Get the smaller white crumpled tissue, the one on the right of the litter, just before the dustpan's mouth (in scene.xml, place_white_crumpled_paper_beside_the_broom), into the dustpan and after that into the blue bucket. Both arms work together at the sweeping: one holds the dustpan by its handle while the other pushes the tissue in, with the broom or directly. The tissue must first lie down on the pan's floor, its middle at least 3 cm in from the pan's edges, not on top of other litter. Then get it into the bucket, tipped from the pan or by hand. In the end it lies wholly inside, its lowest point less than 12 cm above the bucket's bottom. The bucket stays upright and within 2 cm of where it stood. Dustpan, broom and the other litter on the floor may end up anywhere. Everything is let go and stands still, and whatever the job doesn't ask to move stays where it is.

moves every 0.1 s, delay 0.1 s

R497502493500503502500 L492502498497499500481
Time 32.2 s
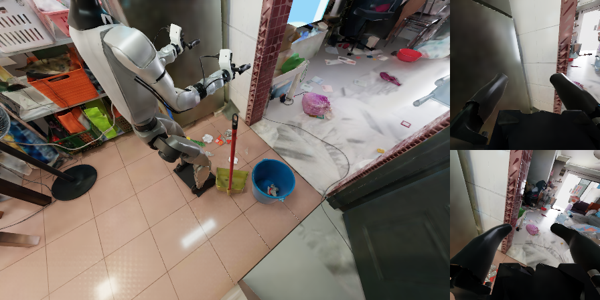C555 R522601440558505581579474445076e463591364 L458591491545489589589514456076e403599413

R494504486501506505500 L484504495494497500481
R490507477501511508500 L472507492490495499489
R492503484501508506500e485506490 L479504494493496499500e493503487
R491504480501510506500 L475504493491496499500
R492503484501508505500 L480504494492497500500
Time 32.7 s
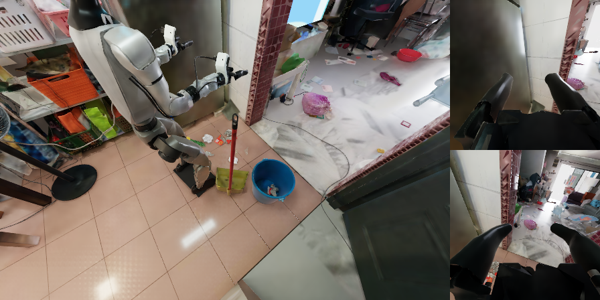C555 R519603433566509575574480436076e457594361 L450593489540498591591509460057e401600408

R493503489500506504500e490503493 L485503496494498500500e495501492
R498499498e502500495 L495500499e499500498
R493506488500505505500 L485505495494498500500
R493506488501505505500e492502492 L486505495494498500500e496501493
R495503492501503503500e497501493 L490503497496498500500e497500495
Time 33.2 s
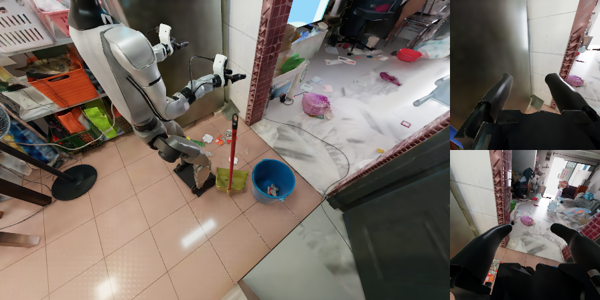C555 R517605427572512568569485430076e454595357 L444595487537505593593506463057e399601405

R493504488500506505500 L484504495494497500500
R493506488500505505500e491501494 L485505495495498500500e493500495
R494503493500504504500e495501495 L490503496496499500500e494500497
R496502496500502502500 L495502498497499500500
R497503496e501500495 L495503498e498500499
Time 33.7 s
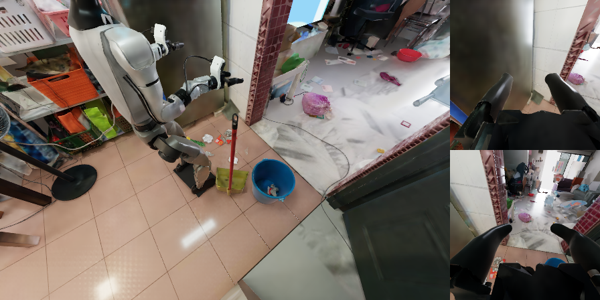C555 R515606423576515563565489425076e451595354 L439596485535511593594503465057e397601403

R492507485501506505500 L482505495494497500500
R492507487500505505500e489501494 L484507495494498500500e492500496
R494504491500504503500e494500495 L489504497496498500500e494500498
R498501499e504499496 L498502499e498500501
R493507487500506505500 L485506495494498501500
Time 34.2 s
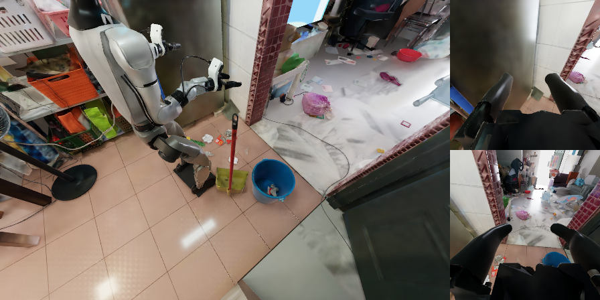C555 R514607419579518559561492421076e449595352 L434597484532516593595500468057e395601402

R493506488500505505500e494500492 L486505495494498501500e496500496
R493505488500505505500 L485505495494498500500
R496503495e501499494 L493504498497499500500e499500497
R491508483500507506500 L481508495493497500500
R492508486500506505500e493499492 L484507495494498501500e497500496
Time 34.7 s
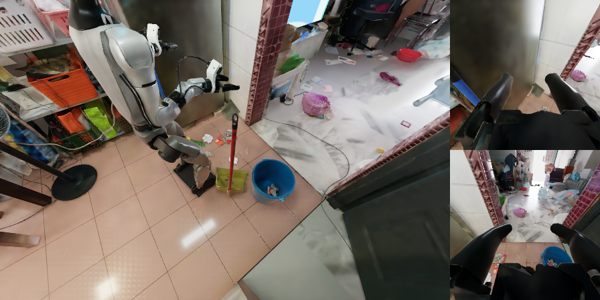C555 R512609414582522553555495417076e448595349 L429599483529523593596497471057e395601401

R494505491500504504500e498499493 L488506496495498501500e497500497
R493506486500506505500 L483508494493497500500
R491508483501507506500 L480508494492497500500
R493507487500505505500e492499493 L484506495494498501500e497500498
R497503496e502499494 L494504498497500501500e498500500
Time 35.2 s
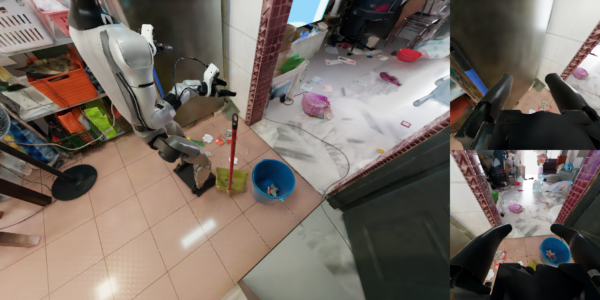C555 R509611408585527546548499412076e445594346 L423600481525530592597495475057e394601400

R492507485500506505500 L484507495494498501500
R492507485500506505500e494498491 L484506496494498500500e497500500
R489509476501510508500 L474509493490496500500
R493505485501506505500e494497491 L482509495493497501500e498500501
R493506486501506505500 L484507495494497501500
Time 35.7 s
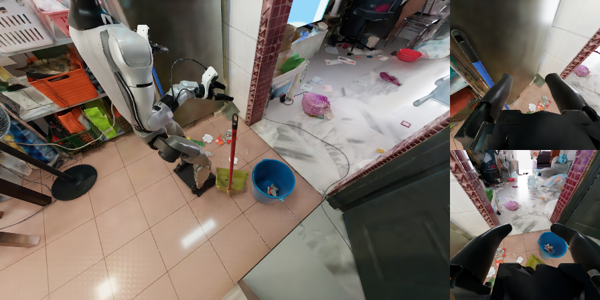C555 R507613402587532538540502408076e444594343 L416602479522537590597492479057e394601400

R496503494e501498494 L493505497497499501500e497500500
R492508481500507505500 L481509495492497500500
R492508484500505505500e494496490 L485507496494498500500e497500504
R490510475501509507500 L474510494491496501500
R491508479501508506500 L478505494493497500500
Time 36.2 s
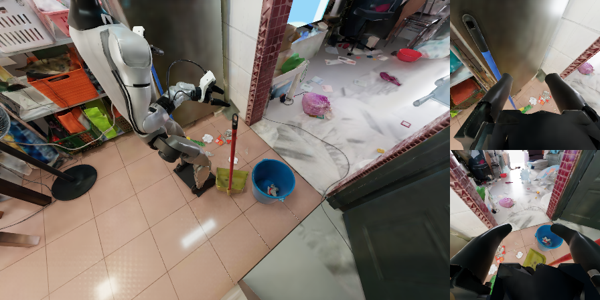C555 R504615396588537532532505405076e441592340 L410606477519545587598490483057e393601402

R493507483500506505500e493496493 L483502495495498501500e487499506
R493508480501507506500 L481503494494497500500
R490513469501510508500 L473505494492496501500
R489513466501512509500 L469506495491495501500
R492512465501511508500 L469508496490495501500
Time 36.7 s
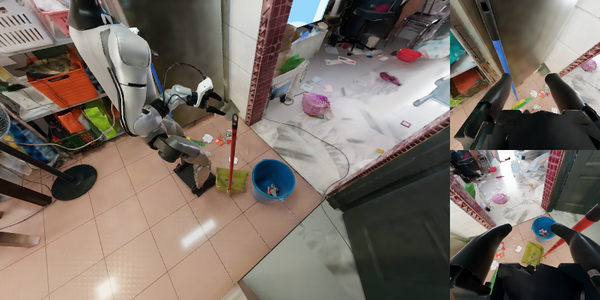C555 R501619386587545522520509402076e437590336 L402608476515555582599488490057e389600405

R495512467501510507500 L474511496490496500500
R495512468500509506500 L479513496489497498500
R496510473500507505500 L482512497491497498500
R496508478500506504500 L484509498493497499500
R498507481500504503500 L487508500495498500500
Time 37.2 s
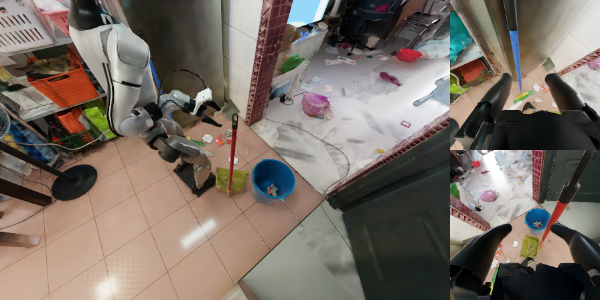C555 R499623375585552512506512401076e431587332 L392612475511564576599487496057e381598408

R500507484499503502500 L489507502496498501500
R500507485 L490506504497498501500e482493499
R499508485498502502500 L491507503497498501500e481493497
R499507485498502502500 L494505504
R499507486 L496505504498499499500
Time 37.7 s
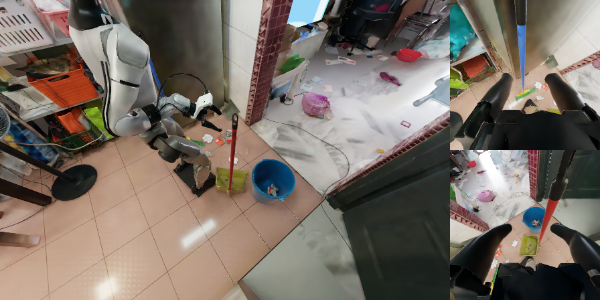C555 R499624371584553510503513401076e430586331 L389614476509568573599487499057e376596408

R499507486 L493505504
R498506488 L491504502498498501500e487494500
R498505490 L491503501498498502500e488494499
R498504492 L494501500
R497504493 L497501500
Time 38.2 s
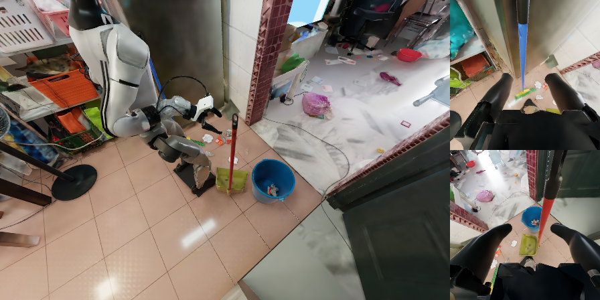C555 R500625368584554510503514401076e430585330 L389615477510569572599486500057e373595408

R497503493 L495500500
R497503493 L494500500
R498502495 L495500500
R499501497 L496501500
R500501498 L498500500
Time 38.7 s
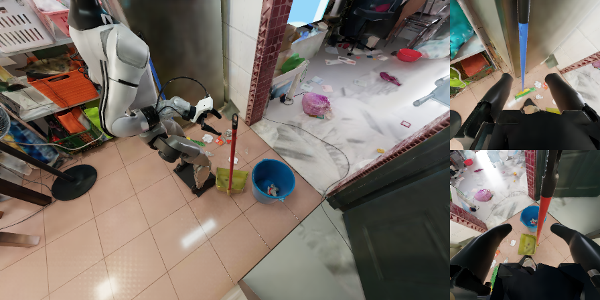C555 R499626367583554508502512401076e430585329 L388615477509569572599487500057e372595408

hold
hold
hold
hold
R503502498498503498468 L498502507500502500477
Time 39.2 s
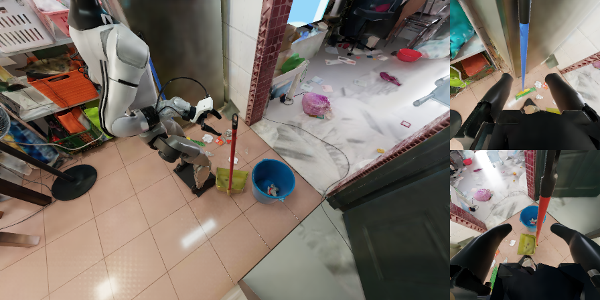C555 R499626367583555508502512401076e430585330 L388615477509569572599487500057e371594409

R507503496497506497468 L497504515500504500477
R515505491495511493480 L493508528500506501486
R512503493496508495500e507508510 L494508521500504501500e487488513
R514505490494510494500 L493510526500505501500e488486517
R511503492496508495500 L497507520500504500500
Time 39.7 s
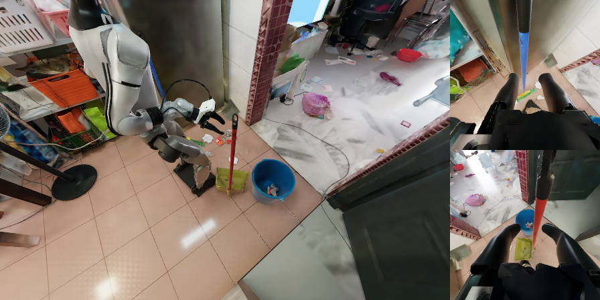C555 R503628364586550497493507400044e431588333 L387617484514569571599486493034e368591414

R508502496498506496500e507505506 L496504516e496493511
R503499497499502498500e507501497 L498502505e499498503
R512502496498505496500 L498502516501501501500
R518507495497508495500 L498504525501503501500
R522508491496510494500 L496506530501503501500
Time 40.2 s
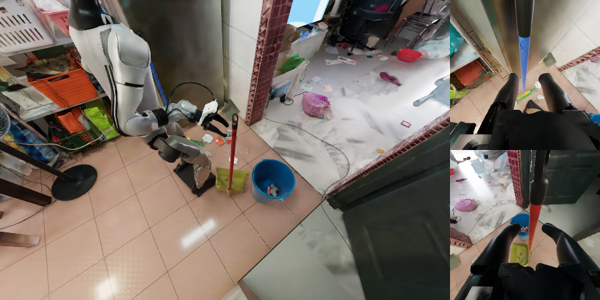C555 R507629362588545488485503401044e435590335 L387619490518570569598486489034e366588418

R514505490496507496500 L496506519
R512503492497505497500 L497504516500501501500
R512502495498504498500 L499502515
R514502496499503498500 L499501517
R512502496499502498500 L499502514
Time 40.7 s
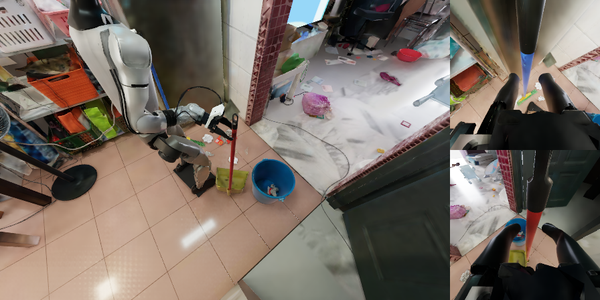C555 R514632359589540478476499403044e440593340 L387622499520571568598486486034e367584425

R510501497 L499501512502501501500
R509501498 L499499512
R509500499501501499500 L500498512
R510501499 L500498512
R509501500 L500498511
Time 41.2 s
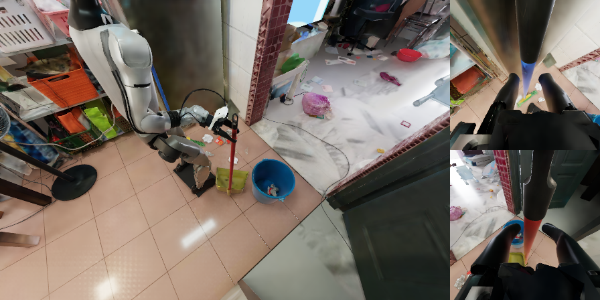C555 R517633357589539476475498403044e442593341 L387623502521571568598486485034e368583428

R506500500 L499497508
R503498501 L499496506
R503497502 L499496504
R503497502 L499495504
R502498502 L499495505
R502498502 L499495505
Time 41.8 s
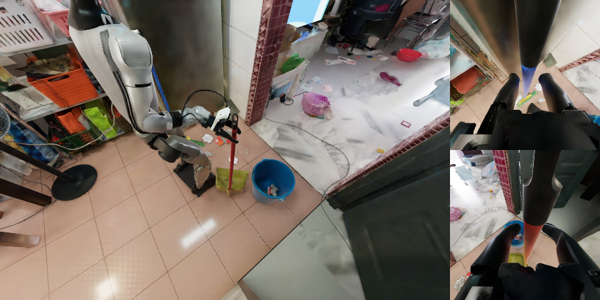C555 R519633357589539476475498403044e443593341 L387624503521571568598486485034e369583429

R501499502 L499496504
L499497502
L500498501
hold
hold
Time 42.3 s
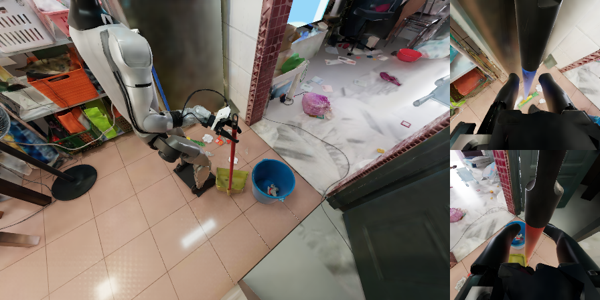C555 R519633357589539476475499403044e444593342 L387623504520570569598487485034e369582430

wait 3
R500500500500500500460 L500501502
R500500500500500500460 L499501504
R500500500500500500470 L499502504499500501494
R500500500499500500480 L499503501499500501494
R500500500499500500480 L500503499
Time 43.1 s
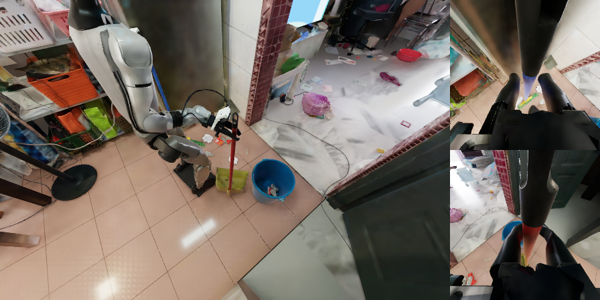C555 R519633357589539476474499403021e444593342 L387622506520569569598487485030e370582431

R500500500499500500480 L500503498
L500503498
L500503498
L500503498499500500471
L500502499499500500471
L500502499500500499480
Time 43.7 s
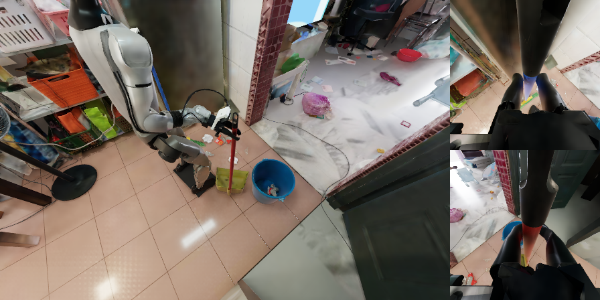C555 R519633358589538476475499403021e444594342 L387622506520570569598487485021e370582431

L500502499499500499480
L500501499500500500480
R501500502 L503499493
R501500505 L507496488501500501490
R501500504 L512492477503500502490
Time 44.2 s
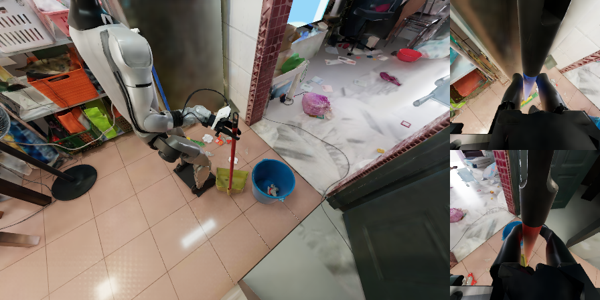C555 R519633358589538477475499403021e444594342 L388622505520569569598487484021e369583429

L516489470504500502490
L519485466505501503490
L521482466506501503490
L521482467506502503490
L521476472506503503490
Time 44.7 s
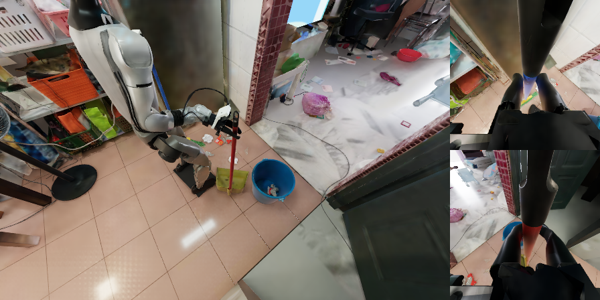C555 R520632359589538476475499403021e444594343 L395619492518566573598492484021e369590420

L523469478506505502490
L523466483506506501490
L532471493505509499490
L541476501504513497490
L544481506503514498490e504490525
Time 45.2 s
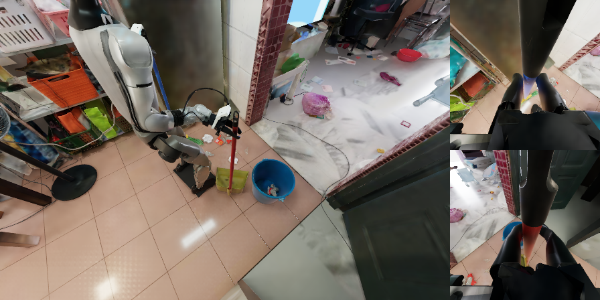C555 R520632359589538476475499403021e444594343 L404609484520562576597499476021e373592419

L543487507502514499490e501487525
L543491508501514499490
L545493508500513498490
L547491509501514496490
L546491511502514497490
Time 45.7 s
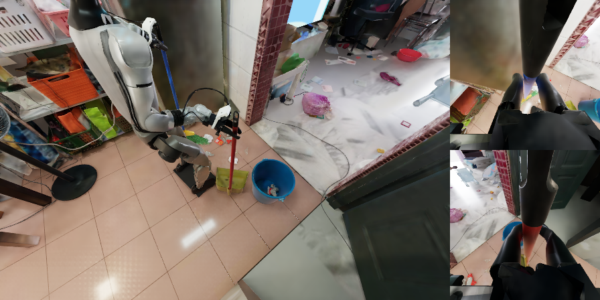C555 R520632359589538476475499403021e444594343 L422604487535561571590500456021e377588430

L541491513502513499490
L540493513502513500490
L541494511502513499490
L543493510502513497490
L545491508503512496490
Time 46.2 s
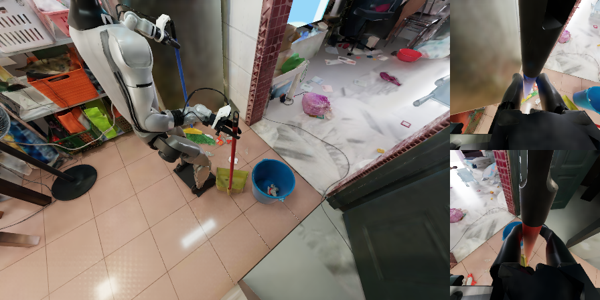C555 R520633359589538476475499403021e444594343 L441603491551561561577500436021e385582439

L545489507503511497490
L543489506504510497490
L544490501503509497490
L545491496503508496490
L545489494503508496490
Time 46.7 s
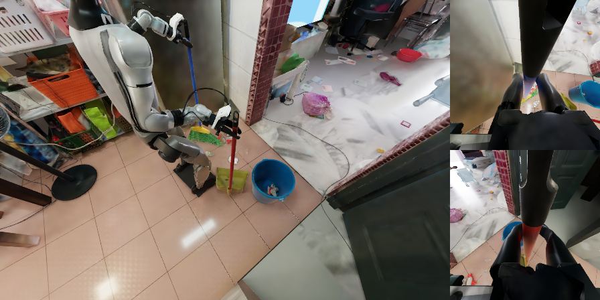C555 R520633359589538476475499403021e444594343 L458603492559561553567500426021e395578444

L545487491504506496490
L544486490504503496490
L543486488504502496490
L542486485504501495490
L542485481504500495490
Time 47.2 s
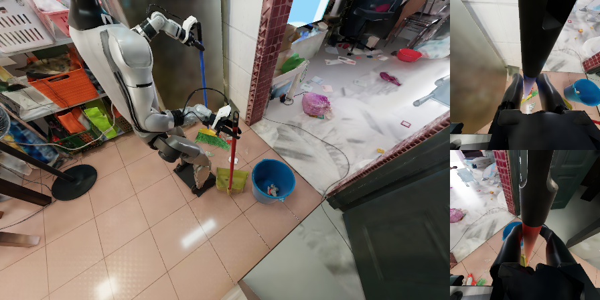C555 R520633359589538476475499403021e444594343 L473604486562560550563500422021e405578443

L541484481505499495490
L540483479505498495490
L540483478505497495490
L539483478505497495490
L538484476504497495490
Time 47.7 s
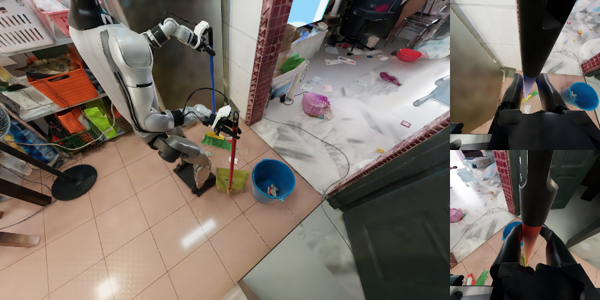C555 R520633359589538476475499403021e444594343 L487605476561559553565501424021e417580437

L537485475505498495490
L534485476505498495490
L526484484505499495490
L521484486505499495490
L519484486505499495490
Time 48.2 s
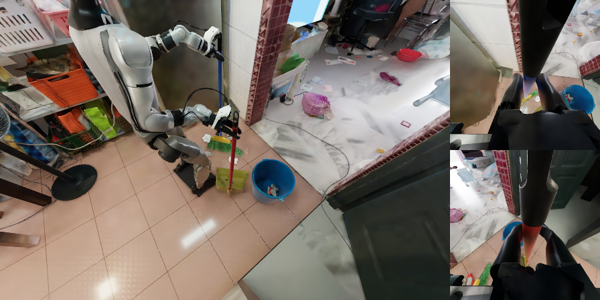C555 R520633359589538476475499403021e444594343 L498606466559559555567501426021e426579430

L520484485505500495490
L520484485504501495490
L518483487504501495490
L516482489504501495490
L513482491504501495490
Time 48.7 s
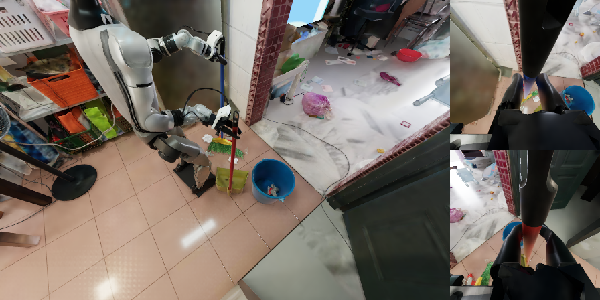C555 R520633359589538476475499403021e444594343 L501608461558558557569502428021e428580427

L512483490504501495490
L512483488504502494490
L513484488504502494490
L513482491504502494490
L513480494504502494490
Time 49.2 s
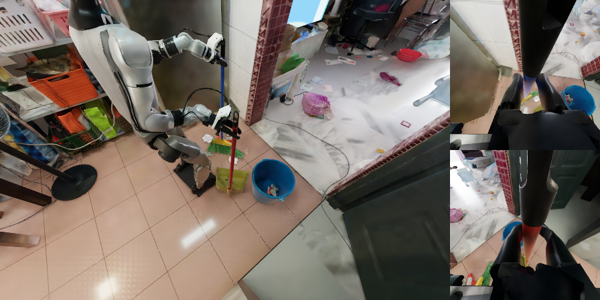C555 R520633359589538476474499403021e444594343 L501609458558558558570502428021e429580425

L511481496503502495490
L511482495503502496490
L511482495503502495490
L511482496503502495490
L510483497503502495490
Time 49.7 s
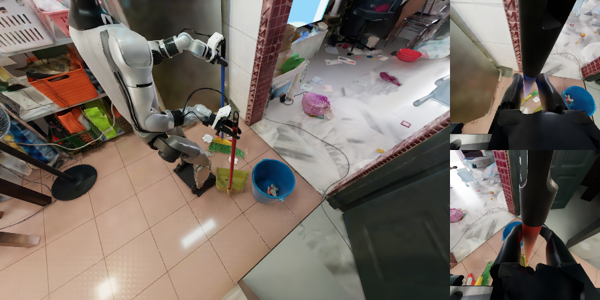C555 R520633359589538476474499403021e444594343 L502608458558557559570503428021e429580425

L507487498502502496490
L504493499
hold
hold
L499502500
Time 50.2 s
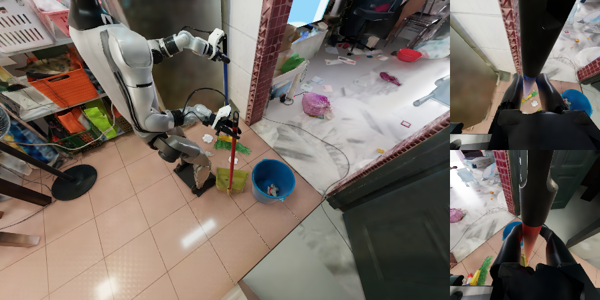C555 R520633359589538476474499403021e444594343 L504604457561553559569501427021e430580425

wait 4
L499506501
L499511502499499500490
L498520502
L497526502497499500490
L499522493497501501490
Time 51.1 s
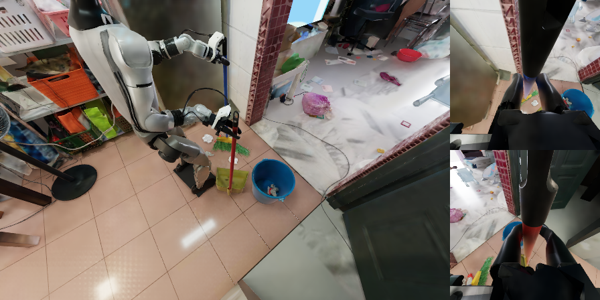C555 R520633359589538476474499403021e444594343 L504608458561554559569501428021e429580424

L501515486497502501490
L504506479498503501490
L505502476498503500490
L505499473498503501490
L505500472498503501490
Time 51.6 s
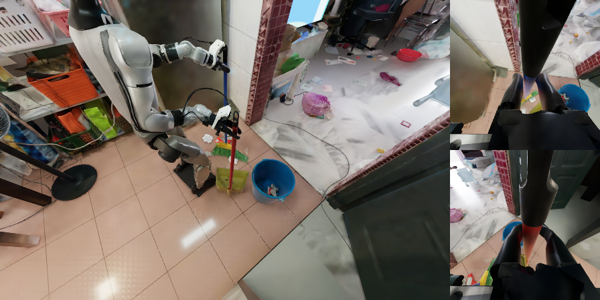C555 R520633359589538476474499403021e444594343 L505613451562557555567500426021e429582421

L505501471498504502490
L504503471498504502490
L504502470498504502490
Re500500501 L503502479498503501490e502501493
L503501478498503501490
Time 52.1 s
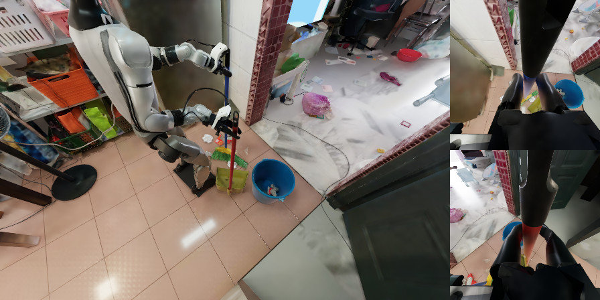C555 R520633359589538476474499403021e444594343 L507612440563558552563500423021e431582417

Re500500501 L502502486e501500497
Re500500501 L501502489e500499500
L502502484497502501490
Re500500501 L502502486497502501490e501499499
L503501480497503501490
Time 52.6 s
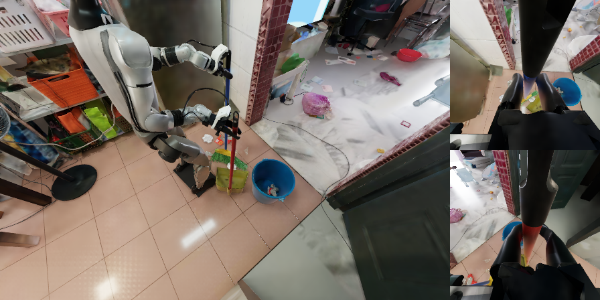C555 R520633359589538476474499403021e444594343 L508612436563559550562501422021e432582416

Re501500501 L503502484497503501490e502498498
L504500479498503501490
Re501500501 L503501484498502501490e503497497
L503501479498502502490
Re501500501 L501502485497502501490e503497498
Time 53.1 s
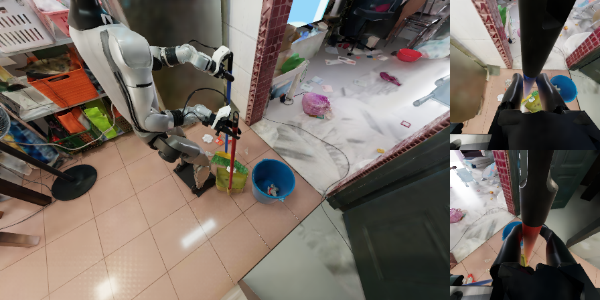C555 R520633359589538476474499403021e444594343 L509611430565560548559500419021e433581414

L502503481497502502490
Re501500501 L501503486497502501490e502498498
L503502483498502501490
L503503483497502501490
L502503486
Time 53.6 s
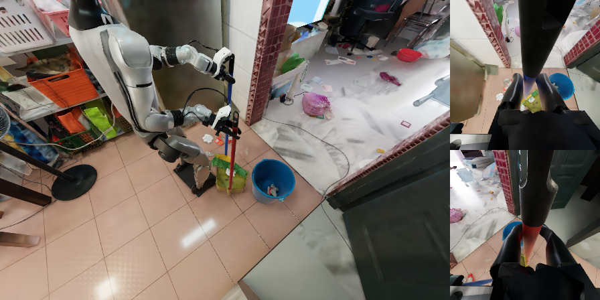C555 R520633359589538476474499403021e444594343 L511611425565561546557500418021e434579413

Re501500501 L500503491e501499499
L500503491
L500503488498502501490
L501504487498502502490
Re501500500 L500504489498502502490e502498497
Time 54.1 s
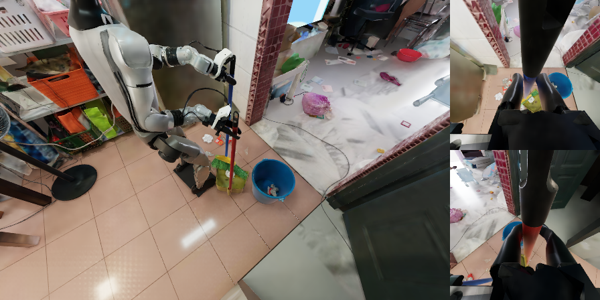C555 R520633359589538476474499403021e444594343 L512611422565561545557500418021e435578412

L500504489498501502490
L499504491
L500503491
L501503489498501501490
L501504489497502501490
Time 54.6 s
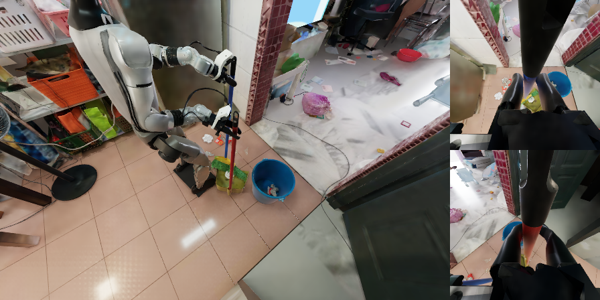C555 R520633359589538476474499403021e444594343 L512611419565562544556500417021e436577411

L500504492497501501490
L499503494
L499503495
L499503495
L499503495
L499503495
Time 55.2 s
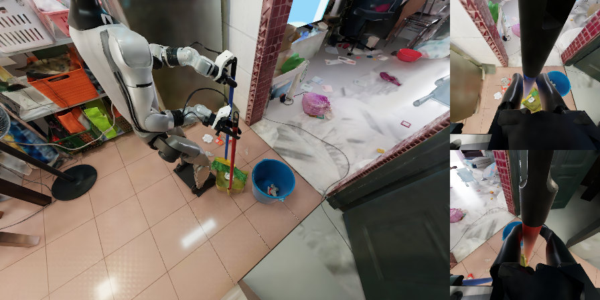C555 R520633359589538476474499403021e444594343 L512611418565562543556500417021e436577410

L499502497
L499502498
L499502500
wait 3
L499498506
L499495511501500500490
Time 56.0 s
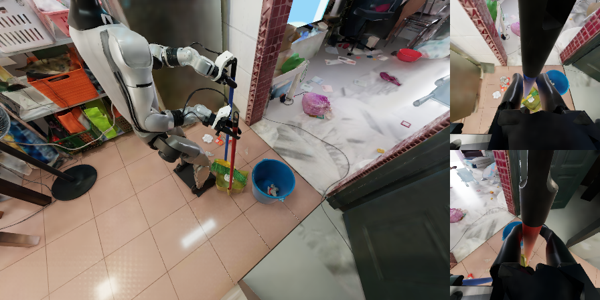C555 R520633359589538476474499403021e444594343 L512611417565563542555499417021e436577411

L498490520
L497485528502501499490
L494482535
L492479537502501497490
L493480532501501497490
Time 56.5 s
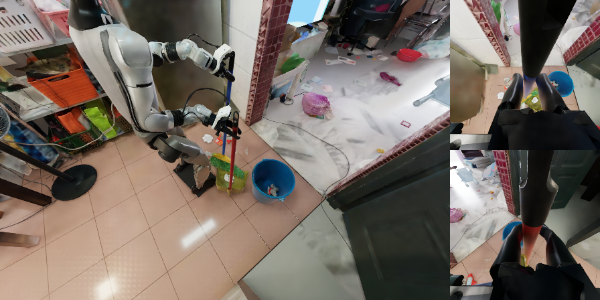C555 R520633359589538476474499403021e444594343 L509608428564563544555501417021e434578417

L491482531501502497490
L488485532
L486485534
L484487535
L482489535500501498490
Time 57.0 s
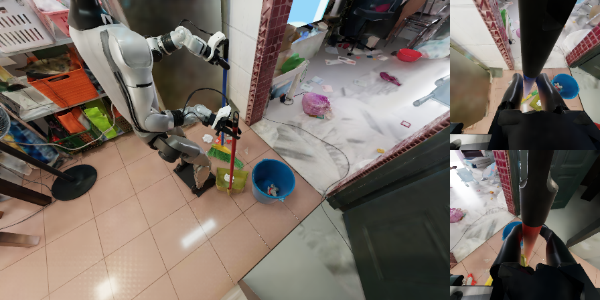C555 R520633359589538476474499403021e444594343 L504603443566561544554502416021e428578428

L481489534499501497490
R501497502 L481489534499502497490
R502495504 L480489535499501497490
R503493506 L478490535
R505489510500498499490 L477491535
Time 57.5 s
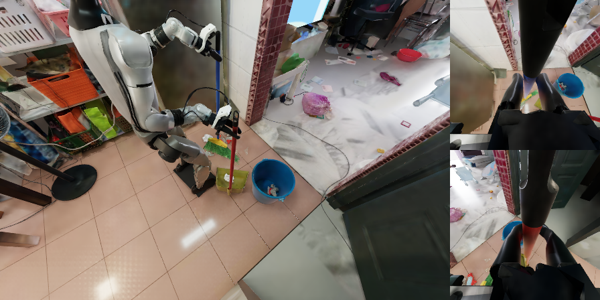C555 R520632359589539476474498403021e445594343 L494601458567561542552501415021e420578437

R507487514500497498490 L476491535
R508485516501497498490 L476491535500500497490
R508483521502496497490 L475490534500499497490
R509481525503496497490 L473490535500498497490
R510480529503495496490 L472490536500497497490
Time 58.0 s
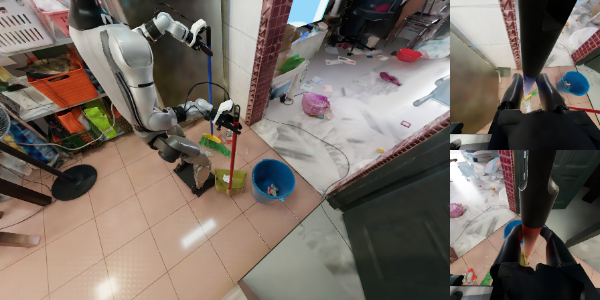C555 R521630365589541478478495402021e447594344 L483602470567562541551501414021e409576443

R511479531503495495490 L469490535500495497490e477497506
R510481531503495495490 L468490534501494496490e477499504
R510482531503495496490 L467488534501492496490
R510482533503494496490 L464487534502490497490
R509482535503493496490 L461488532502488497490
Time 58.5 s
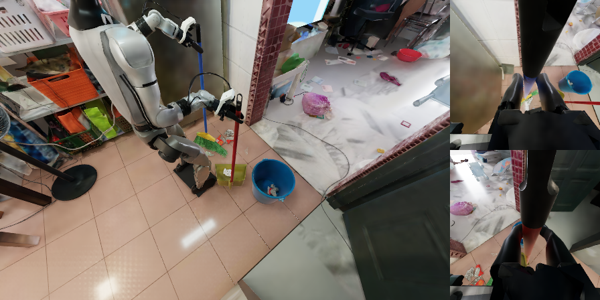C555 R523626377590541485486496401021e451595349 L469603481565563542555498417021e399576445

R509482537503493496490 L460489528502488497490
R511479539503493496490 L460490522501487497490
R513475541503493496490 L460489518501486496490
R515473541503492497490 L459487518501484496490
R517470539503492497490 L460486515502484496490
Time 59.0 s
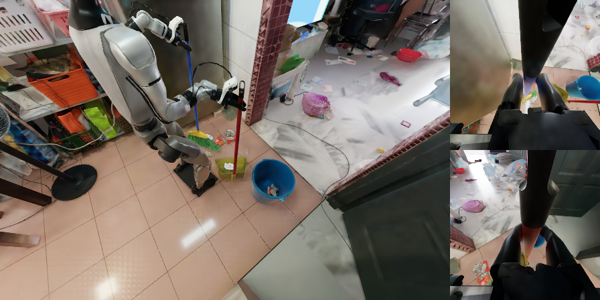C555 R527620393591540496498495400021e458594357 L450605488556564553570498428021e387578443

R519468536503492498490 L460487513502484496490
R520465532503492497490 L461487511502484496490
R517471523503495497490 L472487510502488497490
R516468521504495497490 L474486509503489497490
R517463522504495497490 L471489508503488497490
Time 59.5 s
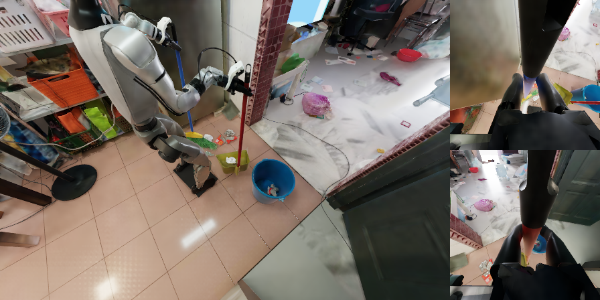C555 R533612404591541504508494400021e465591363 L437605489547564561581497441021e380581439

R519455525504494497490 L466492507502486498490
R516461520504496496490 L473491508502489499490
R514460520504496497490 L475490507502489498490
R513458520504496497490 L474492506502489497490
R515452522503495497490 L470494505502488498490
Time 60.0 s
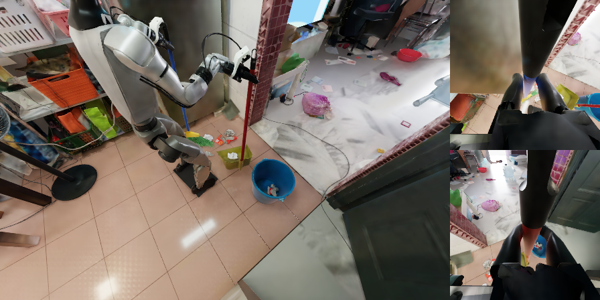C555 R538600413590541512517492402021e473585369 L426605489537564568589497455021e374583434

R513460516504497497490 L476493506502491499490
R511459517504497497490 L476493507502490499490
R511457519503496497490 L474494506502490498490
R512450521503496497490 L472497504501489498490
R511457515504498496490 L478495504502492499490
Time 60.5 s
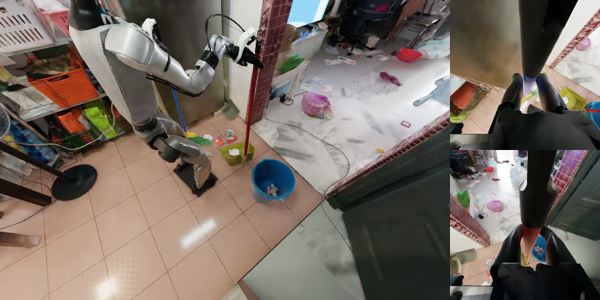C555 R541588419590541517523490403021e478578374 L417607488529564571594496465021e371584430

R509458515504497497490 L478495505502492499490
R508455518504496497490 L476495506503491499490
R509447520503496497490 L473498505502490499490
R508456515504497497490 L478497505502492500490
R508457513504496497490 L477497506502492500490
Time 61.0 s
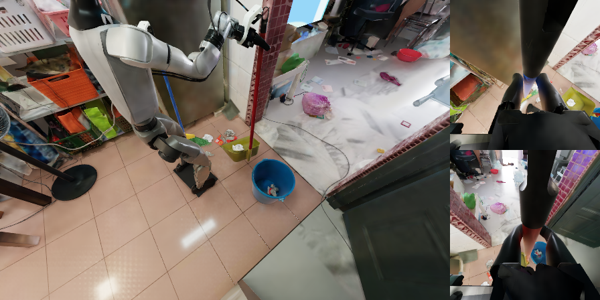C555 R545574425589540520527488405021e483567380 L410608487523565573597494475021e368585425

R509454511503496497490 L476499507502492500490
R511445512502496496490 L473502506502491500490
R509454510503497496490 L479500506502493501490
R511457502502496496490 L481503509502494500490
R513454494501495496490 L483506512502495500490
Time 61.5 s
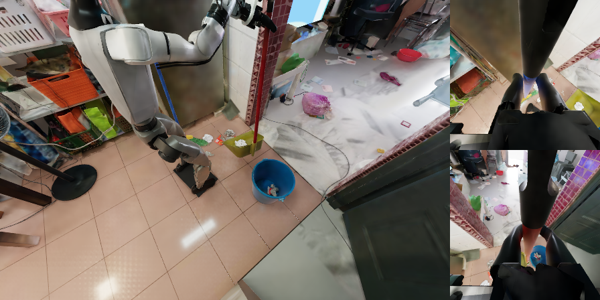C555 R548562429588541525533486407021e486555383 L403611487517566574598493483021e366586421

R515449490501495495490 L481510513501494500490
R516455483501495494490 L482510517500495500490
R516463477502495494490 L481510520499496501490
R512468479502496494490 L483508518499497501490
R511471477502496494490 L484508518498498501490
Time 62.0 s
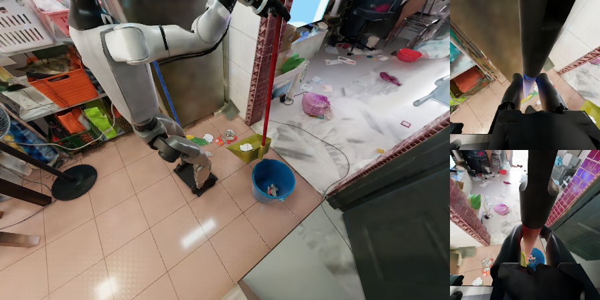C555 R555551420587541528538481410021e489545378 L399615492516566574599490488021e366586422

R511476475502495495490 L484508519
R511476476503496494490 L485506518498498501490
R512476474502497493490 L484507517498498501490
R513477474502496494490 L484507518497498501490
R512476478503496494490 L485505517
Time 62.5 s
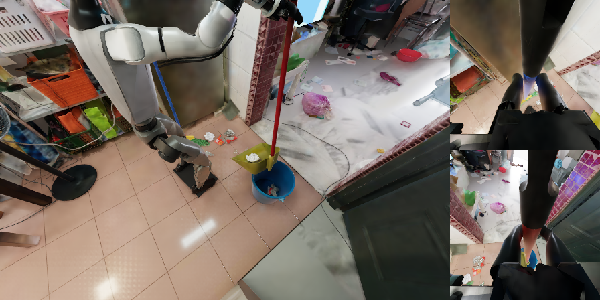C555 R561550407586542529541477412021e493544368 L397619499517568572599488489021e368584426

R514477476502496493490 L484503519499498501490
R516478474502495492490 L483505520498498500490
R515477479503497492490 L485503516
R517477477501498491490 L486503513
R518479476501496491490 L488503510498499501490
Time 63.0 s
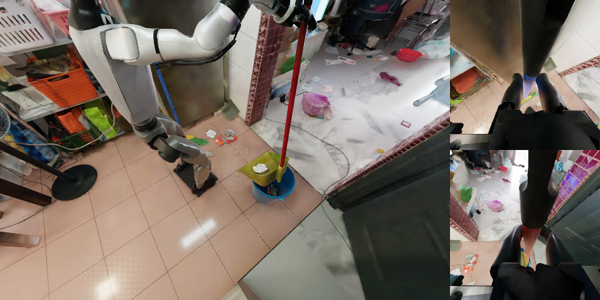C555 R567549394586541531544473415021e493543358 L393621506516569570599486491021e370581432

R514478481502496491490 L490502508
R516478480500497490490 L490501504
R515479482499496490490 L491500500
R504485496496495488490 L492499500
R493489510491496484490 L492499500
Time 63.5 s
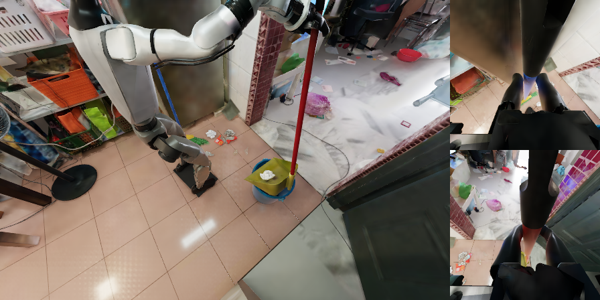C555 R572550385585540534548468418021e493542353 L393622508516570570599486491021e371580434

R482489525492497483490 L492499500
R477484534496496485490 L492500500
R475482540499496486490 L493500500
R482479529501497489490 L495500500
R485482522501500489490 L497500500
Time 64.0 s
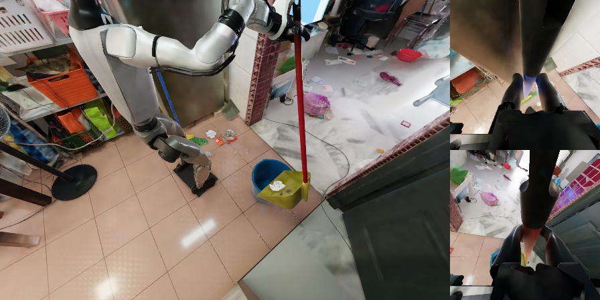C555 R563557396587536533548450428021e493550352 L392621508516570569599486491021e371579434

R485486520500502489490e500514515 L498500500
R482491526499501489490e500517519
R487485520501500490490
R493479512502503488490
R495479509502504488490
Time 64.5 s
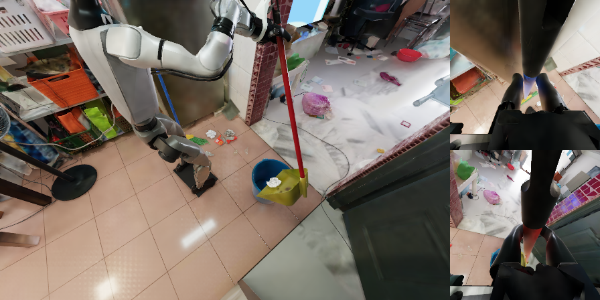C555 R555562407588534533547443433021e493556358 L391621508516570569599486491021e370579434

R494484512502502491490
R495484510502501492490
R498481507502502491490
R499479505503503491490
R500478505503503491490
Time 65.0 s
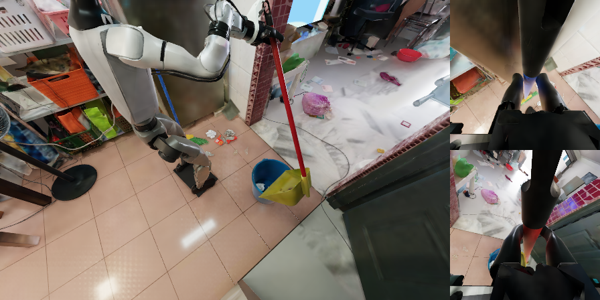C555 R551565411589532531545438436021e492559362 L391621508516570569599486491021e370579434

R500479505504502492490
R501478505504501492490
R501477505504502492490
R502478503504502493490
R503478501504502493490
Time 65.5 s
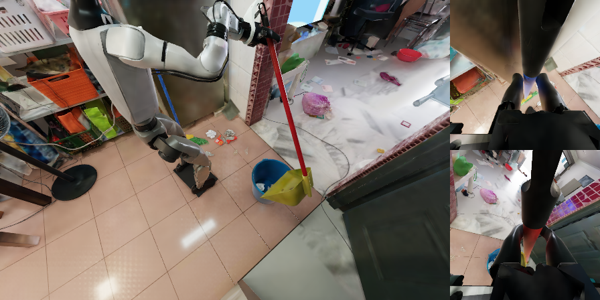C555 R548566414590531531544436437021e491561364 L391621508516570569599486491021e370579434

R505476499505502493490
R505476499505502493490
R505476499505502493490
R505476499505502493490
R505479499505502494490
R503485500504501496490
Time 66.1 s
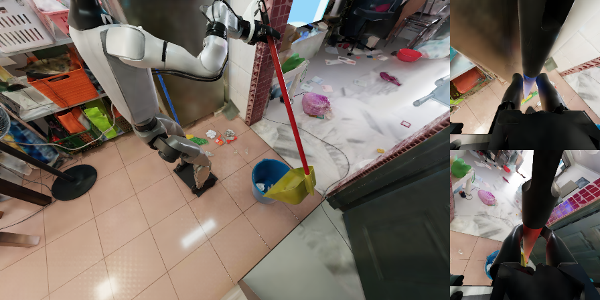C555 R549563414592526530540435435021e491560365 L391621508516570569599486491021e370579434

R501492500e502494498
R500497499e502495498
hold
R499505502
R500504501
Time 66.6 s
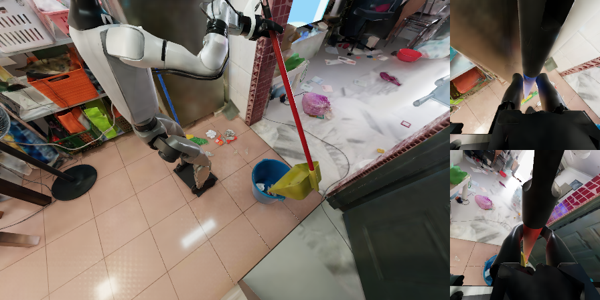C555 R550560414592523530538436433021e492559364 L391621508516570569599486491021e370579434

R500502500
hold
hold
hold
hold
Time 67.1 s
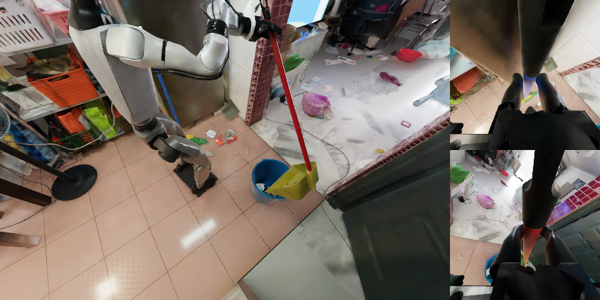C555 R549561414592524531539436433021e492559364 L391621508516570569599486491021e370579434

hold
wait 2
R505496495501501501490 L500500500501501500514
R510492489502501502490 L500500500500501500514
R518487480504501504490 L501499500500501499512
R522485475505501505490 L504498501
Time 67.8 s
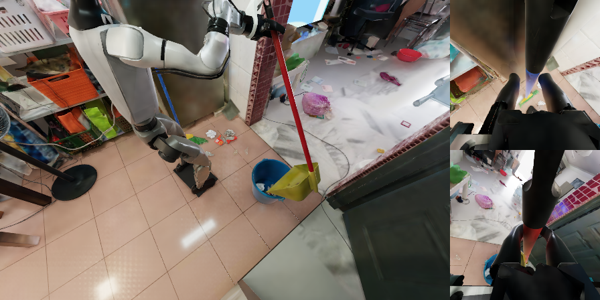C555 R552559412592524530538437433021e492558363 L390622508515571569599488492033e370579434

R517488482505501504490 L504498501
R517488483506501504490 L502497497
R519487480507500505490 L500496491
R524482472508501505490 L499495487501499499500
R519487478507501504490 L502496489
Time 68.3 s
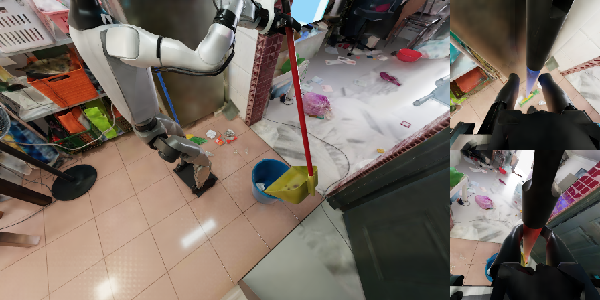C555 R560553401591528529540444428021e493551357 L389622506515571569599488491033e369580432

R518489479507501505490 L502493484501498498500
R520488478508501505490 L499492478500497498500
R524484471509502505490 L499490471500497498500
R520489477506501503490 L501489480501498498500
R516491480508501505490 L502488475501495498500
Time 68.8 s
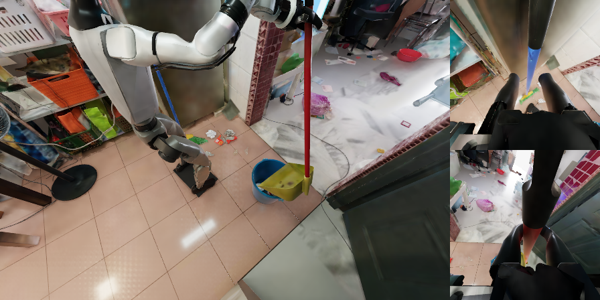C555 R569547390590532529541455420021e493545354 L388620497512571570599488494033e365583425

R515492482510502507490 L500487468500493498500
R512493486509502507490 L500489469500493498500
R501498503507501505490 L501487476501494499500
R491502518505501504490 L502490478500494499500
R482501532505500504490 L501495483499496499540
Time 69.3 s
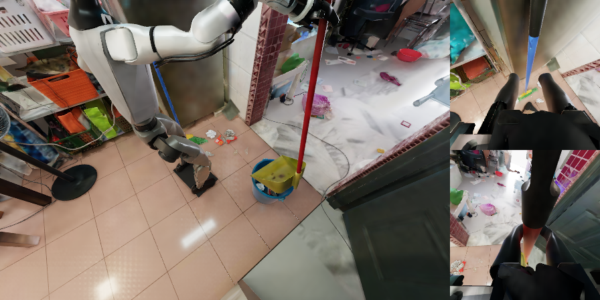C555 R573543384590535526538468413021e493539356 L388614486505569572599488505033e364587416

R477501543507498505490 L501498490499499499540
R482501536506496504490 L500501496499500499528
R483500535506497503490 L500503496498500499509
R484499533505500502490 L500504496
R484500532504499502490 L500504496
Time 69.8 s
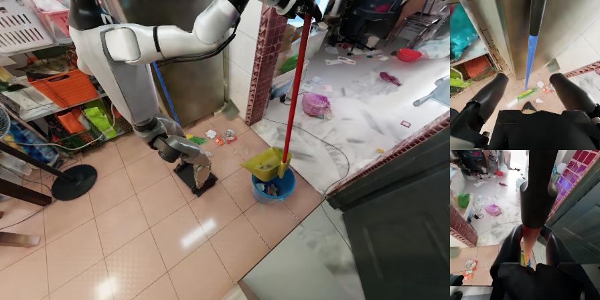C555 R567544395589538527538474411021e493540362 L388613484505569572599487506074e364587414

R482502537505497503490 L500503497
R482501540505497503490 L500502498
R484500536504498502490
R483502538505497503490
R482504540504498502490
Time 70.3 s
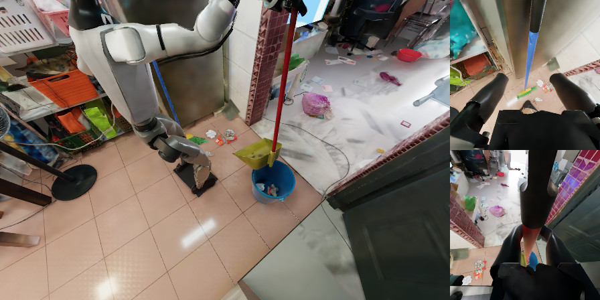C555 R560544409588539528538480410021e492541371 L388614484505570571599487506075e364588414

R483505539504498502490
R483508539505498502490
R483511538505500502490
R484512536505499502490
R484519529505500502490
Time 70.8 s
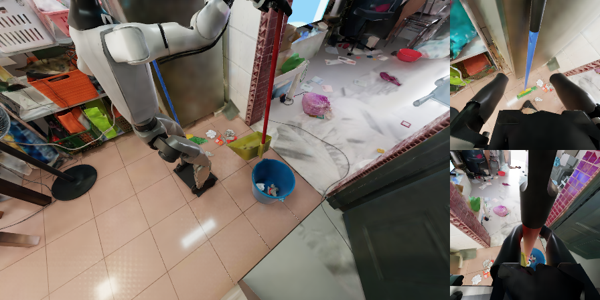C555 R553550424586542528537485408021e488545380 L388614483505570571599486506075e364588414

R485525522505503501490
R483531522505503501490
R483533519506502501490
R485533514507502500490
R486532509507503500490
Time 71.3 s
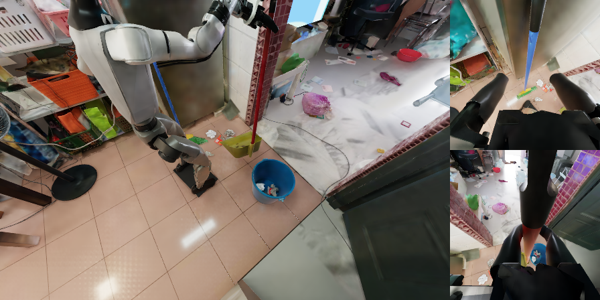C555 R548566428588543520528488405021e485556384 L388614483505570571599486506075e364588414

R488521508506502500490
R488522506505501500490
R488526502505502499490
R487533501505503499490
R488523504504501499490
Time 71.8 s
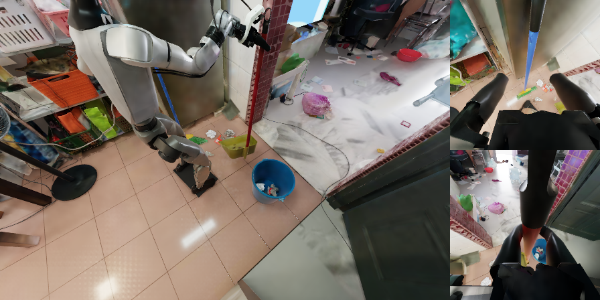C555 R545581425589544513519491402021e481569382 L388614483505570571599486506075e364588414

R489521503504501499490
R488524500505501499490
R486532497505502499490
R487524501504500499490
R488521499504500499490
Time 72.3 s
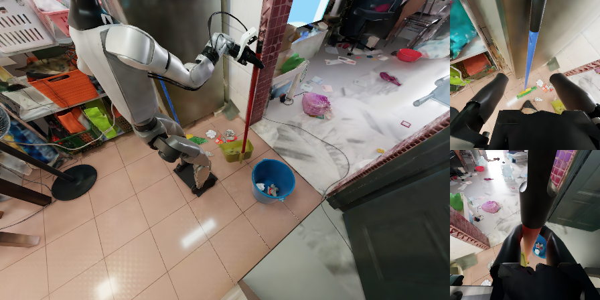C555 R541593420590544507511493401021e476578378 L388614483505570571599486506075e364588414

R488522495505501498490
R485529491505502499490e479522489
R487522497504500500490e482516494
R489519494504500499490
R491519488504501499490
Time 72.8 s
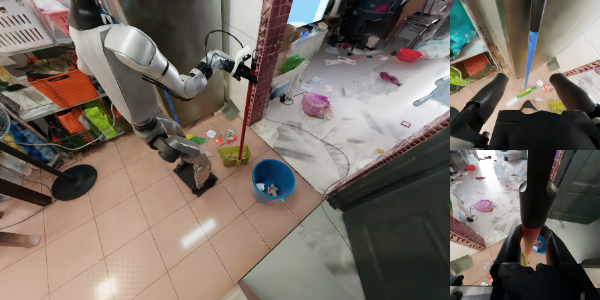C555 R538605411590544500503494400021e469586373 L388614483505570571599486506075e364588414

R489523483505502499490
R489518492504499499490
R489518491504499499490
R490518488504499499490
R489521483505500499490
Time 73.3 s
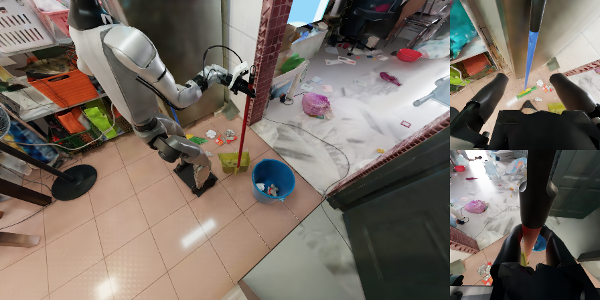C555 R536614400590543494495495400021e465590367 L388614483505570571599486506075e364588414

R490517490504499500490
R491518490504499500490
R491520491504499499490
R491522491505499499490
R492515497503499500490
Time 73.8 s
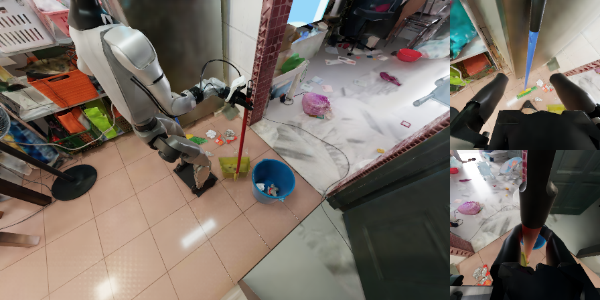C555 R533623390590542490490496401021e460593361 L388614483505570571599486506075e364588414

R493514500503498501490
R493515502503498501490
R493517501503498501490
R493515501503498501490
R494513501502498500490
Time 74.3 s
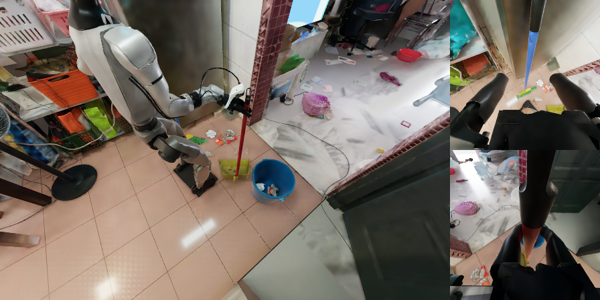C555 R532628386590542488488497401021e458594360 L388614483505570571599486506075e364588414

R494512503503497500490
R495512505503497501490
R495511506503497501490
R494512506503497501490
R494509507503497501490
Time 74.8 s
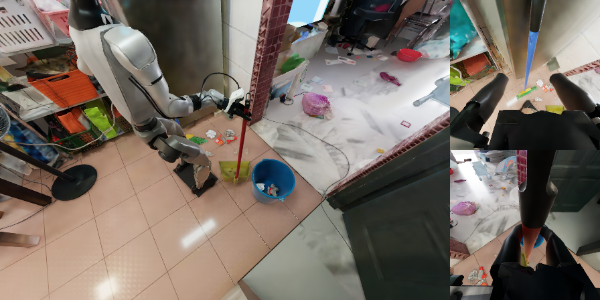C555 R533631384590541487487497401021e458594360 L388614483505570571599486506075e364588414

R493508508502497501490
R493507509502496502490
R493507509502496502490
R493507508502496502490
R493507508502496502490
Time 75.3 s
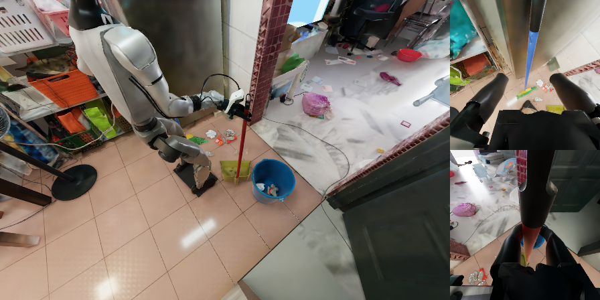C555 R533632384591540487487498401021e458594360 L388614483505570571599486506075e364588414

R493506507501497502490
R495505505
R496504503
R497503501
R498503500
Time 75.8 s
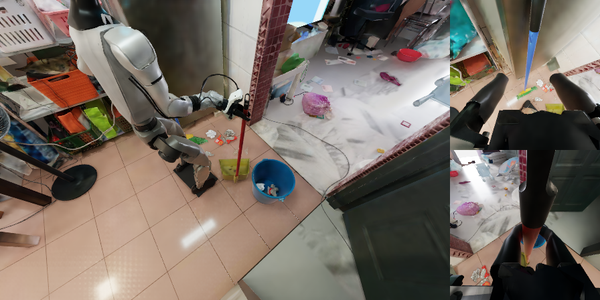C555 R532633386591541490489500401021e458594360 L388614483505570571599486506075e364588414

R498502500
R499502500500500501526
R499502500500500501526
R499501500500500501521
R501498499
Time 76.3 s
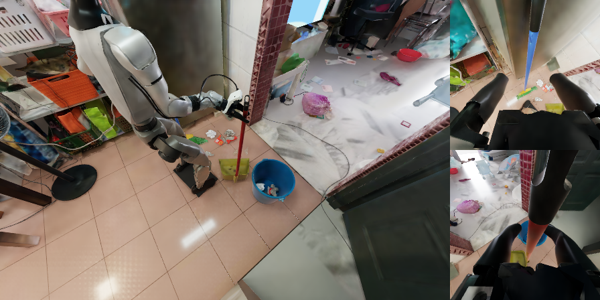C555 R531634386590543491490499401043e457594360 L388614483505570571599486506075e364588414

R502498498
R502498499
R502498499
R493496500500501499531
R485495501500500500531
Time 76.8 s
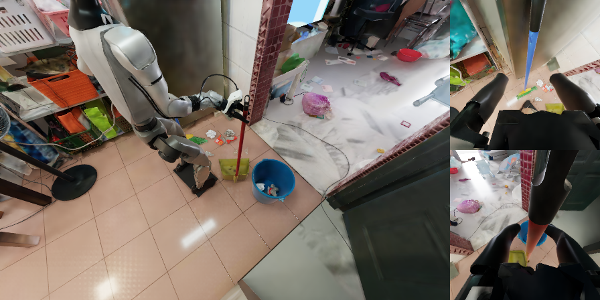C555 R531634386590543491490500401051e457594360 L388614483505570571599486506075e364588414

R487495502500500500519e491502494 Le500500500
R480491505500499503500
R484494505500499503500e493501492 Le500500500
R476492506501499505500
R485494505501499503500e496501493 Le500500500
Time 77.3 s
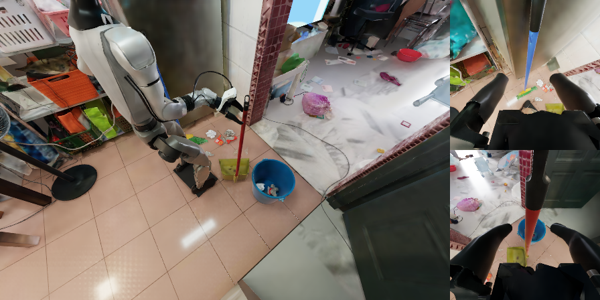C555 R523631386588546490489499401075e452595356 L388614483505570571599486506075e364588414

R484495504501499503500
R492497503e500500496 Le500500500
R485496503500500505500
R481495503500500508500
R484496502501500506500e497500495 Le500500500
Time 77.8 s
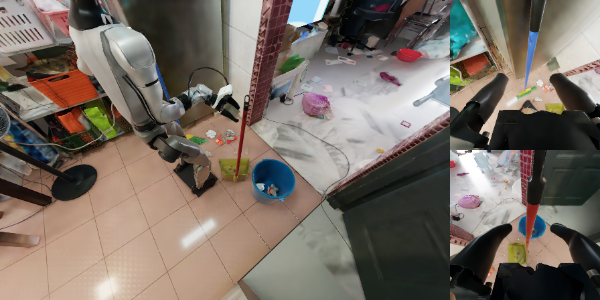C555 R517629387586551490489499401075e451595354 L388614483505570571599486506075e364588414

R486497503501499506500
R486497502501499505500
R485497502500500506500
R489498502500500505500
R494500502e500500499 Le500500500
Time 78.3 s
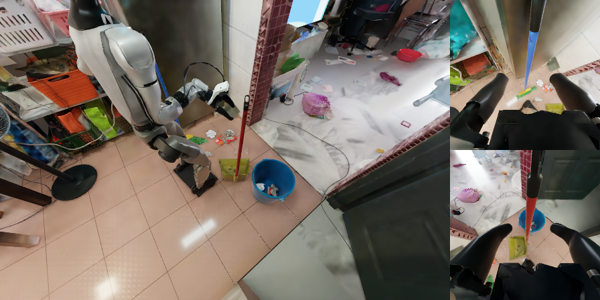C555 R512627388582556491490499401075e450595352 L388614483505570571599486506075e364588414

R494499501500500503500
R492498501501500503500
R491497502501500504500
R493499501500499503500e500500499 Le500500500
R493500501500499504500
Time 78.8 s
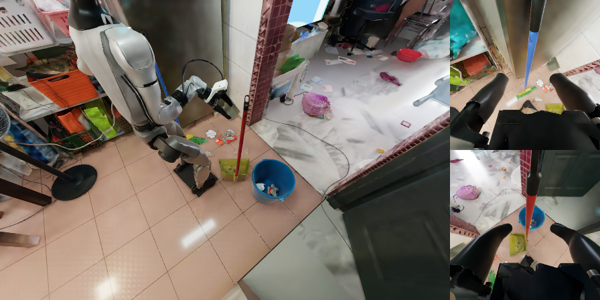C555 R509626388580560491490499401075e450595352 L388614483505570571599486506075e364588414

R492499501500500504500
R493500501500500504500
R496501500
R498501500
R498501500
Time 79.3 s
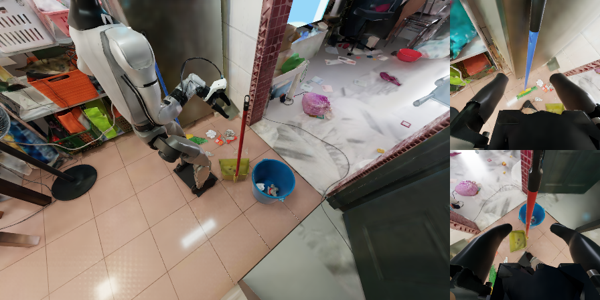C555 R508626389578562492490499400075e450595352 L388614483505570571599486506075e364588414

hold
hold
hold
hold
hold
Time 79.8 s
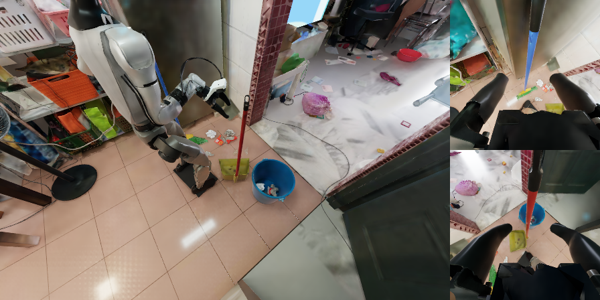C555 R508626389578562492491499400075e449595352 L388614483505570571599486506075e364588414

hold
hold
hold
hold
hold
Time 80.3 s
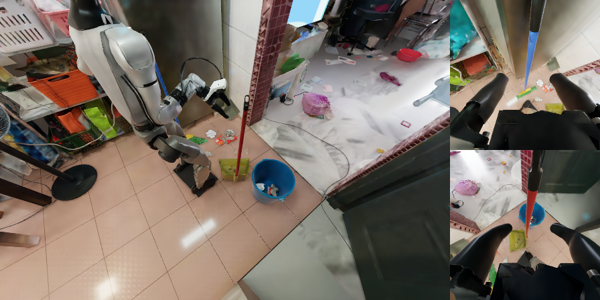C555 R507626389578563492491499400075e449595352 L388614483505570571599486506075e364588414

hold
hold
hold
hold
hold
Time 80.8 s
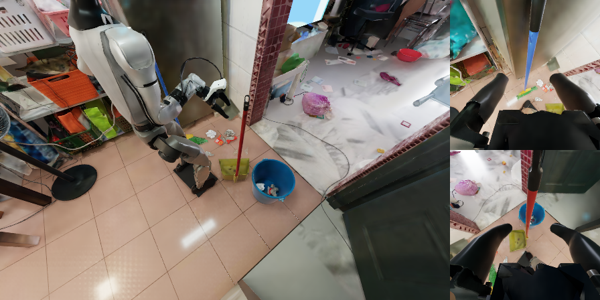C555 R507626389578563492491499400075e449595352 L388614483505570571599486506075e364588414

done
